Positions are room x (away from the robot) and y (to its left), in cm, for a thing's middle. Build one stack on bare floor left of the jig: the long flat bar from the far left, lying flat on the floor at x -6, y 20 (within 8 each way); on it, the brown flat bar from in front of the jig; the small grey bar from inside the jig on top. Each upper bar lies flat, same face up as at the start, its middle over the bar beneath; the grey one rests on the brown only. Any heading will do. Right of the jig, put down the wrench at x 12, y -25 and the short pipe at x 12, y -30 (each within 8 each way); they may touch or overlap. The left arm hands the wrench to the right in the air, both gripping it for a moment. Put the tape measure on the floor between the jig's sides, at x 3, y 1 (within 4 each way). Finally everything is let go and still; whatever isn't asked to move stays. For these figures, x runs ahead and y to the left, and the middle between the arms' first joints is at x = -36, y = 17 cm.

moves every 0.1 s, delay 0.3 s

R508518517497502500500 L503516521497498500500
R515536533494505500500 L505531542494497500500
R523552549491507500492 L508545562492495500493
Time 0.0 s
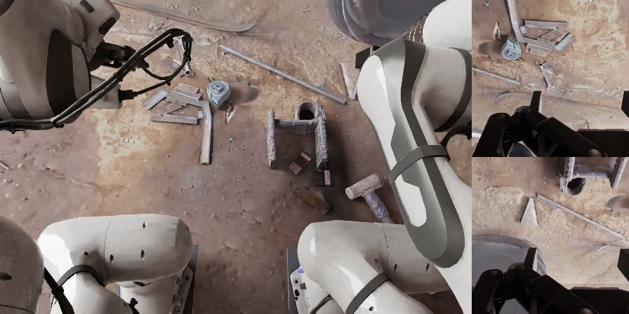C564 R575629363500586550400500501089e558588215 L438633366500587549400499502089e451587218

R529562559489509500492 L510553575490494499493
R533565564487510500489 L512555582489494499491
R535563566487510499500 L513552586489494498500
R536560568487510499491 L514551589489494498493
R536559569488510500500 L515550589489493497500
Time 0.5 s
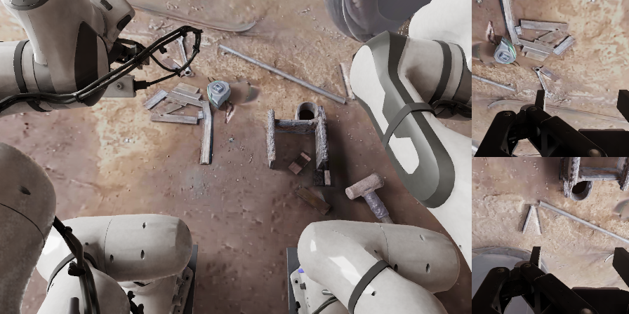C564 R579646375501591542400498507081e560576232 L439647381497591542400497498081e451574237

R536559569488509500492 L515551590490493497493
R535559569489509500500 L515551590491493497500
R534560570490510501492 L514551589491493497493
R532560570490510502500 L514551589491493497500
R532561570490510502492 L514551589491493497493
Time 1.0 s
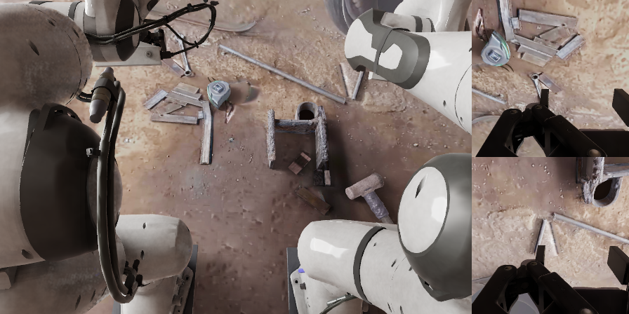C564 R590668395504596527402499517068e563564270 L442667407496596528400498493071e450564278

R532561570490510502500 L514552587491493497500
R531561569490510503492 L514552585490492497494
R530561568489510503500 L514551585490492497500
R530560567489509504492 L515550585490492497493
R529561566489509504500 L515550585490493496500
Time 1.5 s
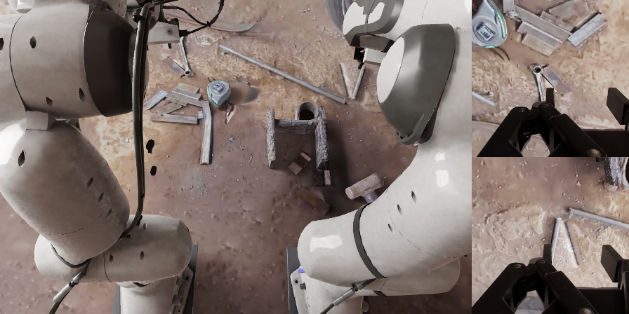C564 R600691416504599514404500528058e568571307 L445687435496598518401498486063e450573315

R523562555491508504500 L515551585490493496494
R517563544494506503500 L514548581491493496500
R510545529497504503500 L512536568494494497500
R504533518498503502500 L511531565499495498500
R502522512499503502500 L510527560501496498500
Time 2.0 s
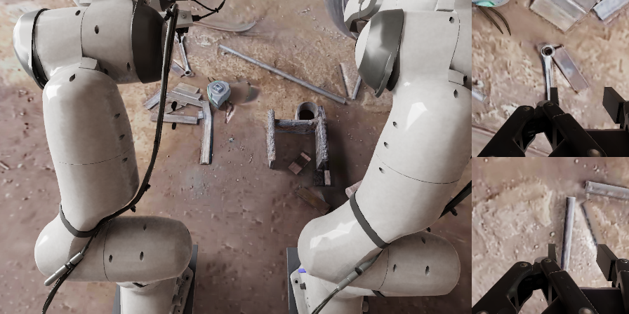C564 R609714435502600501407501536050e572589333 L448708457498600502402498480053e450597342

R500513509500502502500 L509527540500497498500
R500510507501502502500 L508531525500497498500
R500505506 L507526516501497498500
R500502505 L506517510501497498500
R500499506 L506505508
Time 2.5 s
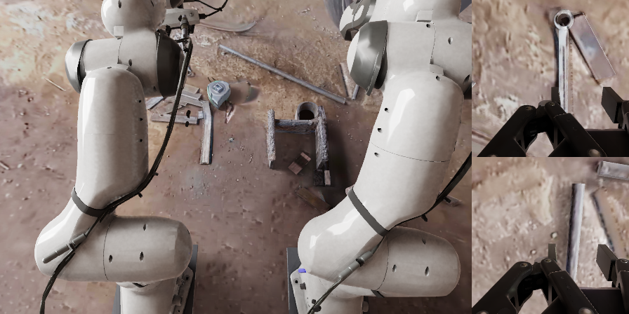C564 R610726438501600499407502537050e574600342 L450723472498600499403498477053e451623356

R500498506 L506497508
R500498506 L506494508
R500498505 L506494507
R500498505 L506496505
R501499504 L506497504
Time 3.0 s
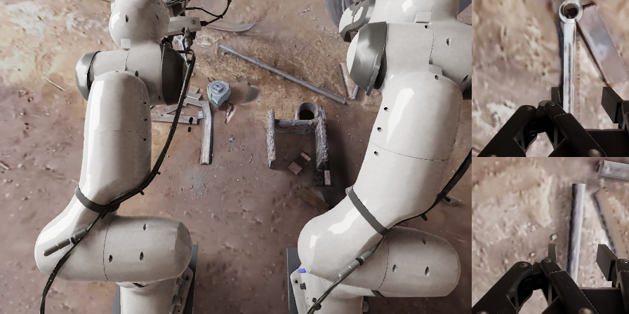C564 R610727438501600499407502537050e575601342 L450728473499600499403498477053e451631357

R501499504 L506497504
R500499504 L506496504
R500499504 L506496504
R500499504 L506496504
R500499504 L506496504
R500500503 L506496504
R500500502 L506496504
L505497503
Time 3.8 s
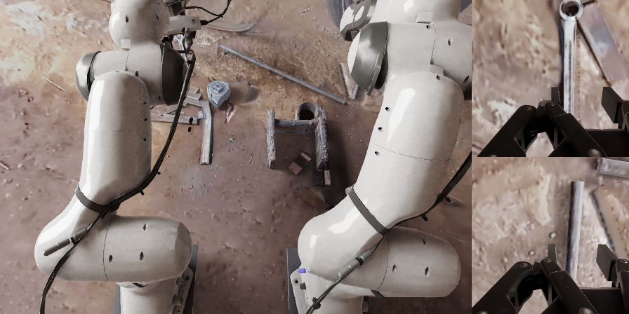C564 R610726439500600499408500538050e575601342 L450728473499600500403499477053e451631357

L504498502
L502499500
hold
hold
hold
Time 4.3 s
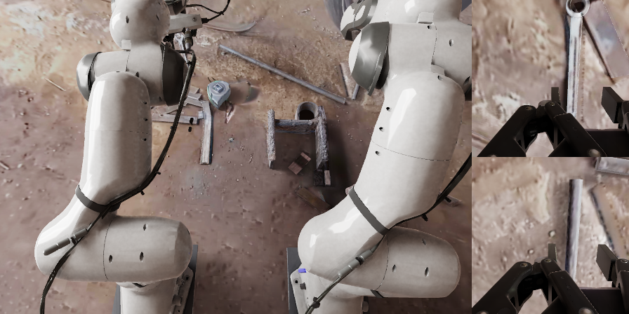C564 R610726439500600500408500539050e576601342 L451727475500600501403500475053e451631357

R500503500 L501503499
R500506500 L501506500
R500508500 L501507502
R500509500 L501509502
R500509501 L501509503
R500508501 L501508503499501500500
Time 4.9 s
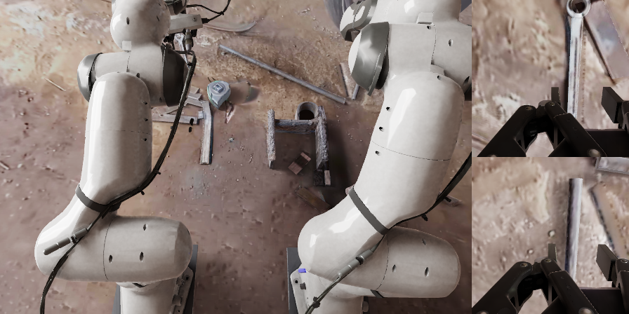C564 R610728439500600500408500539050e576602342 L451728475500600500403500475053e451633358

R500508501 L501508502
R500509501 L501509503
R500508501 L501508503
R500508501 L501509502e500509501
R500508501 L501509502
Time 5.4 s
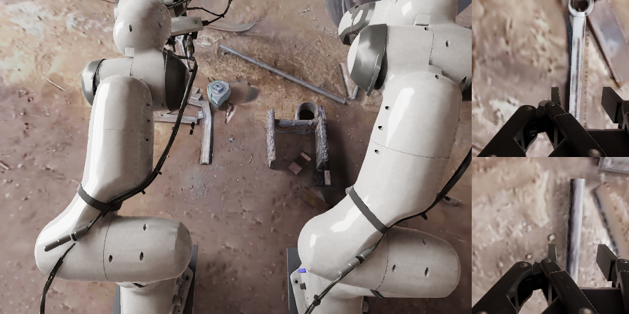C564 R610731439500600500408500539050e576604343 L451732475500600499403500475053e451638358

R500508501 L501508501
R500508501 L500507501e500504500
R501509501 L500506501
R501508501 L500504501
R501505501 L500504501e500501500
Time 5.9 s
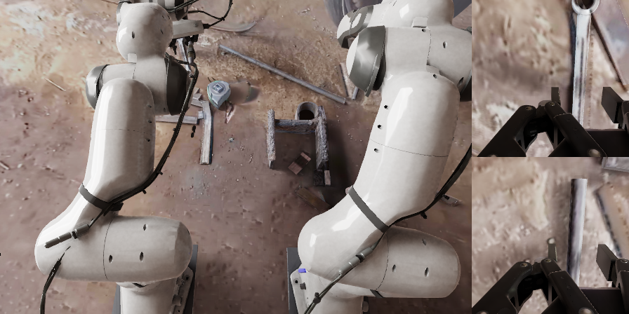C564 R610734439500600500408500539050e576606344 L451735475500600499403500475053e451642358

R500503501 L500504501
L500505501
L500505501
L500506501e500502500
L500506501e500502500
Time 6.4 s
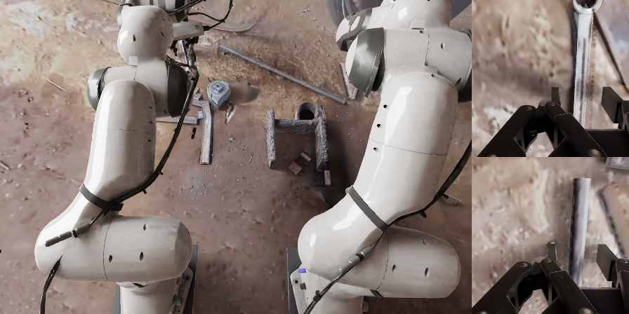C564 R610736439500600500408500539050e576607345 L452737475500600499403500475053e451644358

L500506501e500502500
L500507500e500502500
L500500500
hold
hold
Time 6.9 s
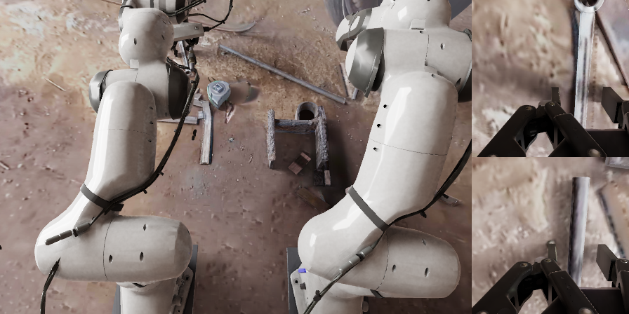C564 R610736440500600500408500539050e576607345 L452738476500600499403500475053e451645358

hold
R500499500 L500498500
R500498500 L500497500
R500498500500500500460 L500497500500500500460
R500498500500500500460 L500497500500500500460
R500499499500500500460 L500497500500500500460
R500499499500500500464 L498498499500500500460
R500499499500500500474 L498499498499500500469
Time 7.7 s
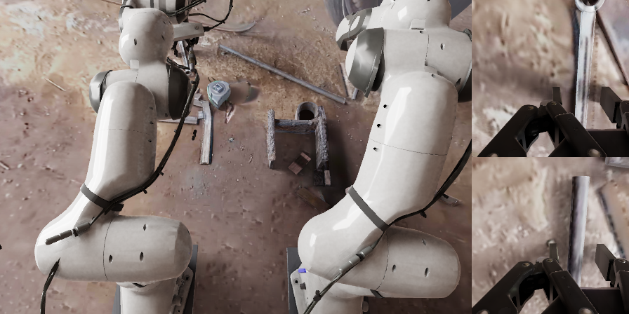C564 R610736440500600500408500539037e576607345 L452737476500600499403500475041e451646358

R500499499500500500484 L498499498499500501472
R500499499500500500484 L498499498499500501472
R500499499500500500484 L498499498499500501472
L498499498
L498499498
L498500498
L498500499
L498500499
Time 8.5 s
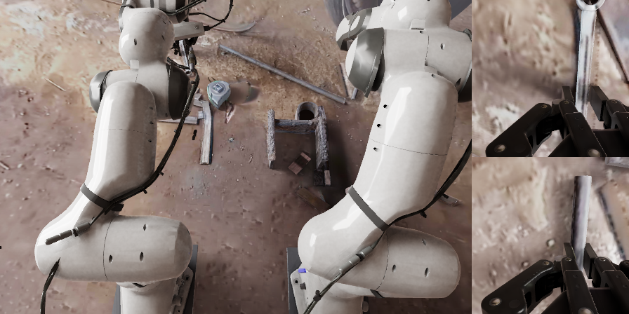C564 R610736440500600500408500539017e576607345 L452737476501600499403500475029e451646358

L498500499
L498501500
L498500500
R500488499 L498489499500501501490e500483500
R500476499 L499477499500503501490e500471499
R500462499500486500490 L506452493500515500490
R499451497499472500490 L512428486500528501490
R501451488498459500490 L524417472499540501490
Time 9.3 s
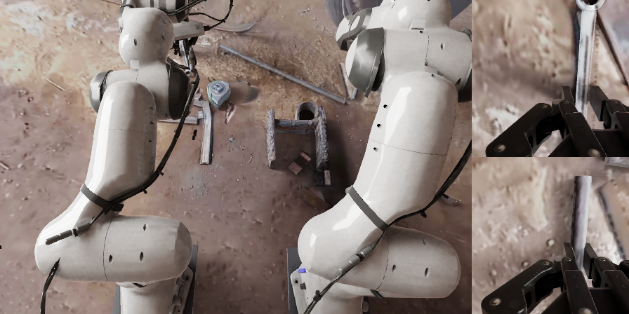C564 R610735440500600501408500539017e577606344 L452736476501600499403500475029e451642358

R503454479497452500490 L534414459499546501490
R509467466497449500490 L547434442498548501490
R513479456497448499490 L556455429499548502490
R516489448497447499490 L561477420499548502490
R517493445497447499490 L562493412498547502490
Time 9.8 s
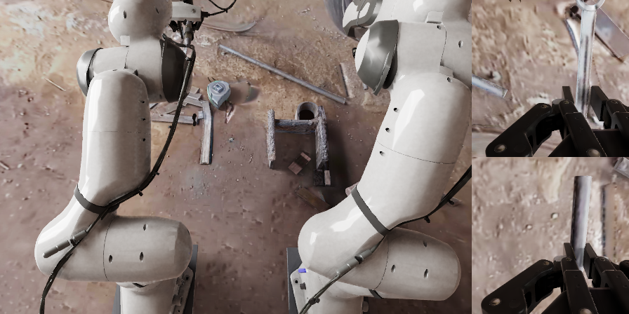C564 R611720441500600503400500495017e579598339 L462711473501600500401501516029e453622354

R517494446499447499490 L559501408498547502490
R517494447500447498490 L556497414501546502490
R517493448501447498490 L554490419503546502490
R517492448501447498490 L553484423503546501490
R516493449501446499490 L553482425504546501490
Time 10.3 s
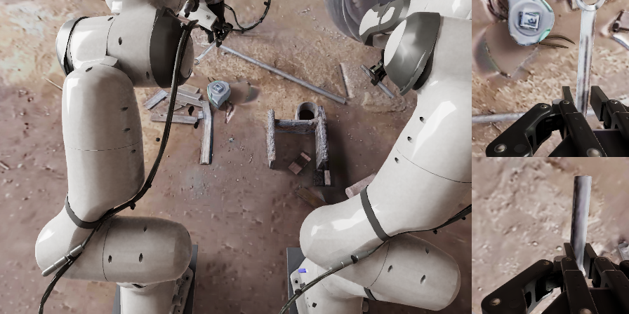C564 R619719424498600500424498435017e585590330 L489705450501600497425503566029e458598343

R517493451501446499490 L553483427504545501490
R514506458501455498490 L553485429504545501490
R512518466501464498490 L553486431504545501490
R506526478500477498490 L540489444505535501490
R501529489500487498490 L527492458505525500490
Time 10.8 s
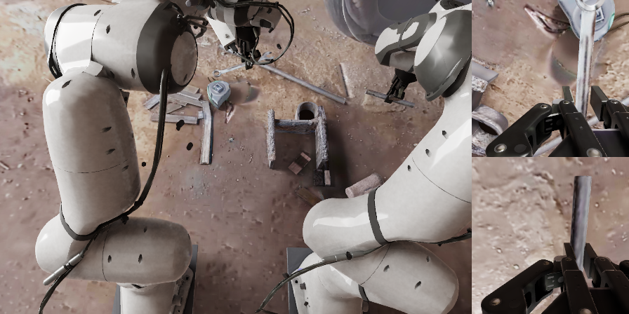C564 R626720407498600500478499403017e590584322 L515700425500600496471504596029e462585332

R500527498501493499490 L514495471505515500490
R501525502501495499490 L506497480504509500490
R503521503501496499490 L500498487504506500490
R504517503500497498490 L497498492504505500490
R506514504500497498490 L496497495504504500490
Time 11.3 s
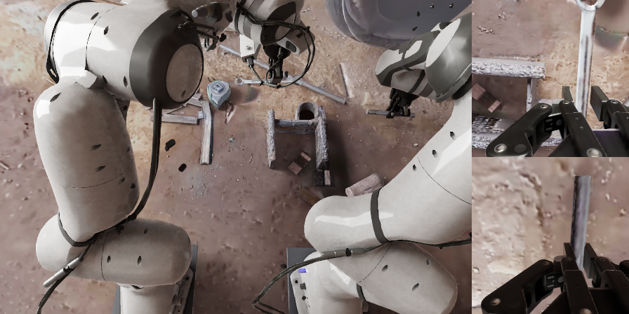C564 R626729401498600499494499400017e593585321 L530698409500600496499504600029e465580326

R507511504500497498490 L495497496504504500490
R507509505500498498490 L496497496504504500490
R508508505 L496497496504504500490
R508506506500498498490 L496497497504504500490
R508506506501498498490 L496497496504504500490
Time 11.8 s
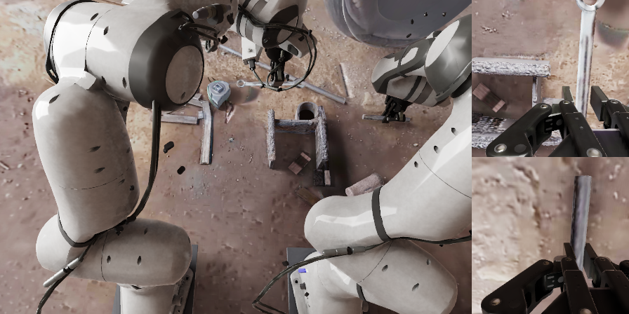C564 R625734400498600499496499400017e595588323 L530698408500600496499504600029e465580325

R508505506501498498490 L496497496504504500490
R508504506500498498490 L496497496504504500490
R507503505500498498490 L496497496504504500490
R508502505500498498490 L496497496504504500490
R507502505500498498490 L495497496504503500490
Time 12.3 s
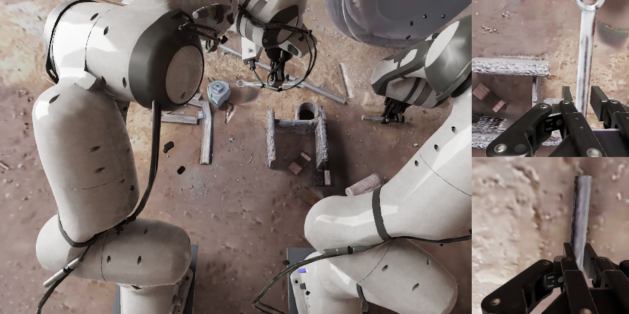C564 R625736400497600500495500400017e595589323 L530698408500600496499504600029e465579325

R507502505500498498490 L495498496503502501490
R507502505500498498490 L495499497
R507502505500498498490 L496500499
R507502505500498498490 L498501500
R506502504 L498502501
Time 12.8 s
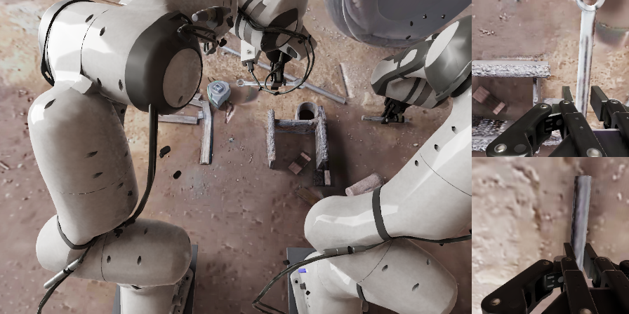C564 R625736400497600500495500400017e595589323 L529697407499600500503500600029e465578323

R504502503 L499502501
R502501502 L499502501
L499501502
L499501502
L499501502
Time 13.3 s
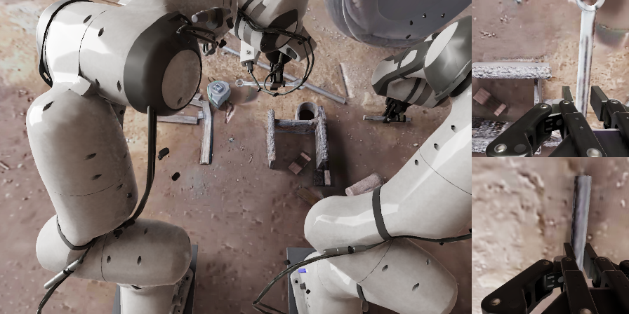C564 R627736401499600500497500400017e595590324 L529697407499600500503500600029e465578322

L499501502
L499501502
L499501501
L499501501
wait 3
R500500500500500500522
R500500500500500500522
R500498500500500500522
R500497499500500500513
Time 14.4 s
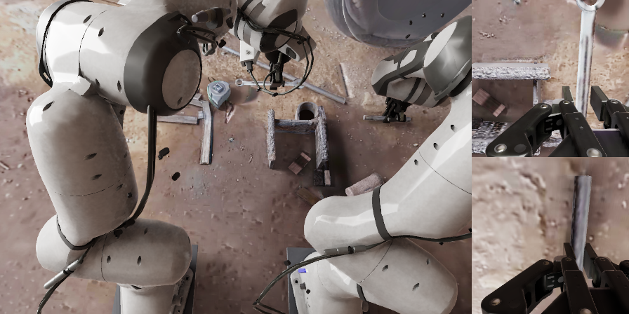C564 R627736402499600500497500400017e595590324 L529697407499600500503500600028e465578322

R498484498500500500505
R497471498
R491445497499500505506
R483424494499500510500
R473410492499500514508
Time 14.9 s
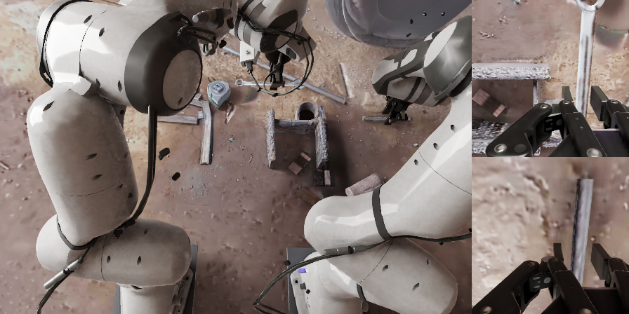C564 R628734403500600501497501400040e594588322 L529697407499600500503500600028e465578322

R468405491499500516500
R453415490499499517508
R439427491499499518505
R423447493499499518508
R414461495499499518500
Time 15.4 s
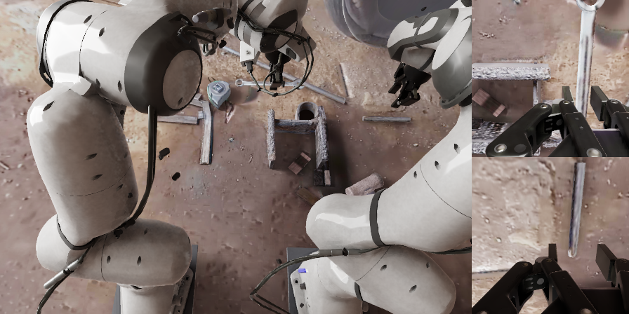C564 R621706405487599501496501400050e589578313 L529697407499600500503500600028e465578322

R409473494499499517507
R408478493499499516500
R408479492499499516508
R409478492499500516500
R409478492499500516508
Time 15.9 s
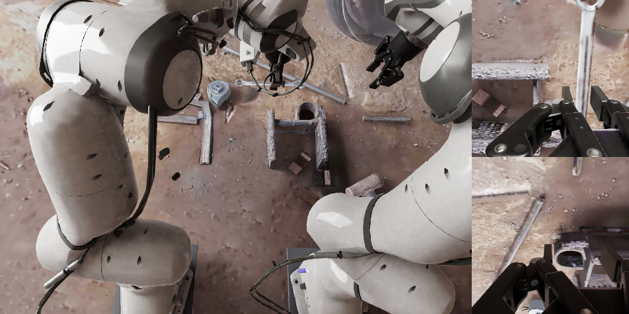C564 R592690408467594502496501400062e580571306 L529697407499600500503500600028e465578322

R410480492499500516500
R422498491499500512500
R433515490499501508500
R453525490499501504500
R468529492499502502500
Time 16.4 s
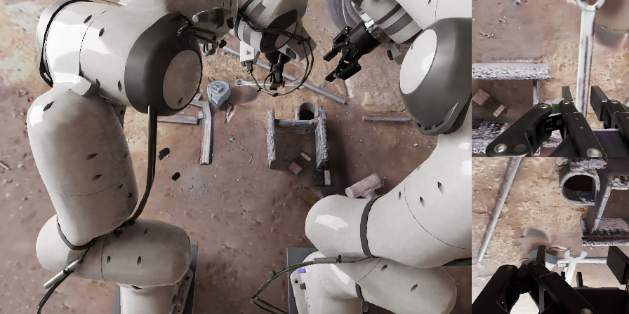C564 R559685410450587502498501400071e574570305 L529697407499600500503500600028e465578322

R479525495499502502500
R484521497499503502500
R487515499500503502500
R488512499500503502500
R489508498
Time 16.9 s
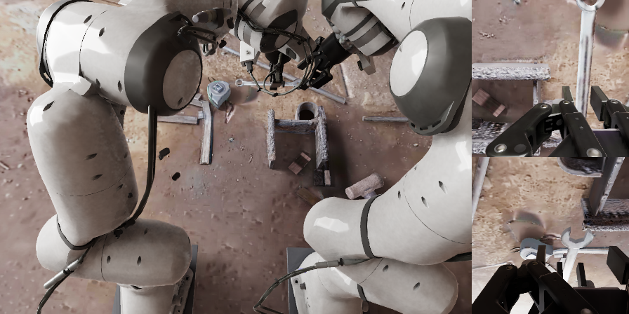C564 R547694408449586500499500400071e572570308 L529697407499600500503500600028e465578322

R490506498
R491503497
R492501497
R493501497
R493500497
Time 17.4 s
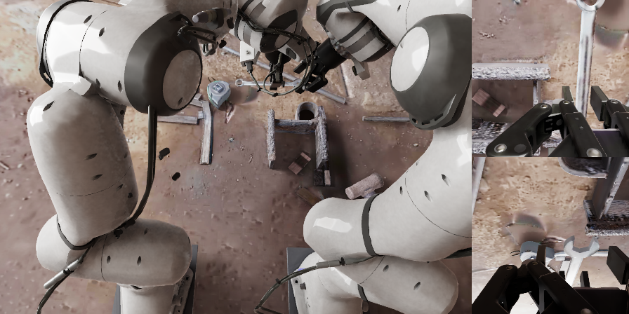C564 R545697408448585501498500400071e573572310 L529697407499600500503500600028e465578322

R493500497
R493500497
R493500497
R493500497
R495500497
R497500497
R500499498
R501499498
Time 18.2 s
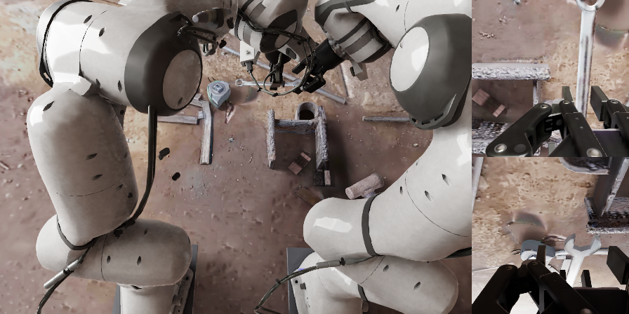C564 R543697408447585501497500400071e573572310 L529697407499600500503500600028e465578322

R502498499
R502498499
R502498499
R502498499
R502498499
R502498499
R501498499
R501498499
R500498499
R500499499
hold
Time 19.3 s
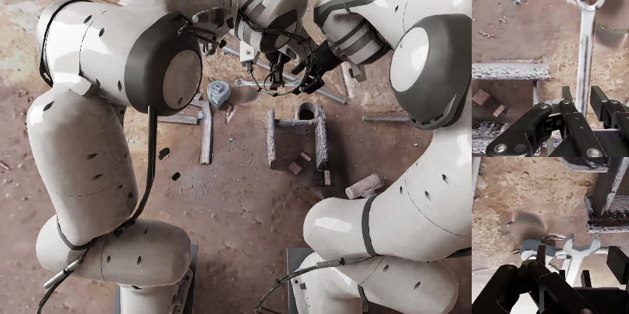C564 R543697408447585502496500400071e573572310 L529697407499600500503500600028e465578322

hold
hold
hold
R500500499500500500460
R500500499500500500460
R500500500500499500460
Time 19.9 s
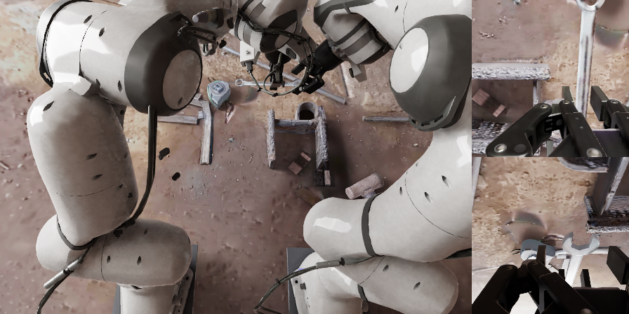C564 R543697408447585502496500400071e573571310 L529697407499600500503500600028e465578322

R500500500500499500460
R500499500500499500460
R500499500500500500463
R500499500500499500464
R500499500500499500464
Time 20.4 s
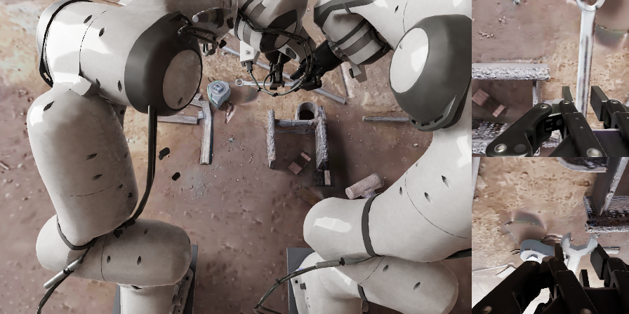C564 R543697407447585502496500400037e573571310 L529697407499600500503500600028e465578322

hold
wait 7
L500500499499500500530
L500500499499500500530
L500498499499500500530
L500496499499500500522
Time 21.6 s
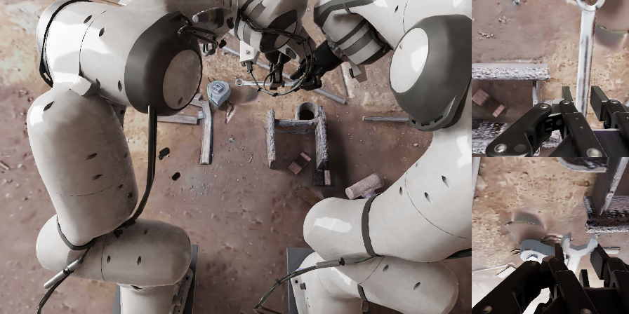C564 R543697407447585502496500400037e573571310 L529697407499600500503500600029e465578322

R510502500 L496489500499500500513
R520504499 L491481500
R545506493 L465477500
R566507487 L440477499499502500500
R580507482 L419488494498503500500
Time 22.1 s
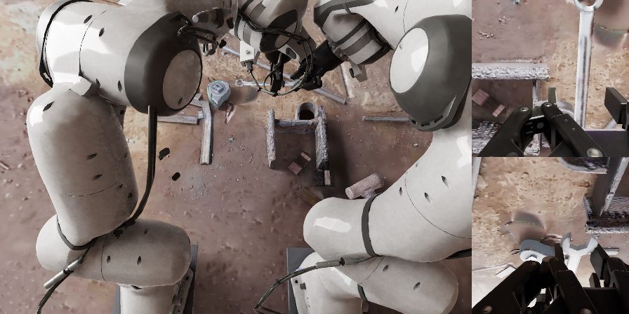C564 R545697407448585502497500400037e574571309 L529696408499600501503499600059e464577321

R584507480 L409499489498503500500
R582506479 L409511484499503500500
R579506480 L413518482500503499500
R577506482 L417522481500504499500
R577508483 L418523482501504499500
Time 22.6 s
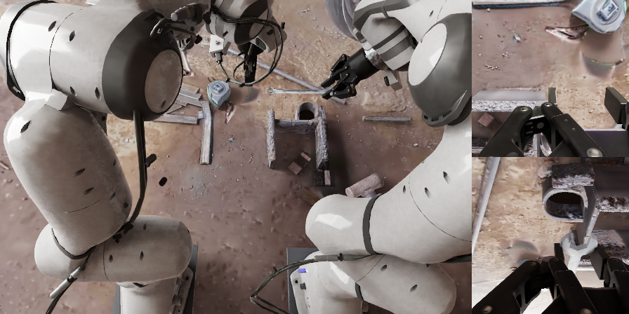C564 R573700400448585502497500400037e580572307 L504693409499600500504500600059e458572315

R578510484 L419524484501504499500
R579513485 L420524484501503499500
R578521486 L431533486501503498500
R577528487 L443541488501503498500
R564541490499499503490 L464550492501503498500
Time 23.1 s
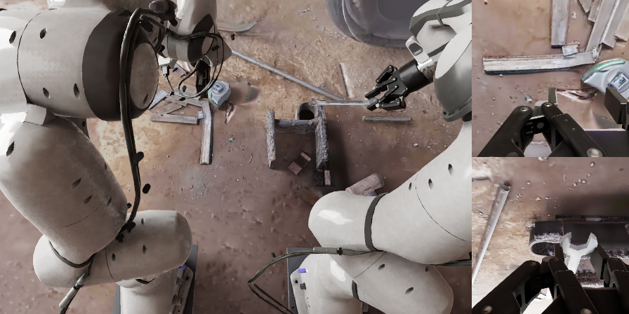C564 R604700391449586502497500400037e588574305 L472703405499600499507501600059e451570312

R551551493499499503490 L480558496
R533561497499499503490 L492554499
R521567501 L497547502
R513562505 L499534503
R508555507 L499523505
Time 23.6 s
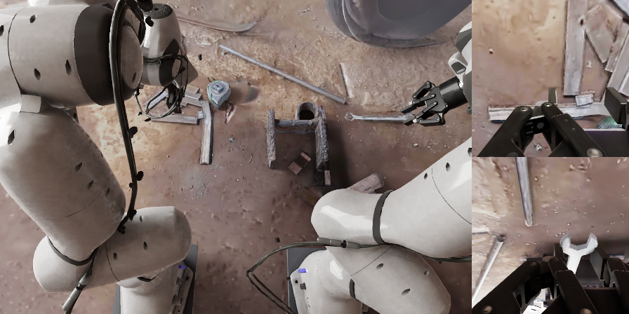C564 R628711383448585502497500400037e600581308 L457720401500600500509500600059e446573317

R506545507 L499513507
R506537507 L499506508
R505530506 L499503508
R505527506 L499502508
R504524505e512515504 L499503507
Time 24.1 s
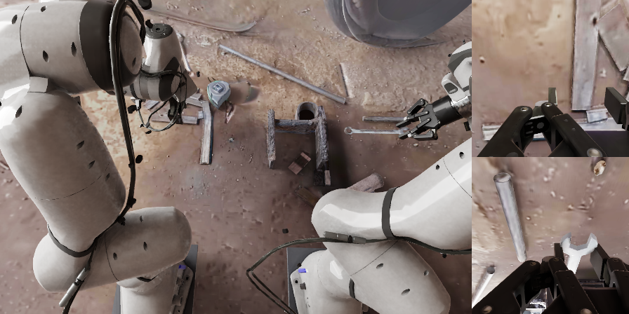C564 R630727383446584501497499400037e608591313 L457728400501600499511501599059e444577324

R504523504e511514503 L498503506
R503521504 L498503506
R502519505 L498503506
R502517505 L498503506
R502516505 L498503506
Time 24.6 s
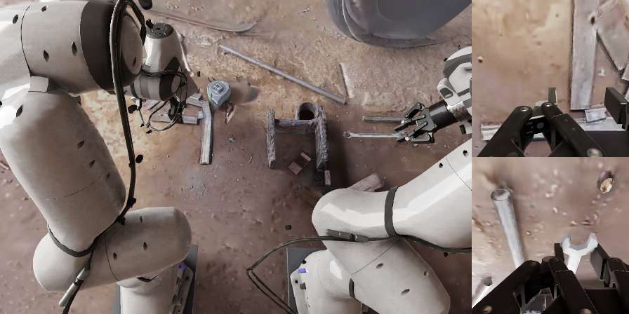C564 R630732383446584500499499400037e611594315 L457728400501600499511500599059e444578324

R502515505 L499503506
R502514504 L500503504
R502513504500502499524 L500502503
R501512504500502499524
R501510504500502499524
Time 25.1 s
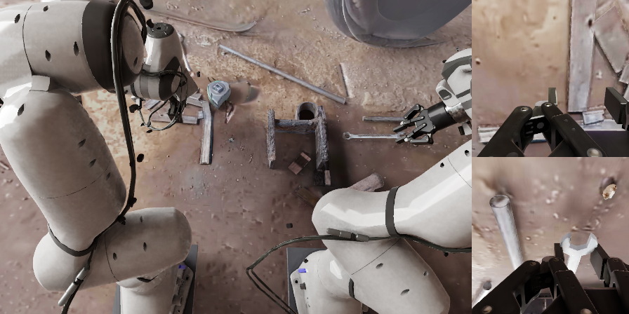C564 R630733383446584500499500400037e611595315 L457729401500600500510500599059e444578325

R501509504500502499517
R501500503500502499507e505501495
R501492502e502496492
R504472501
R505455499
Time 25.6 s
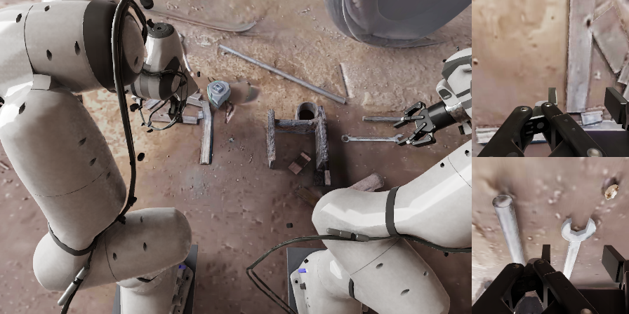C564 R630733384446584501499500400061e611594314 L457729402500600500510500599059e444578325

R508440497
R512432496
R515430496498502500500
R517432496498502500500
R512456496497502500500
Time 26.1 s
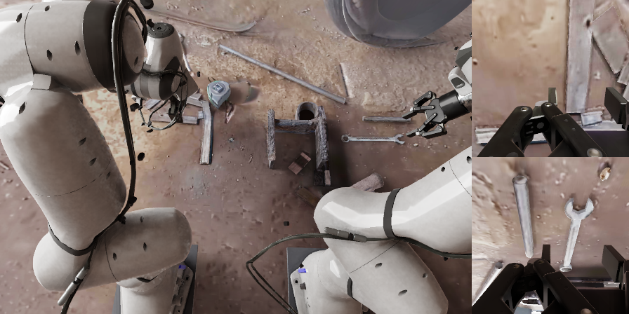C564 R634716385447585502499502400061e608588309 L457729402500600500510500599059e444578325

R506480498497502500500
R500500499497502501500
R497510500497502501500
R498512500498502501500
R498512500498502501500
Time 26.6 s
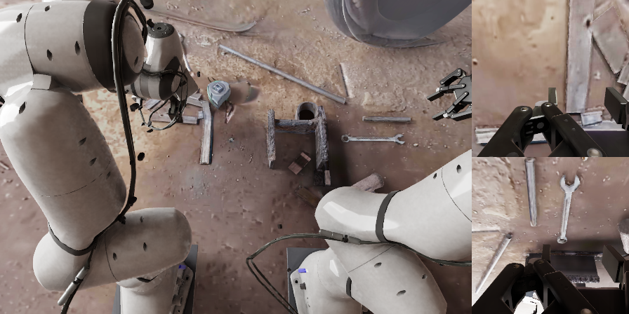C564 R639696384448585502499502400061e603581304 L457729402500600500510500599059e444578325

R498512500498502501500
R498512500498502501500
R498512500498502501500
R498512500498502501500
R498511501
R499508501
R501504502
R502501503
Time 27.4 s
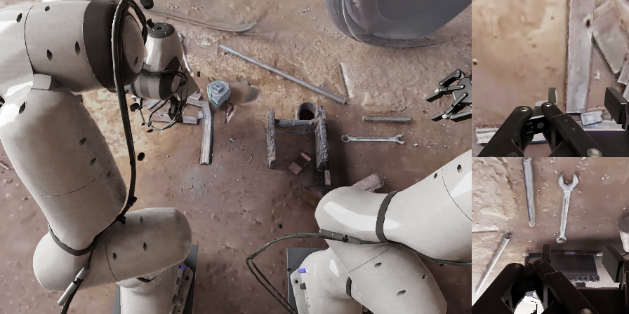C564 R638698384447585501498500400061e603581305 L457729402500600500510500599059e444578325

R503500503
R503500503
R503500503
R503500503
R503500503
R502500503
R501499502
hold
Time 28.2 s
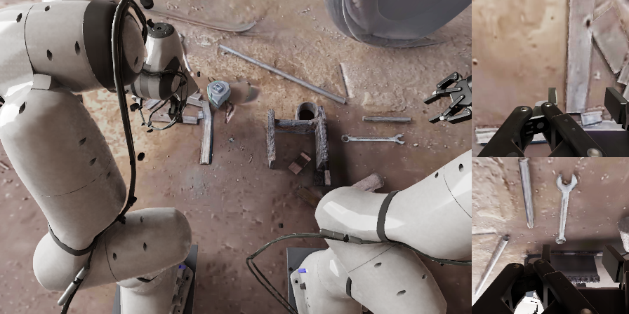C564 R638699384447585501497499400061e604582305 L457729402500600500510500599059e444578325

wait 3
L500503501
L500505503
L501506504
L501508505
L501510505
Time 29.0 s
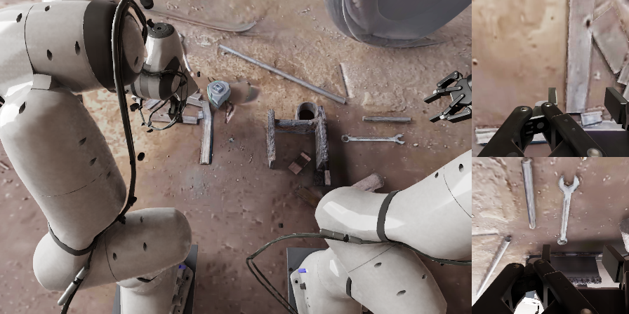C564 R638699384447585501497500400061e604582305 L457729402500600500510500599059e444579326

L501509505
L501510504
L501510504
L501510503
L500510503
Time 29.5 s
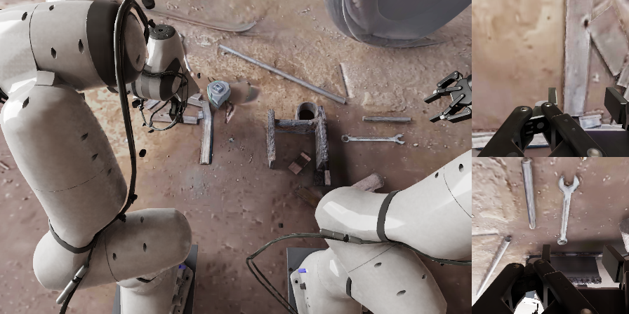C564 R638699384447585501497500400061e604582305 L457732403500600500510500599059e444580328

L500510502
L500510502
L500510502
L501510501
L501509501
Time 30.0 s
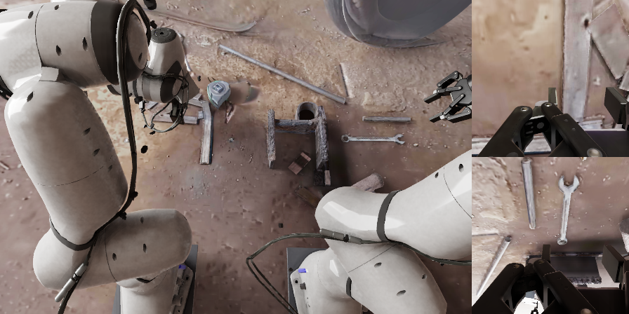C564 R638699384447585501497500400061e604582305 L457735403500600500510500599059e444582330

L501508501
L500507502
L500507502
L500507502
L500507501
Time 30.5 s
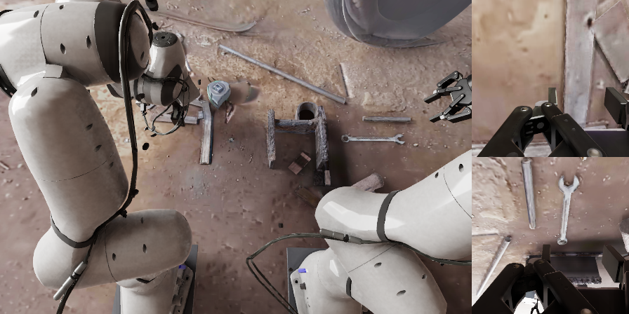C564 R638699384447585501497500400061e604582305 L457738403500600500510500599059e444584332

L500507501
L500507501
L500500500
hold
hold
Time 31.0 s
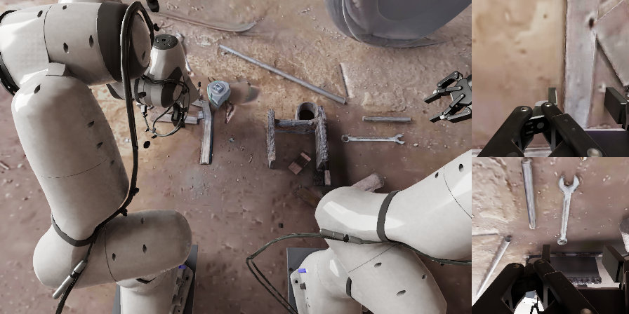C564 R638699384447585501497500400061e604582305 L457740404500600500510500599059e444585333

hold
L500498500
L500496500
L500496500500500500460
L500496500500500500460
L500496499500500500460
L500498495499500500460
L500499493498500500464
L500499492498500500472
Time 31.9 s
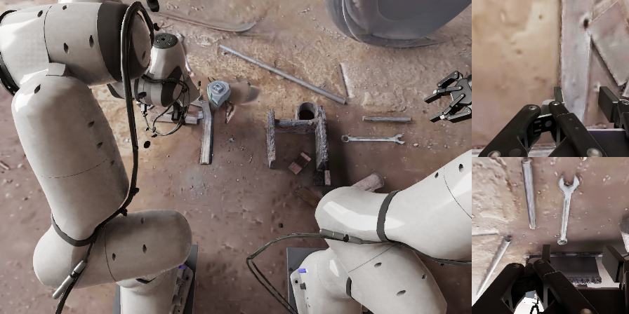C564 R638699384447585501497500400061e604582305 L457739405500600501510499599037e444585333

L500499492498500500472
L500499492498500500472
L500499492
L500499492
L500499492
L500499492
L500500492
L500500493
L500500494
L500500495
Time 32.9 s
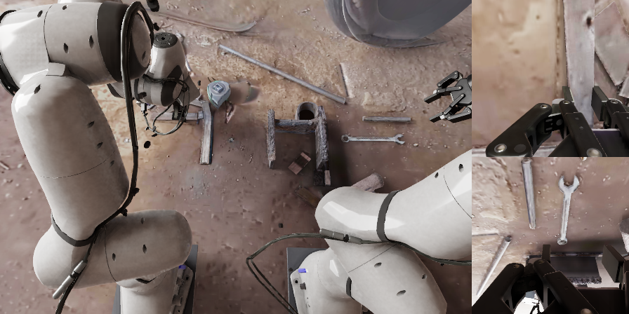C564 R638699384447585501497500400061e604582305 L457739405500600501510499599028e444585333

L500489495
L500478495
L502455495499492500490
L504434497501484500490
L521438483502476500490
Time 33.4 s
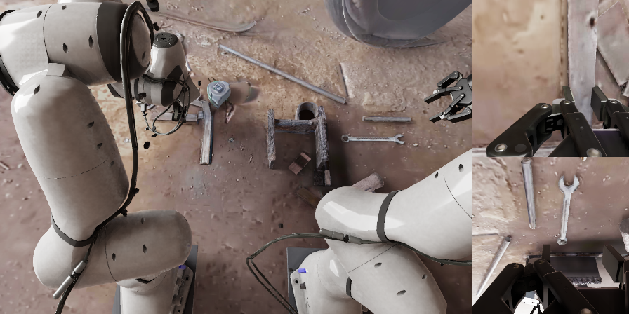C564 R638699384447585501497500400061e604582305 L457739403500600499510501599027e445583331

L538450467502472500490
L552469451502471500490
L560483444501471500490
L562489444502471500490
L562490448504471500490
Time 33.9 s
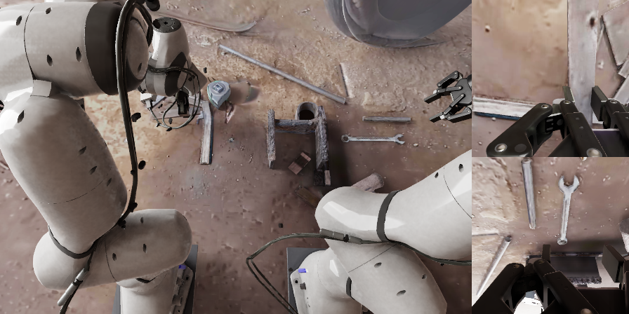C564 R638699384447585501497500400061e604582305 L465723396500600498484502599027e449575320

L561490452505471499490
L561489454506471499490
L561489455506470498490
L563489455506470498490
L554502464506475498490
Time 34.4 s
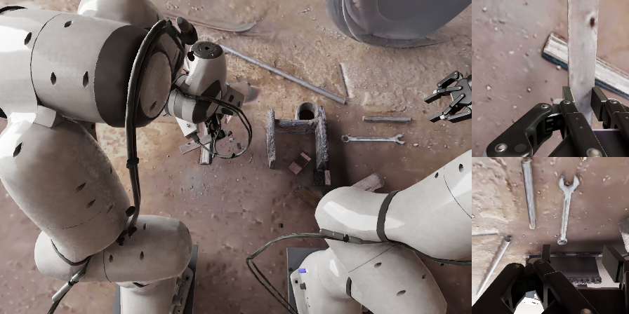C564 R638699384447585501497500400061e604582305 L488723372498600495451503587027e458569309

L546516473505479498490
L529524489505487497490
L518530501504492496490
L511530510503496496490
L509528513503498496490
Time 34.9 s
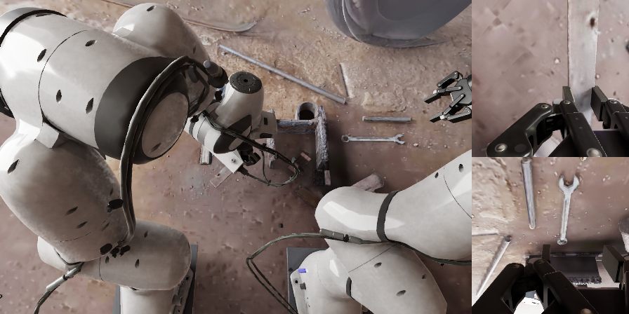C564 R638699384447585501497500400061e604582305 L505726355496600497428499569027e464569305

L512522514503499496490
L515518516503499496490
L516513517503499496490
L516511517504500497490
L515509517504500497490
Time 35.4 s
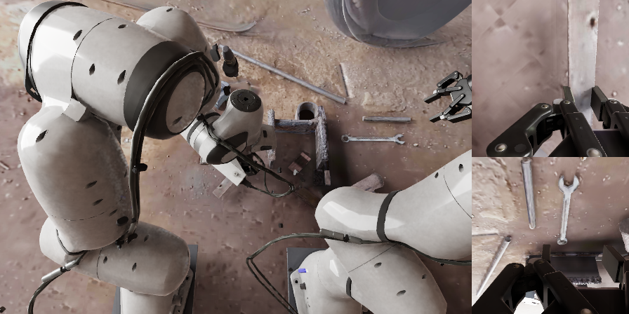C564 R638699384447585501497500400061e604582305 L504735353497600497425500567027e467573313

L515507516504500497490
L515506516503500496490
L514505516503500496490
L513503516504500496490
L513502516504500496490
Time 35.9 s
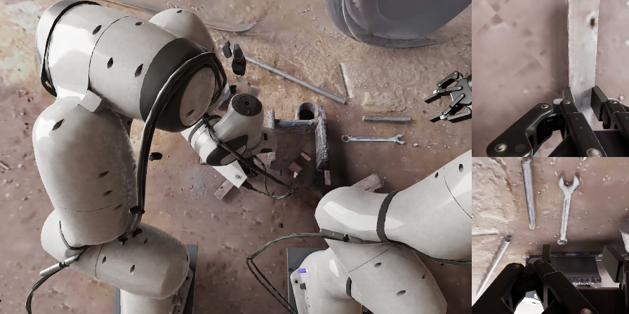C564 R638699384447585501497500400061e604582305 L505738353497600497425500566027e469575316

L513501516504500497490
L513501515503500497490
L513500515503500497490
L513500515503500497490
L513500515503500497490
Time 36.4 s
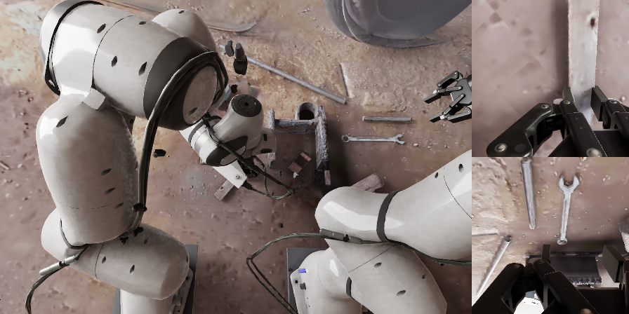C564 R638699384447585501497500400061e604582305 L505739353497600497425500566027e470576317

L513500515503500497490
L513501515503500497490
L513501515503500497490
L511501513503500497490
L510501510503500497490
L509501509503500497490
L508501509502500498490
L508500508502500498490
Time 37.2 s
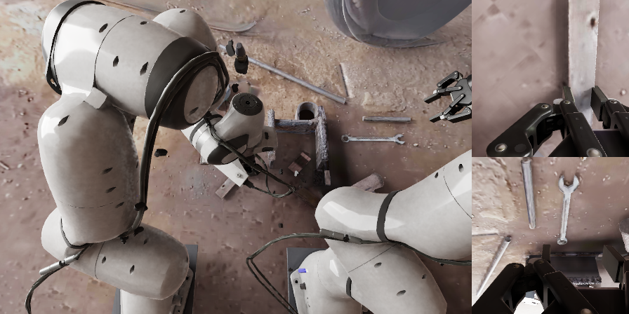C564 R638699384447585501497500400061e604582305 L506739355498600498425500566027e470576318

L508500509502500498490
L508500509502500498490
L508500509502500498490
L508500509502500498490
L508500509502500498490
L507501507
L505501505
L502501502
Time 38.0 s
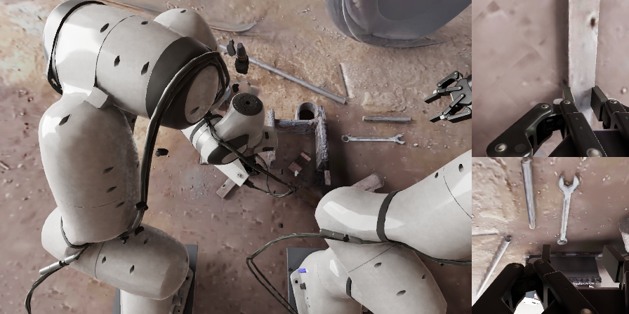C564 R638699384447585501497500400061e604582305 L507739356499600499425500566027e470576318

hold
hold
hold
L500500501501500500524
L500499501501500500524
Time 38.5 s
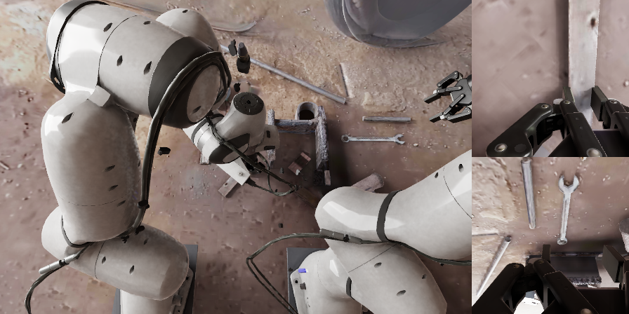C564 R638699384447585501497500400061e604582305 L508739357500600499425500566027e471577319

L500498500500500500524
L500496500500500500516
L500484500500500500508
L499472499
L498446499
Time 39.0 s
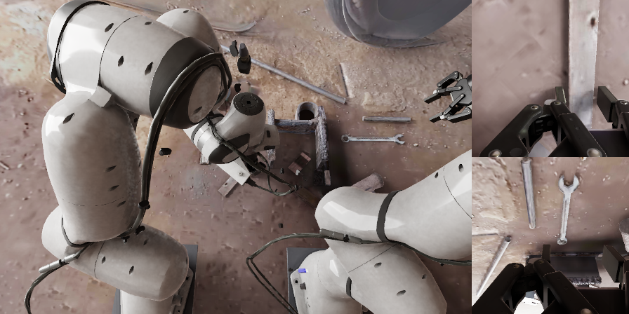C564 R638699384447585501497500400061e604582305 L508739357500600500425500566051e470576317

L493424497
L500422489500511502500
L506428480500521503500
L521453467500535503500
L533474460499544503500
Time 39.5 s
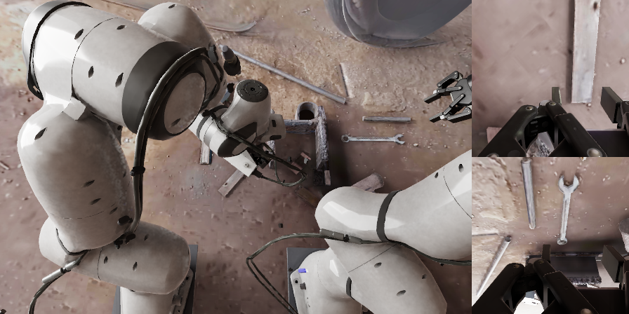C564 R638699384447585501497500400061e604582305 L514724360503600500425502566051e467571309

L543491457499550503500
L548499457497552503500
L552500461497553503500
L555501466497554503500
L557502468497554503500
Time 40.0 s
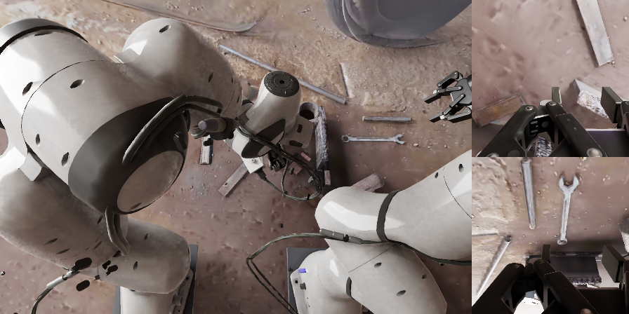C564 R638699384447585501497500400061e604582305 L529712348502600503467498595051e466565293

L558503468497554503500
L555507470497553503505
L552511471497553504505
L536529480497538504500
L523546488496523504500
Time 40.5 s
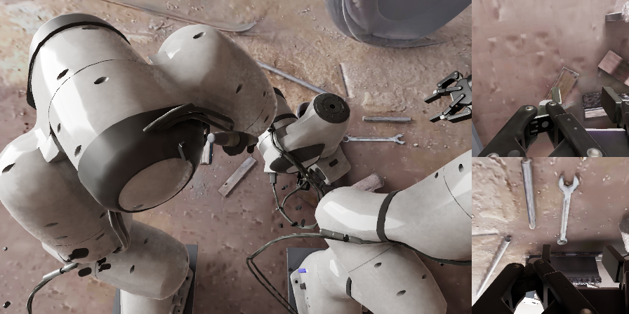C564 R638699384447585501497500400061e604582305 L551712336503600503533496594053e472568298

L509550495496511504500
L503548499496505502500
L503536501497502501500
L503525501
L504513501
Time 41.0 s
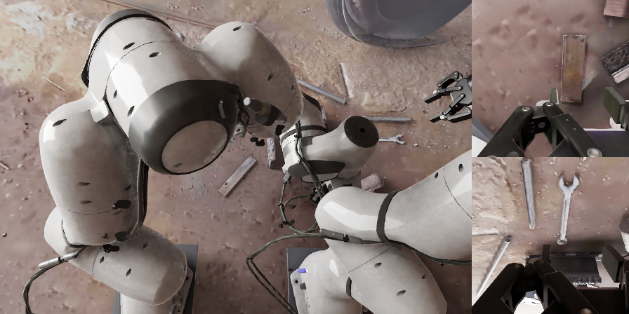C564 R638699384447585501497500400061e604582305 L560724330500600501562499579057e480575309

L504505501
L503500501
L501499501
hold
hold
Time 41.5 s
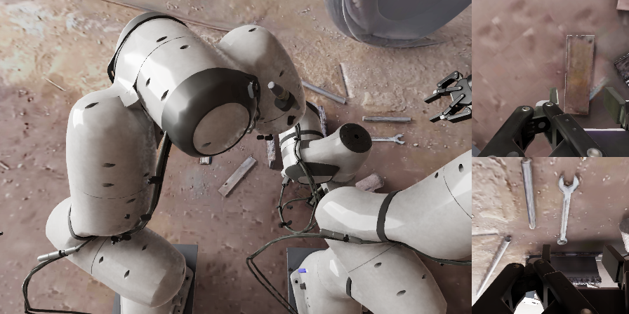C564 R638699384447585501497500400061e604582305 L561730330500600499562500578057e484580315

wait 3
L499502501
L500505501
L500507501
L501509501
L502510501
L503510500
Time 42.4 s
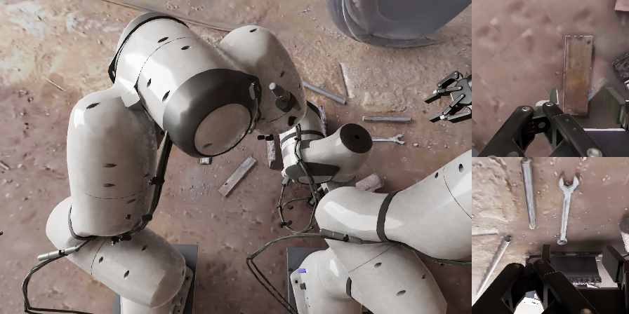C564 R638699384447585501497500400061e604582305 L560731330500600500562500578057e485580315

L503511500
L503511500
L503510500
L502511499
L502511499
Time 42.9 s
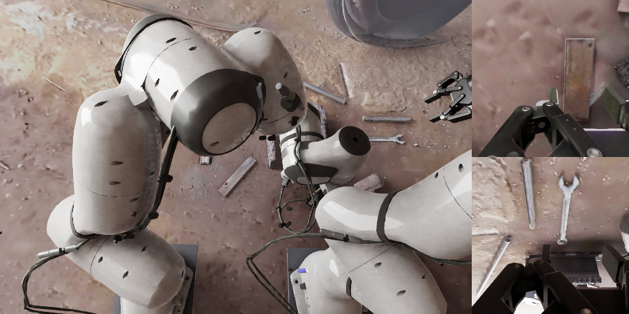C564 R638699384447585501497500400061e604582305 L560734331499600500562500578057e486582316

L502510499
L503510500
L503509500
L503509500
L503508500
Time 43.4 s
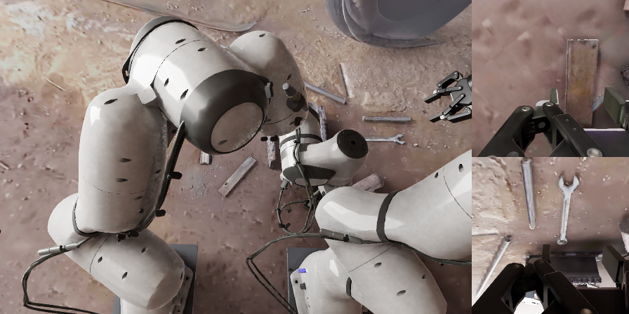C564 R638699384447585501497500400061e604582305 L560737331499600500562500578057e488584317

L502508499
L502508499
L502507499
L502507500
L503507500
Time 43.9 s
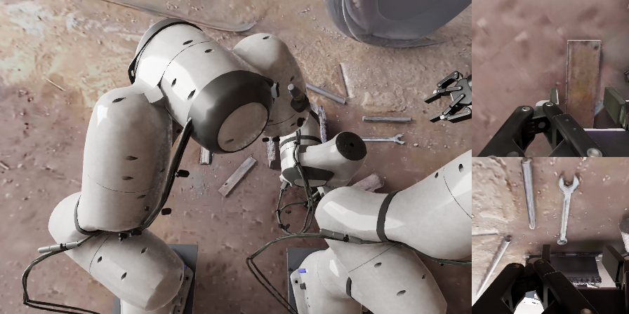C564 R638699384447585501497500400061e604582305 L560739331499600500562500578057e490585318

L503507500
L500500500
L500500500500500500500
hold
hold
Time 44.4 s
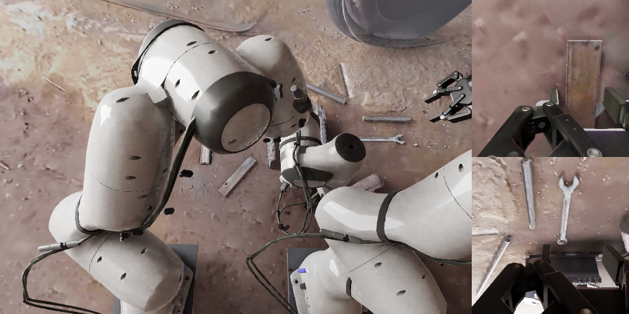C564 R638699384447585501497500400061e604582305 L561740331499600501562500578057e490586319

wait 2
L500498500
L500497500
L500497500500500500460
L500497500500500500460
L499497499500500500460
L497498497499500501460
L496499497499500501466
L496499497499500501467
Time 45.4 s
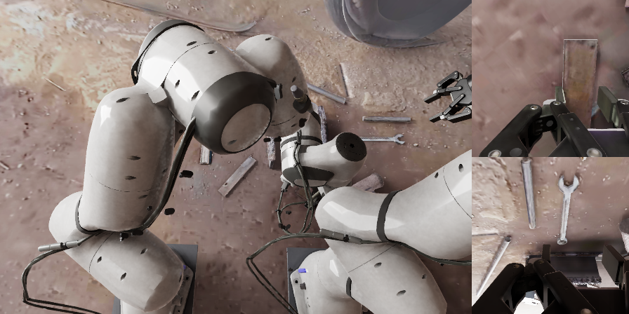C564 R638699384447585501497500400061e604582305 L562740332500600501562499578035e490586319

L496499497499500501467
L496499497499500501467
L496499496
L496499497
L496499497
L496499497
L496500497
L496500497
L496500497
L496500497
L496488497
L496476497
L496449499
L496424503
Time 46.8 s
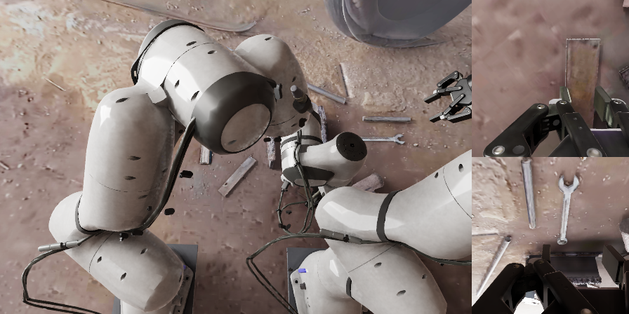C564 R638699384447585501497500400061e604582305 L561740331500600501562499578034e489584318

L489410508502498500490
L480407511504496501490
L458432517504481502490
L441457521504467502490
L428479525504457502490
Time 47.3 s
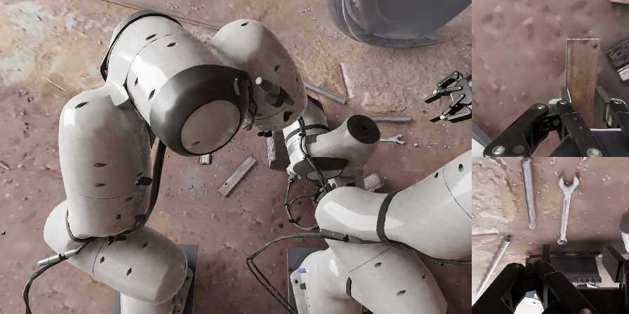C564 R638699384447585501497500400061e604582305 L563718330501600497559502581034e480576310

L424490527503451501490
L426493528504448500490
L431492530505447499490
L433491531506447499490
L435491532506447499490
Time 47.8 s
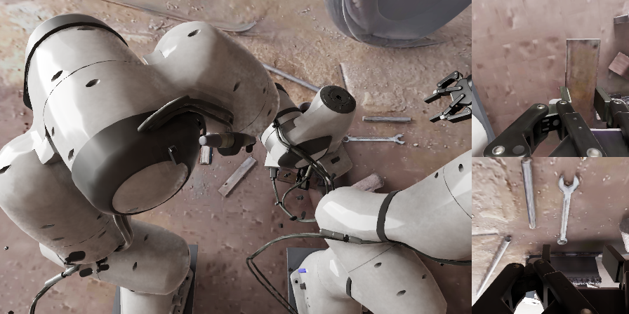C564 R638699384447585501497500400061e604582305 L539710337497600496512505599034e469566293

L436491532506446499490
L437492532506446499490
L451508527506457498490
L464523522506468498490
L482541514505481498490
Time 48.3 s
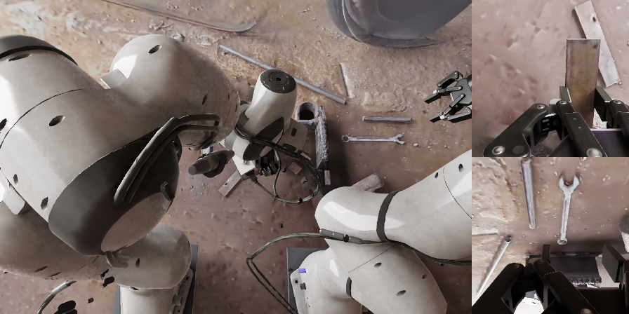C564 R638699384447585501497500400061e604582305 L513710347497600495446503584034e464564286

L495554510503490498490
L506553508501495497490
L512549507500497495490
L514538509500498495490
L515530511500498496490
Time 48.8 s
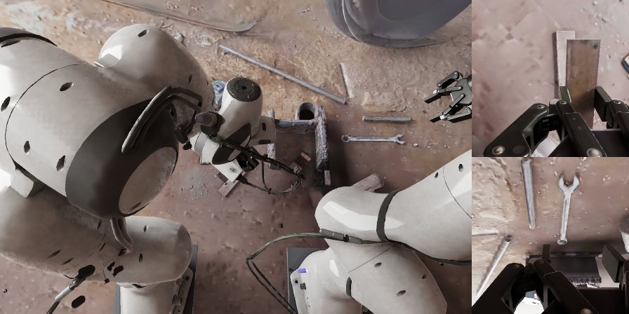C564 R638699384447585501497500400061e604582305 L501722350495600500427496568034e462565294

L515521512501499497490
L515517513502500497490
L514513513503500497490
L512511512503500497490
L511508511503500497490
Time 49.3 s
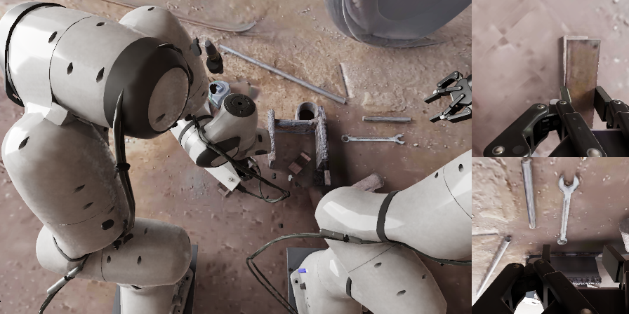C564 R638699384447585501497500400061e604582305 L501734349497600497425500567034e463571312

L511507511502500497490
L511505511502500498490
L511504512503500498490
L510503512503500498490
L510502511503500497490
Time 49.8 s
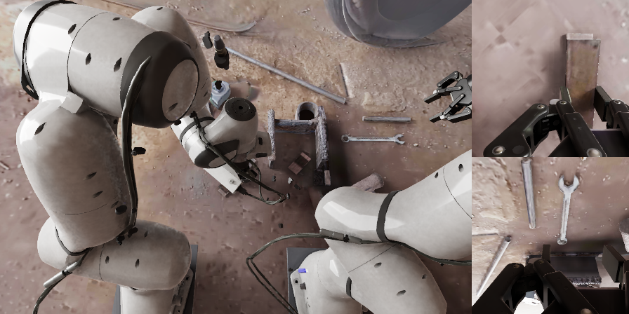C564 R638699384447585501497500400061e604582305 L501737349497600497425500567034e464573316

L510501511503500497490
L509501511503500497490
L509500511503500497490
L510500510503500497490
L510500510502500498490
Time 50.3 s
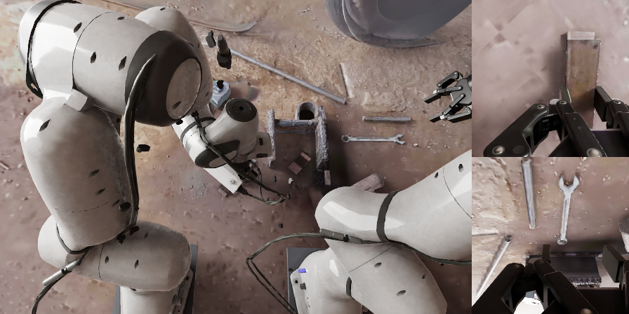C564 R638699384447585501497500400061e604582305 L502738349497600497426500567034e465574317

L509500510502500498490
L509500510502500498490
L509500510502500498490
L509500510502500498490
L509500510502500498490
L509500509502500498490
L506501506
L503501503
hold
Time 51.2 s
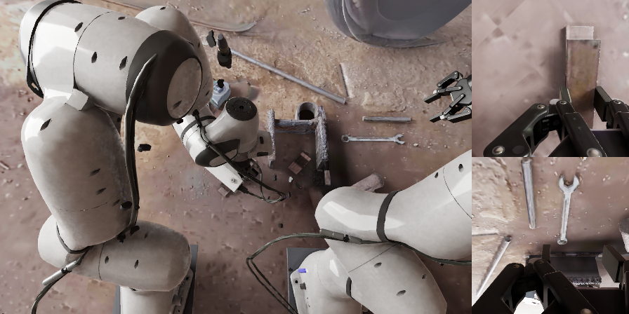C564 R638699384447585501497500400061e604582305 L503737351498600498425500567034e465574317

hold
hold
hold
hold
hold
hold
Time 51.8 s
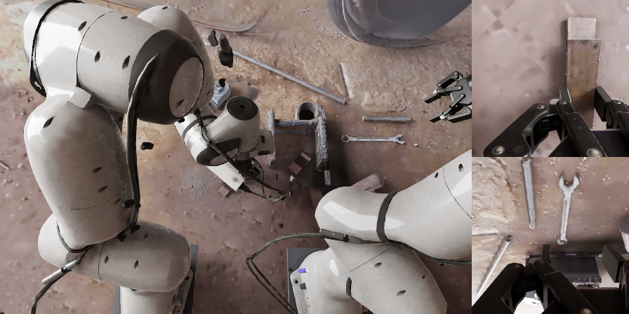C564 R638699384447585501497500400061e604582305 L504738352499600499425500567034e465575318

hold
L500500499500500500524
L500499499500500500524
L500498499500500500524
L500496499500500500516
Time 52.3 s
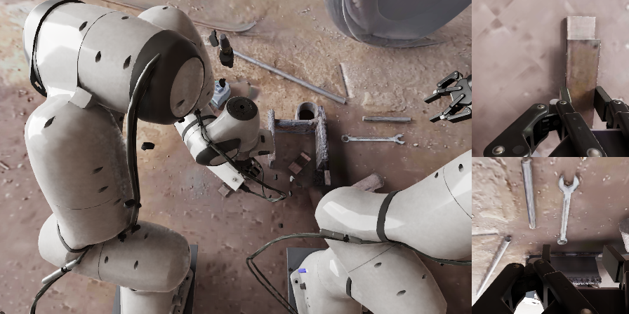C564 R638699384447585501497500400061e604582305 L504738352499600499425500567034e465575318

L500484499500500500508
L500472499
L498446499
L490425498
L494414497501503504500
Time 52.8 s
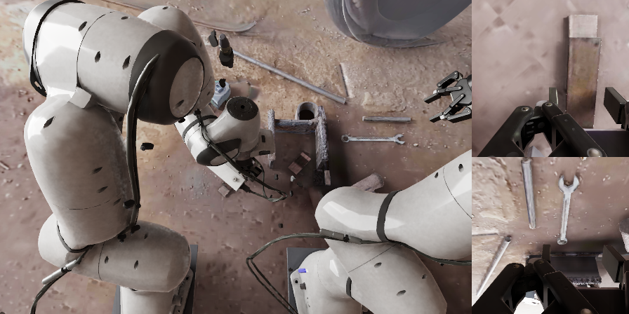C564 R638699384447585501497500400061e604582305 L506736353501600499425501566057e465573313

L501410495502505505500e506471375
L525430495502506505500
L549454498501506504500
L569478500499504502500
L579495503496502501500
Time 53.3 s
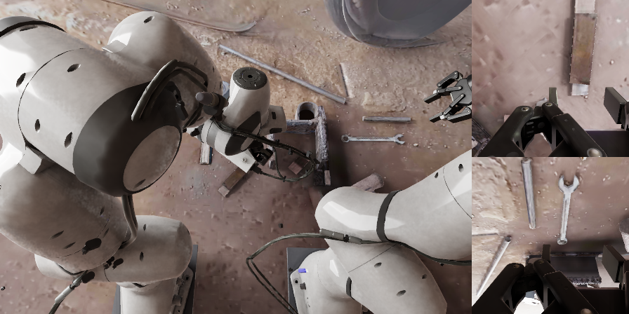C564 R638699384447585501497500400061e604582305 L513711356502600501425501566057e463565295

L578515504494501501500
L575530506493501500500
L555549504492500500500
L535563502492499501500
L516560502493499501500
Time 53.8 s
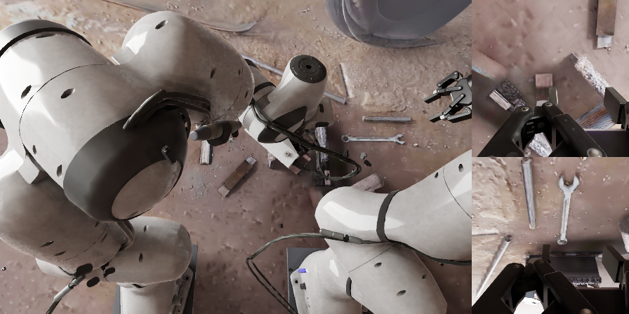C564 R638699384447585501497500400061e604582305 L540705357501600507429495570057e467567297

L508550502495499501500
L506534502497499500500
L505521503
L505509503
L503503502
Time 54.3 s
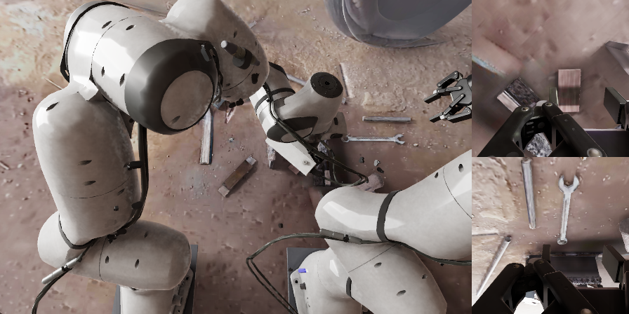C564 R638699384447585501497500400061e604582305 L547724357500600500429499570057e472577319

L502499502
L501499502
L501499502
L501499502
hold
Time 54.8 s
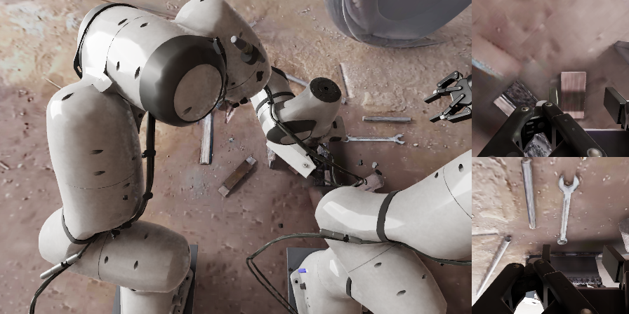C564 R638699384447585501497500400061e604582305 L548727358500600500428500570057e473580323

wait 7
L499503500
L499506500
L500508500
L501509500
L502510500
L502509500
L502510500
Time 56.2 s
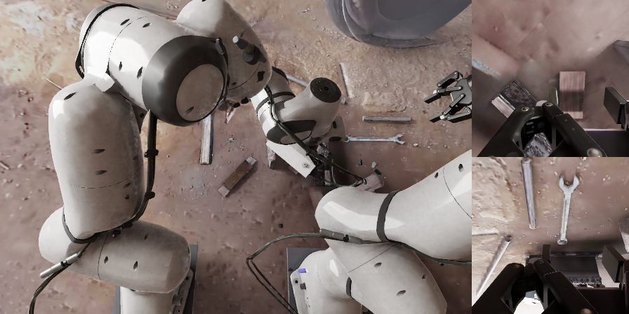C564 R638699384447585501497500400061e604582305 L548728358499600500428499570057e474581323

L502510500
L502509500
L503509500
L503510501
L503509501
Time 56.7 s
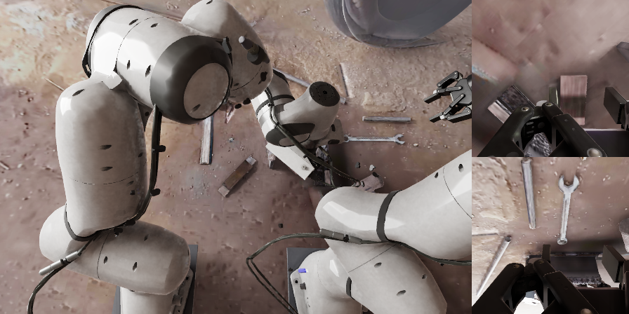C564 R638699384447585501497500400061e604582305 L548732358499600500429499570057e475583325

L503509501
L502510500
L502509500
L502509500
L503509501
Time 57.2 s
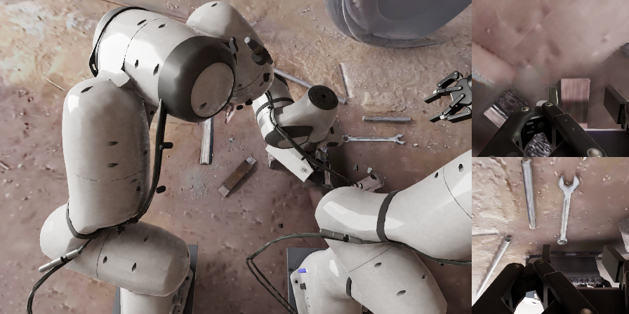C564 R638699384447585501497500400061e604582305 L548735358499600500429499570057e477585327

L503507501
L503506501
L503506500
L503506500
L502506500
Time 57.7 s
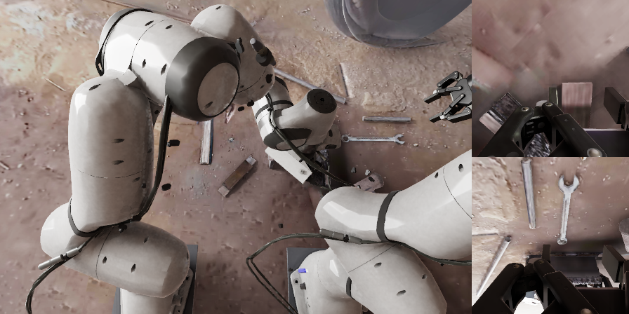C564 R638699384447585501497500400061e604582305 L548738358499600500429499570057e478586328

L502506500
L502506501
L503506501
L503506501
L500500500500500500500
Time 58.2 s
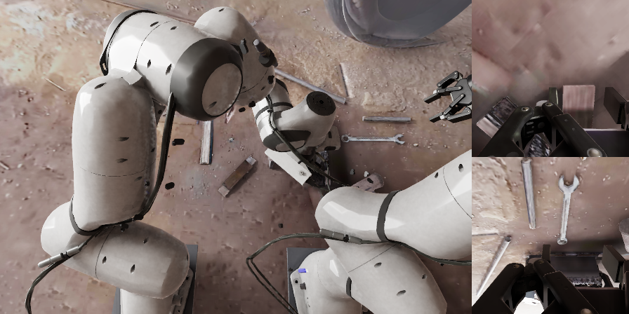C564 R638699384447585501497500400061e604582305 L548740358499600500429499570057e479588329

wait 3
L500498500
L500496500
L500496500500500500460
L500497500500500500460
L499497499500500500460
L497498499500500501460
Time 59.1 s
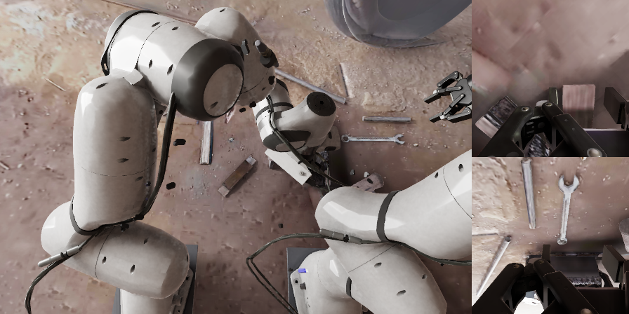C564 R638699384447585501497500400061e604582305 L548740358499600500429499570055e479588329

L495496498499500501465
L495496498499500501466
L495496498499500501466
L495496498499500501466
L495496498
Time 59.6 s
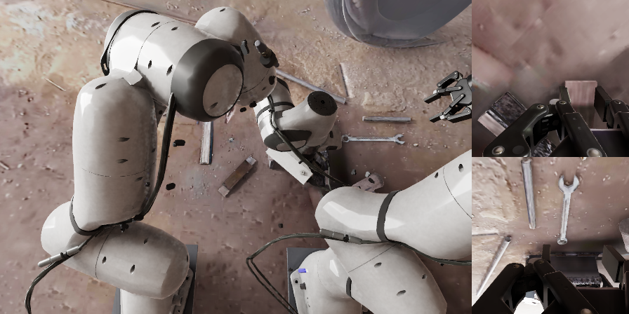C564 R638699384447585501497500400061e604582305 L549739358499600501429499570034e479587329

L495496498
L495496498
L496496498
L497497498
L498497498
L499497498
L499497498
L499486498
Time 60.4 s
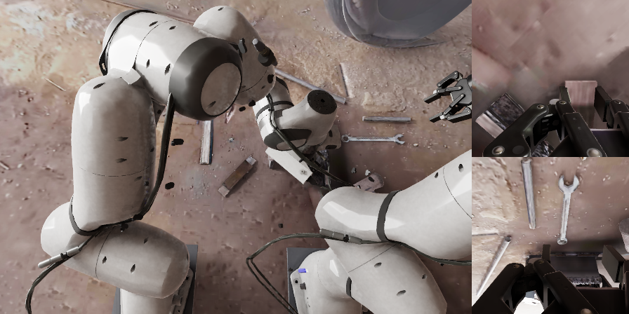C564 R638699384447585501497500400061e604582305 L548739358498600500428499570034e478587328

L499475498
L499451498
L498432499501500500490
L488420499502499500490
L478415498503499501490
L453434493503499501490
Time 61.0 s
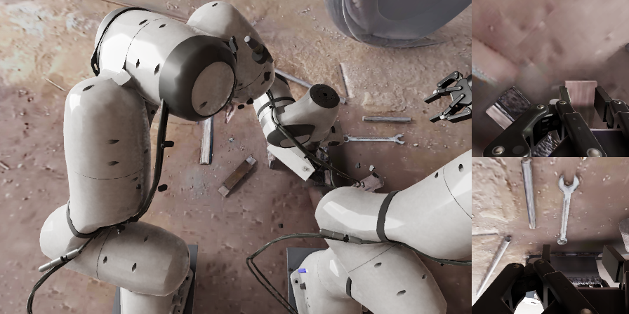C564 R638699384447585501497500400061e604582305 L549730358499600498428501569034e475582323

L432454488504499501490
L416476485504499502490
L408489485505499502490
L409495487506499501490
L412497489507499500490
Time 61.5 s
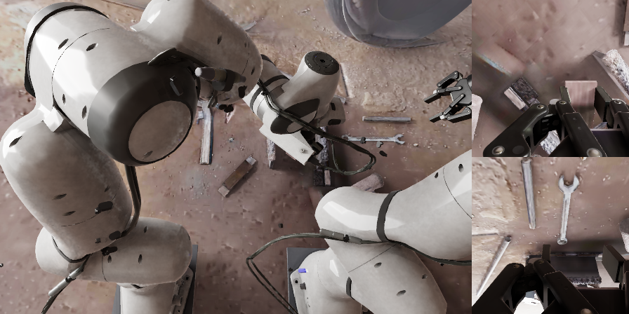C564 R638699384447585501497500400061e604582305 L536708354500600495426503567034e466568301

L427511495508500499490
L442524499508500499490
L467539502507501499490
L486550504504501498490
L502549506503501497490
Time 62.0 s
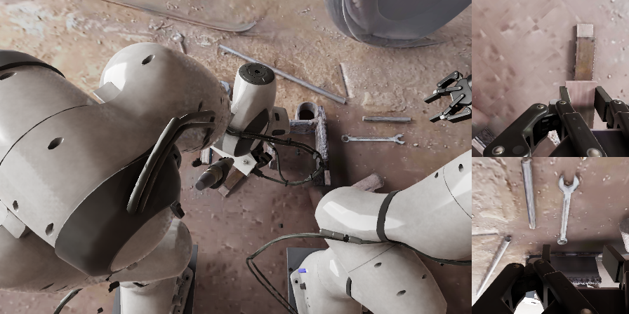C564 R638699384447585501497500400061e604582305 L504711347497600496425500566034e464564283

L515547505500499495490
L521540504499498493490
L522533505499497493490
L522526507500498494490
L522521507500498495490
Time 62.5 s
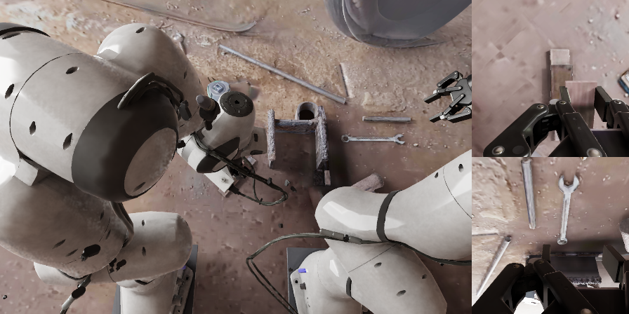C564 R638699384447585501497500400061e604582305 L495726347493600501427494568034e461566297

L521516507501499495490
L519513507501499495490
L517511507502499496490
L516510507502499496490
L516508507502499496490
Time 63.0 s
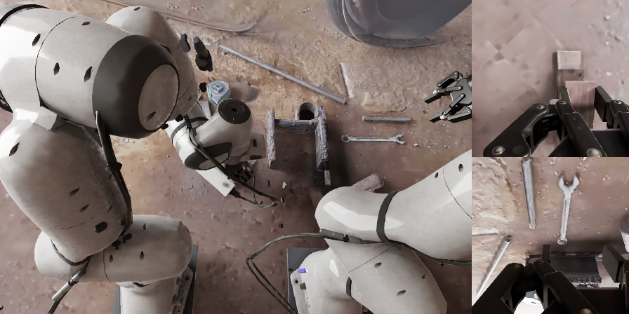C564 R638699384447585501497500400061e604582305 L497733347495600499426497567034e459570310

L516507506501499496490
L515506506501500496490
L514505506501500496490
L514504506502500496490
L514504506502500496490
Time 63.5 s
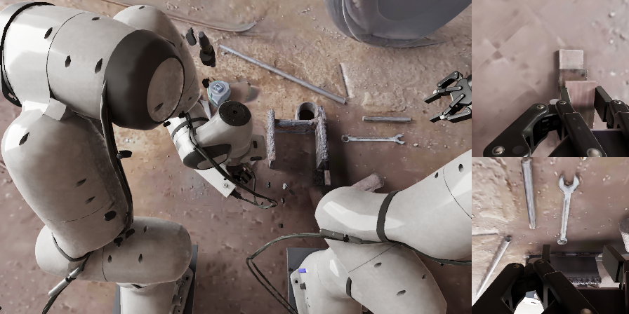C564 R638699384447585501497500400061e604582305 L497735347495600499425497566034e460571313

L514504506502499496490
L515504505501499496490
L515503505501499496490
L515503505501500496490
L515503505501500496490
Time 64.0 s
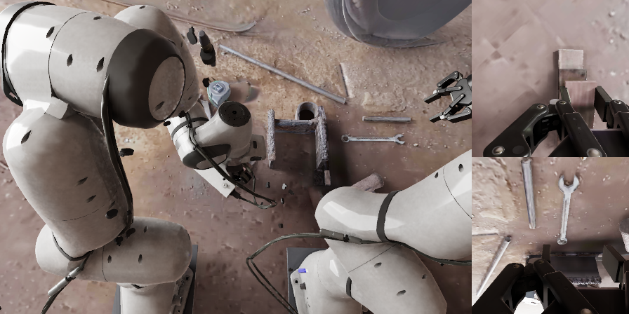C564 R638699384447585501497500400061e604582305 L497735347496600499425497567034e460572314

L515503505501500496490
L515503505501500496490
L515503505501500496490
L512503504
L508503503
L504502502
L502501502
hold
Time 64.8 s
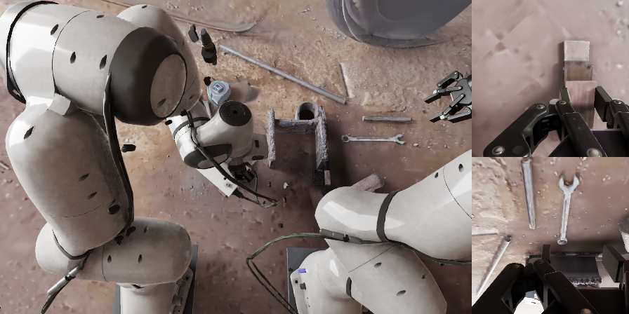C564 R638699384447585501497500400061e604582305 L500736348499600500426499567034e461572315

hold
hold
hold
L500501501501499500524
L499502500501499500524
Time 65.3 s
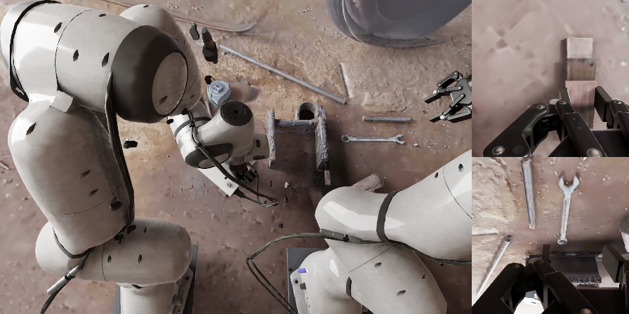C564 R638699384447585501497500400061e604582305 L501736348499600500426500567034e461573316

L500499500500500500524
L500495500500500500517
L500484500500500500510
L499472499
L494448500500500501505
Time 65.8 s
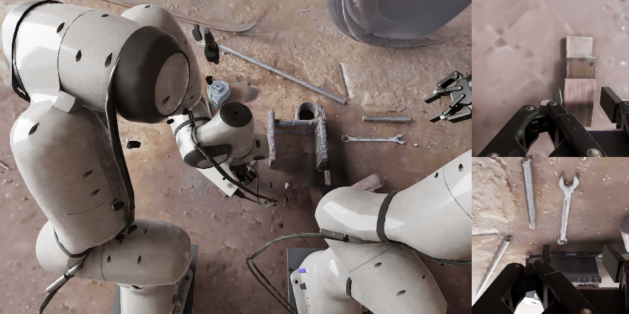C564 R638699384447585501497500400061e604582305 L501736348499600501425499566058e461572314

L485429498500500504500
L474423512501500505508e521470372
L468420525501500506505e520477382
L466434546501500505508e511485429
L468453564501501504500
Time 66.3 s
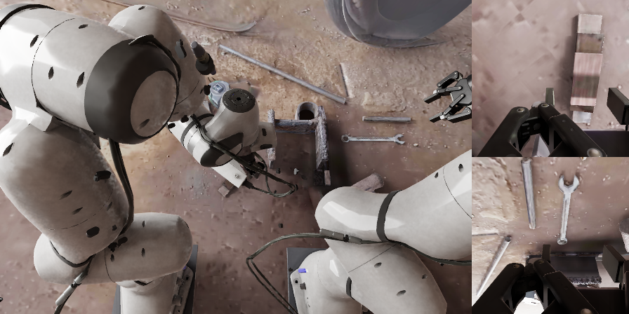C564 R638699384447585501497500400061e604582305 L506725352503600499423503563064e460568304

L471478573499500502507
L475497576495500500500
L479508578493498499507
L483512580492497498500
L486512582492496498507
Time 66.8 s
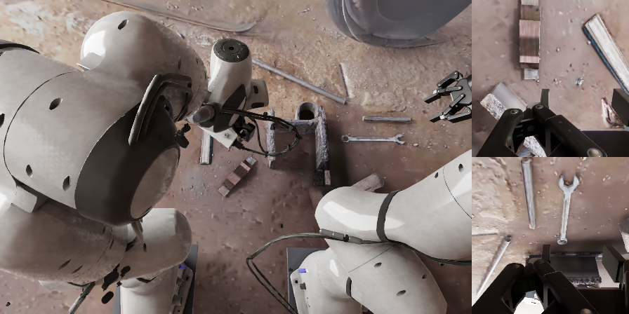C564 R638699384447585501497500400061e604582305 L496705376498600507422494563077e460565292

L486511583493496498500
L486509584494497499507
L486508584494497499500
L489522570495497499505
L493536555495498500500
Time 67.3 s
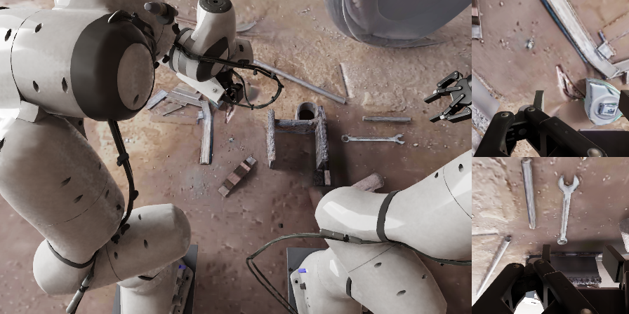C564 R638699384447585501497500400061e604582305 L488706407499600505420497560085e450573316

L498543532495499500500
L501542514495500500500
L502531505495500500500
L501520502497500501500
L499509503
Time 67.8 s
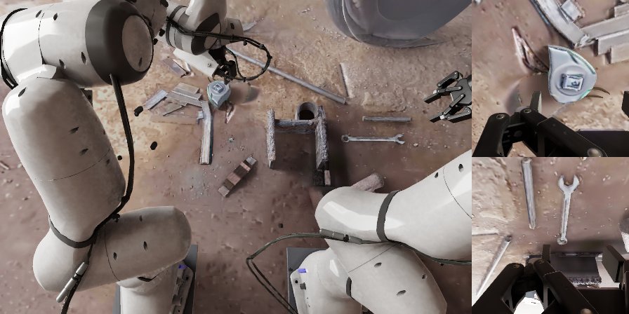C564 R638699384447585501497500400061e604582305 L485717427500600502418499558090e446585333

L499503502
L498499501
L498499500
L497499500
L497500499
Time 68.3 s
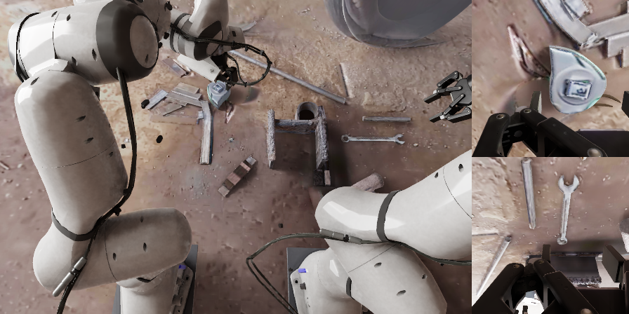C564 R638699384447585501497500400061e604582305 L486722427500600501418500558090e446590338

L497500499
L498500499
L498500499
L498500499
L498500499
L498500499
L498500498
L498500498
L499500498
L499500498
L499500498
L499500498
L499499498
L499499498
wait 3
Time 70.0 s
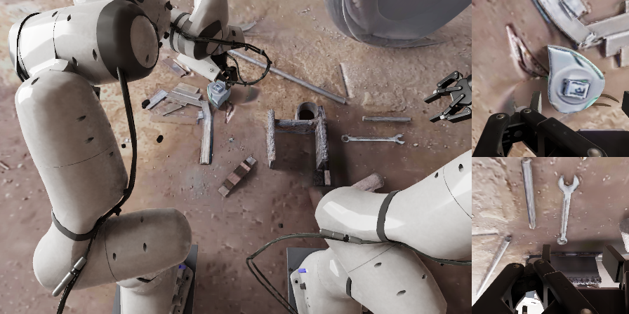C564 R638699384447585501497500400061e604582305 L485722428500600501418499558090e446590338

L500502500
L500505501499501499500
L501506502
L501508503500502499500
L500510504
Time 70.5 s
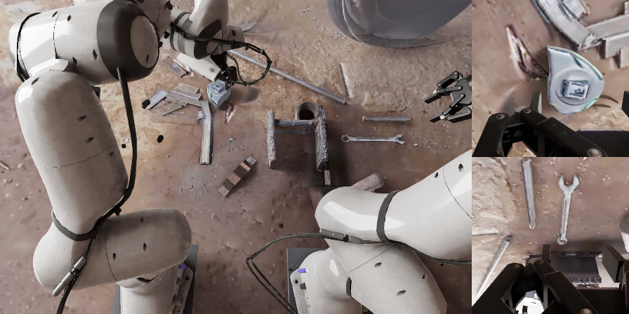C564 R638699384447585501497500400061e604582305 L485722428499600500418500558090e446590338

L500509504500503500500
L500509504501503500500
L500509504501503500500
L500508504501503500500
L500509504
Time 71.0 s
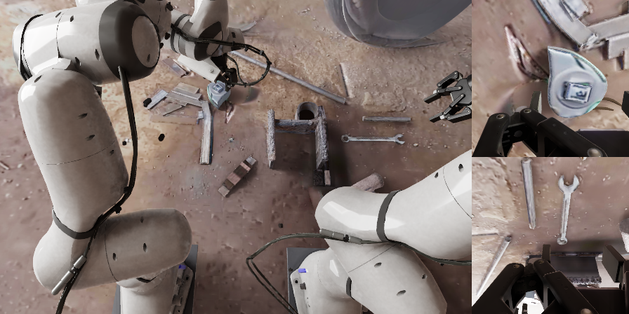C564 R638699384447585501497500400061e604582305 L485725428499600499418500558090e446592340

L500510504
L501509504
L501510504
L501510505502502498500
L501509505502502498500
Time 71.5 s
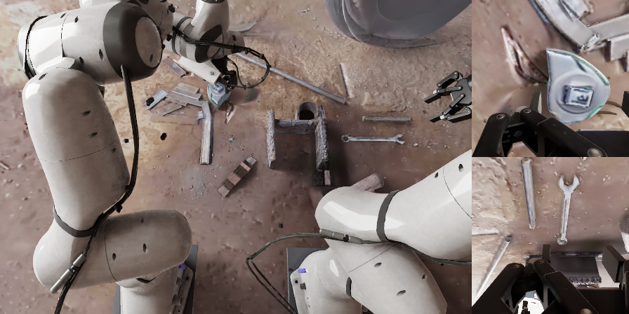C564 R638699384447585501497500400061e604582305 L485728428499600498419500559090e446594341

L501510505503502498500
L502510506503502498500
L502509505503502498500
L503510505503502499500
L502510506503502499500
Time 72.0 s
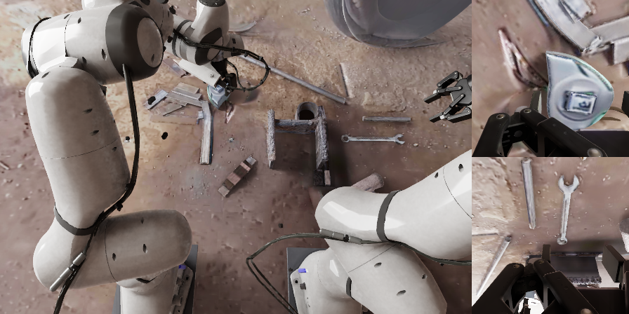C564 R638699384447585501497500400061e604582305 L485731427499600497419501559090e446596343

L503509506503501498500
L503507506503501498500
L502505506503501498500
L502504506503501498500
L502503506503501498500
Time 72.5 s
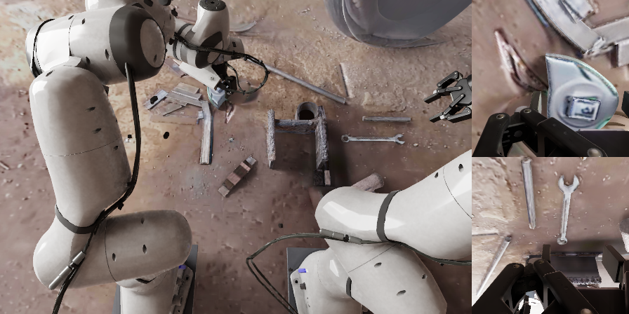C564 R638699384447585501497500400061e604582305 L485734427498600497420501559090e447597344

L502503506503501498460
L502502505503501498460
L502502505503501499460
L502502505503501499460
L502502505503501499460
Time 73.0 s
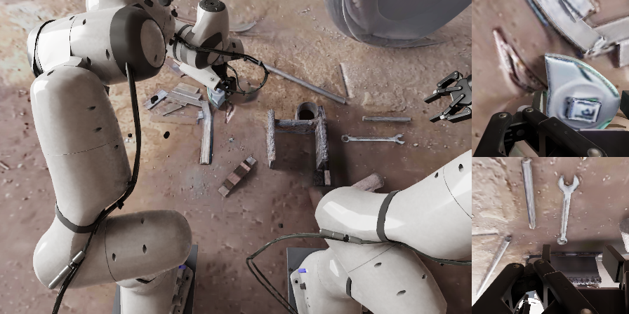C564 R638699384447585501497500400061e604582305 L485735428499600497419501559077e447598344

L502502505503501498460
L502502505503501498460
L502502505503501498490
L502502505503501498490
L502502505503501498490
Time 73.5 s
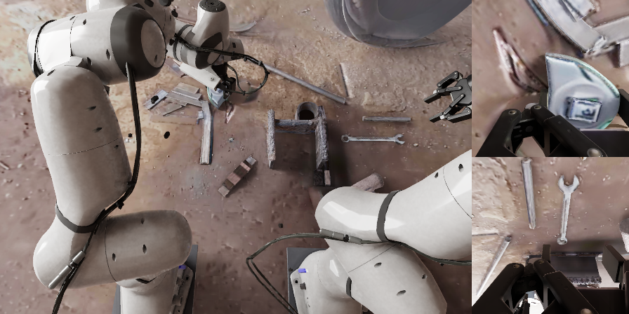C564 R638699384447585501497500400061e604582305 L485735428499600497419501559075e447597343

L502502505503501498490
L502502505503501498490
L502490505503501498490
L502478505503501498490
L502452505503501498490
L501427502
L500406499
L497395492
L498394485
L501399479498500501490
L517427463497485500490
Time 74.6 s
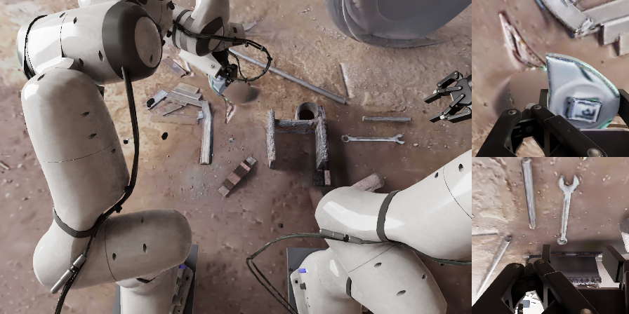C564 R638699384447585501497500400061e604582305 L487716433500600501419499559075e447590338

L533453449497470500490
L547477436496458500490
L554491427496452500490
L556495425497449500490
L554493427498448500490
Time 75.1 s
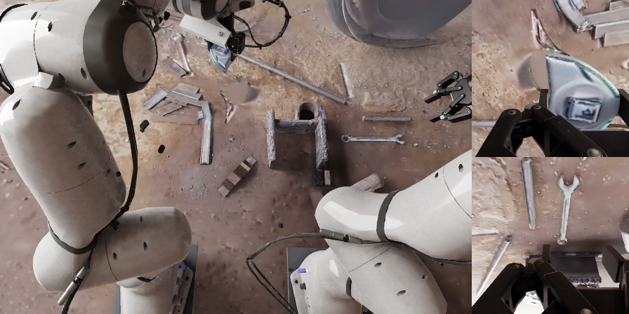C564 R638699384447585501497500400061e604582305 L495690426500600501408500539075e451578324

L552491431500447500490
L550491434501447500490
L550491435501447500490
L550492435501446500490
L551492436501446499490
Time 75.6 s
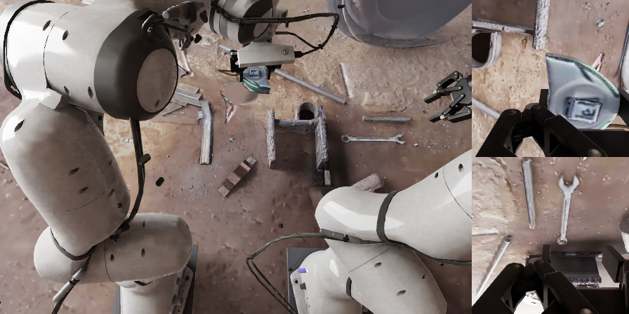C564 R638699384447585501497500400061e604582305 L519691402501600497403500476075e460572315

L551492437501446499490
L545501444502451499490
L539509451502456499490
L522528467502470499490
L507543482502483499490
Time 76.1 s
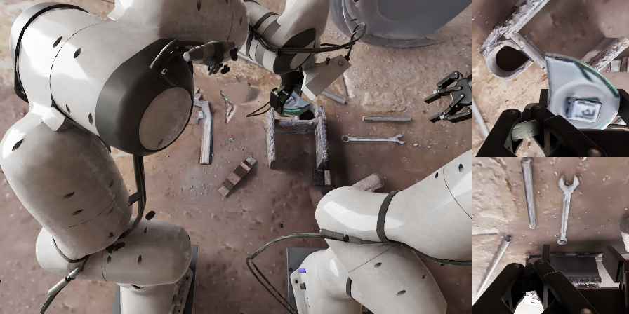C564 R638699384447585501497500400061e604582305 L542691380502600497438499422075e466570308

L498556494501491500490
L495563500501495499490
L497565502500497499490e517523535
L500565500e520526534
L502553499
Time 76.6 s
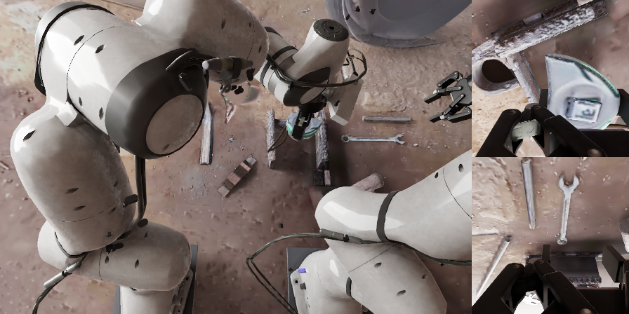C564 R638699384447585501497500400061e604582305 L547705371502600499459500409075e470573311

L503541499
L504527502
L504517504
L504511505
L504508505
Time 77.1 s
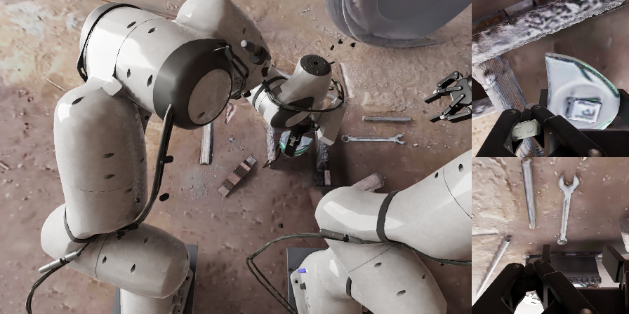C564 R638699384447585501497500400061e604582305 L546728370502600497459498409075e476581323

L504506504
L504505504
L504503503
L503502503
L503500503
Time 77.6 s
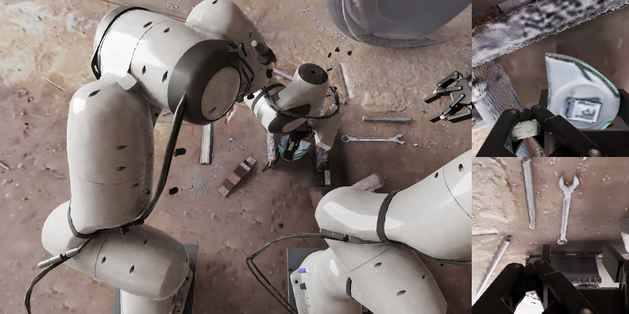C564 R638699384447585501497500400061e604582305 L546733371502600497459498409075e478585326

L503499503
L503498503
L503497503
L503497503
L503497503
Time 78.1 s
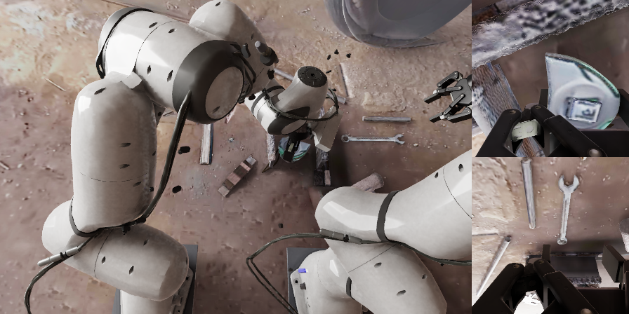C564 R638699384447585501497500400061e604582305 L546735371502600497459498409075e479586327

L503497503
L503497503
L503497503
L503497503
L503497503502499499514
L503497503502499499511
L503495503502499499511
L502494502501499499505
L500481500
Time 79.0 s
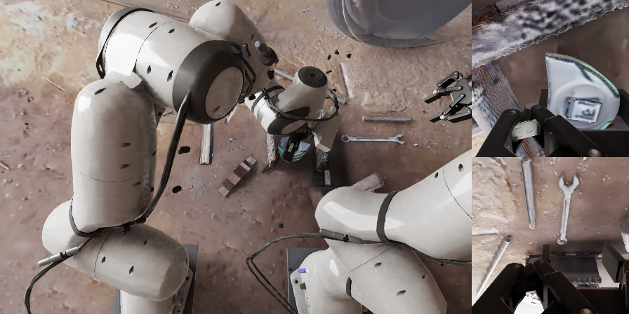C564 R638699384447585501497500400061e604582305 L546734371502600498459499409081e479586327

L499468499
L499442499
L497419497
L489405495
L481399493
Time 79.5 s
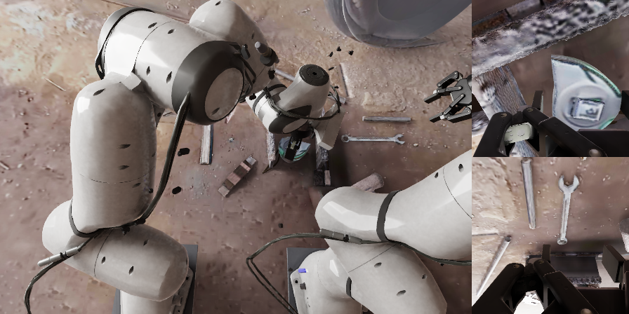C564 R638699384447585501497500400061e604582305 L549730373504600500460501408086e477583323

L472401490499502503500
L465406488499502503500
L469436486498502502500
L474465485498502502500
L481490484497502502500
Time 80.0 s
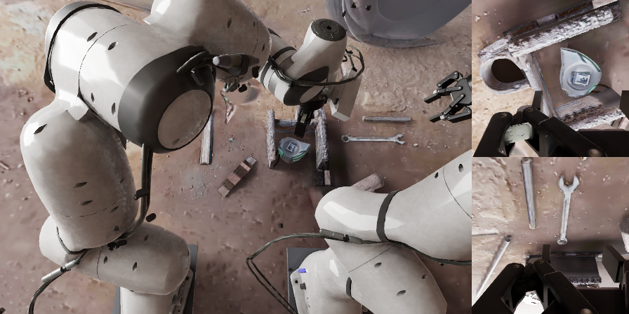C564 R638699384447585501497500400061e604582305 L548695375505600501462503408086e470571308

L485504484496502502500
L488506486496502501500
L489505487496502501500
L490503489497502500500
L491502489497502500500
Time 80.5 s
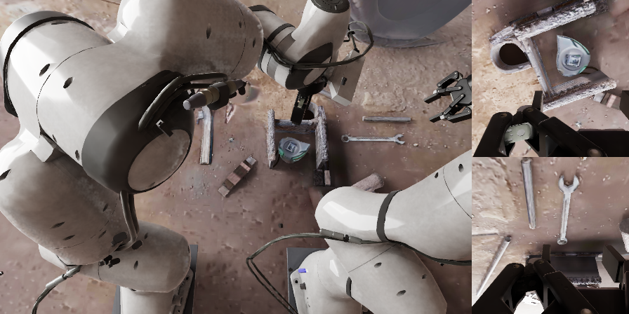C564 R638699384447585501497500400061e604582305 L545686374504600502462503408086e466566298

L491502489497502500500
L491502489497502500500
L491502489497502500500
L491502489497501501500
L491502490497501501500
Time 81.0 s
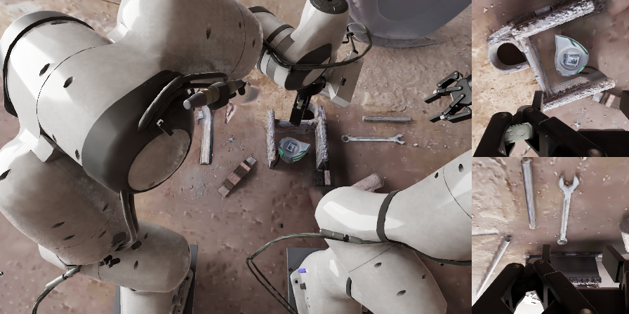C564 R638699384447585501497500400061e604582305 L544686374504600501461503408086e466566298

L491502490497501501500
L491502490497501501500
L491502490497501501500
L491502490497501501500
L492501490
L494500493
L496498495
L497497497
L497497497
L497497497
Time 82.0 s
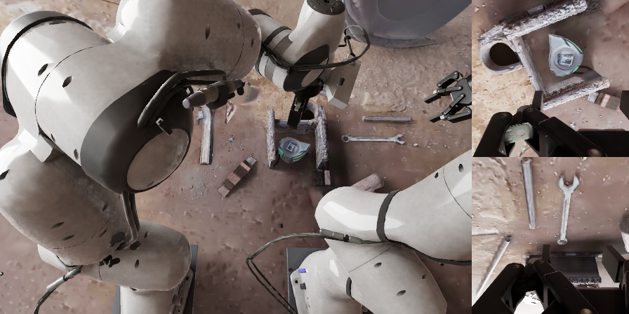C564 R638699384447585501497500400061e604582305 L543687372503600499461500408086e466566298

L497497497
L497497497
L497497498
L497497498
L498498499
L499498499
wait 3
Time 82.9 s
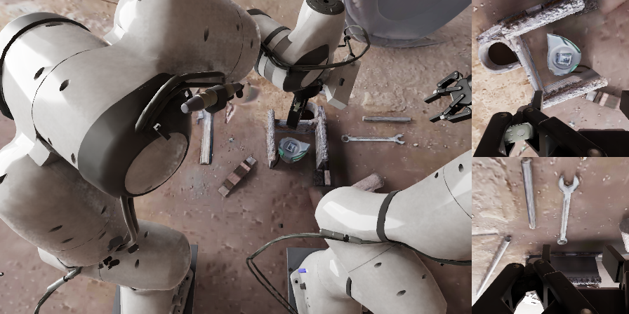C564 R638699384447585501497500400061e604582305 L542686372503600499461500408086e466566297

hold
hold
hold
hold
hold
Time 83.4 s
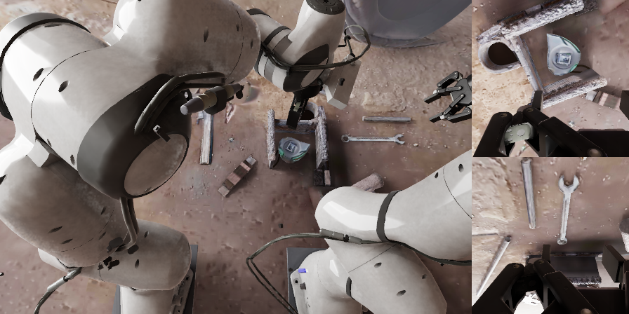C564 R638699384447585501497500400061e604582305 L542686372503600499460500408086e466566297

done
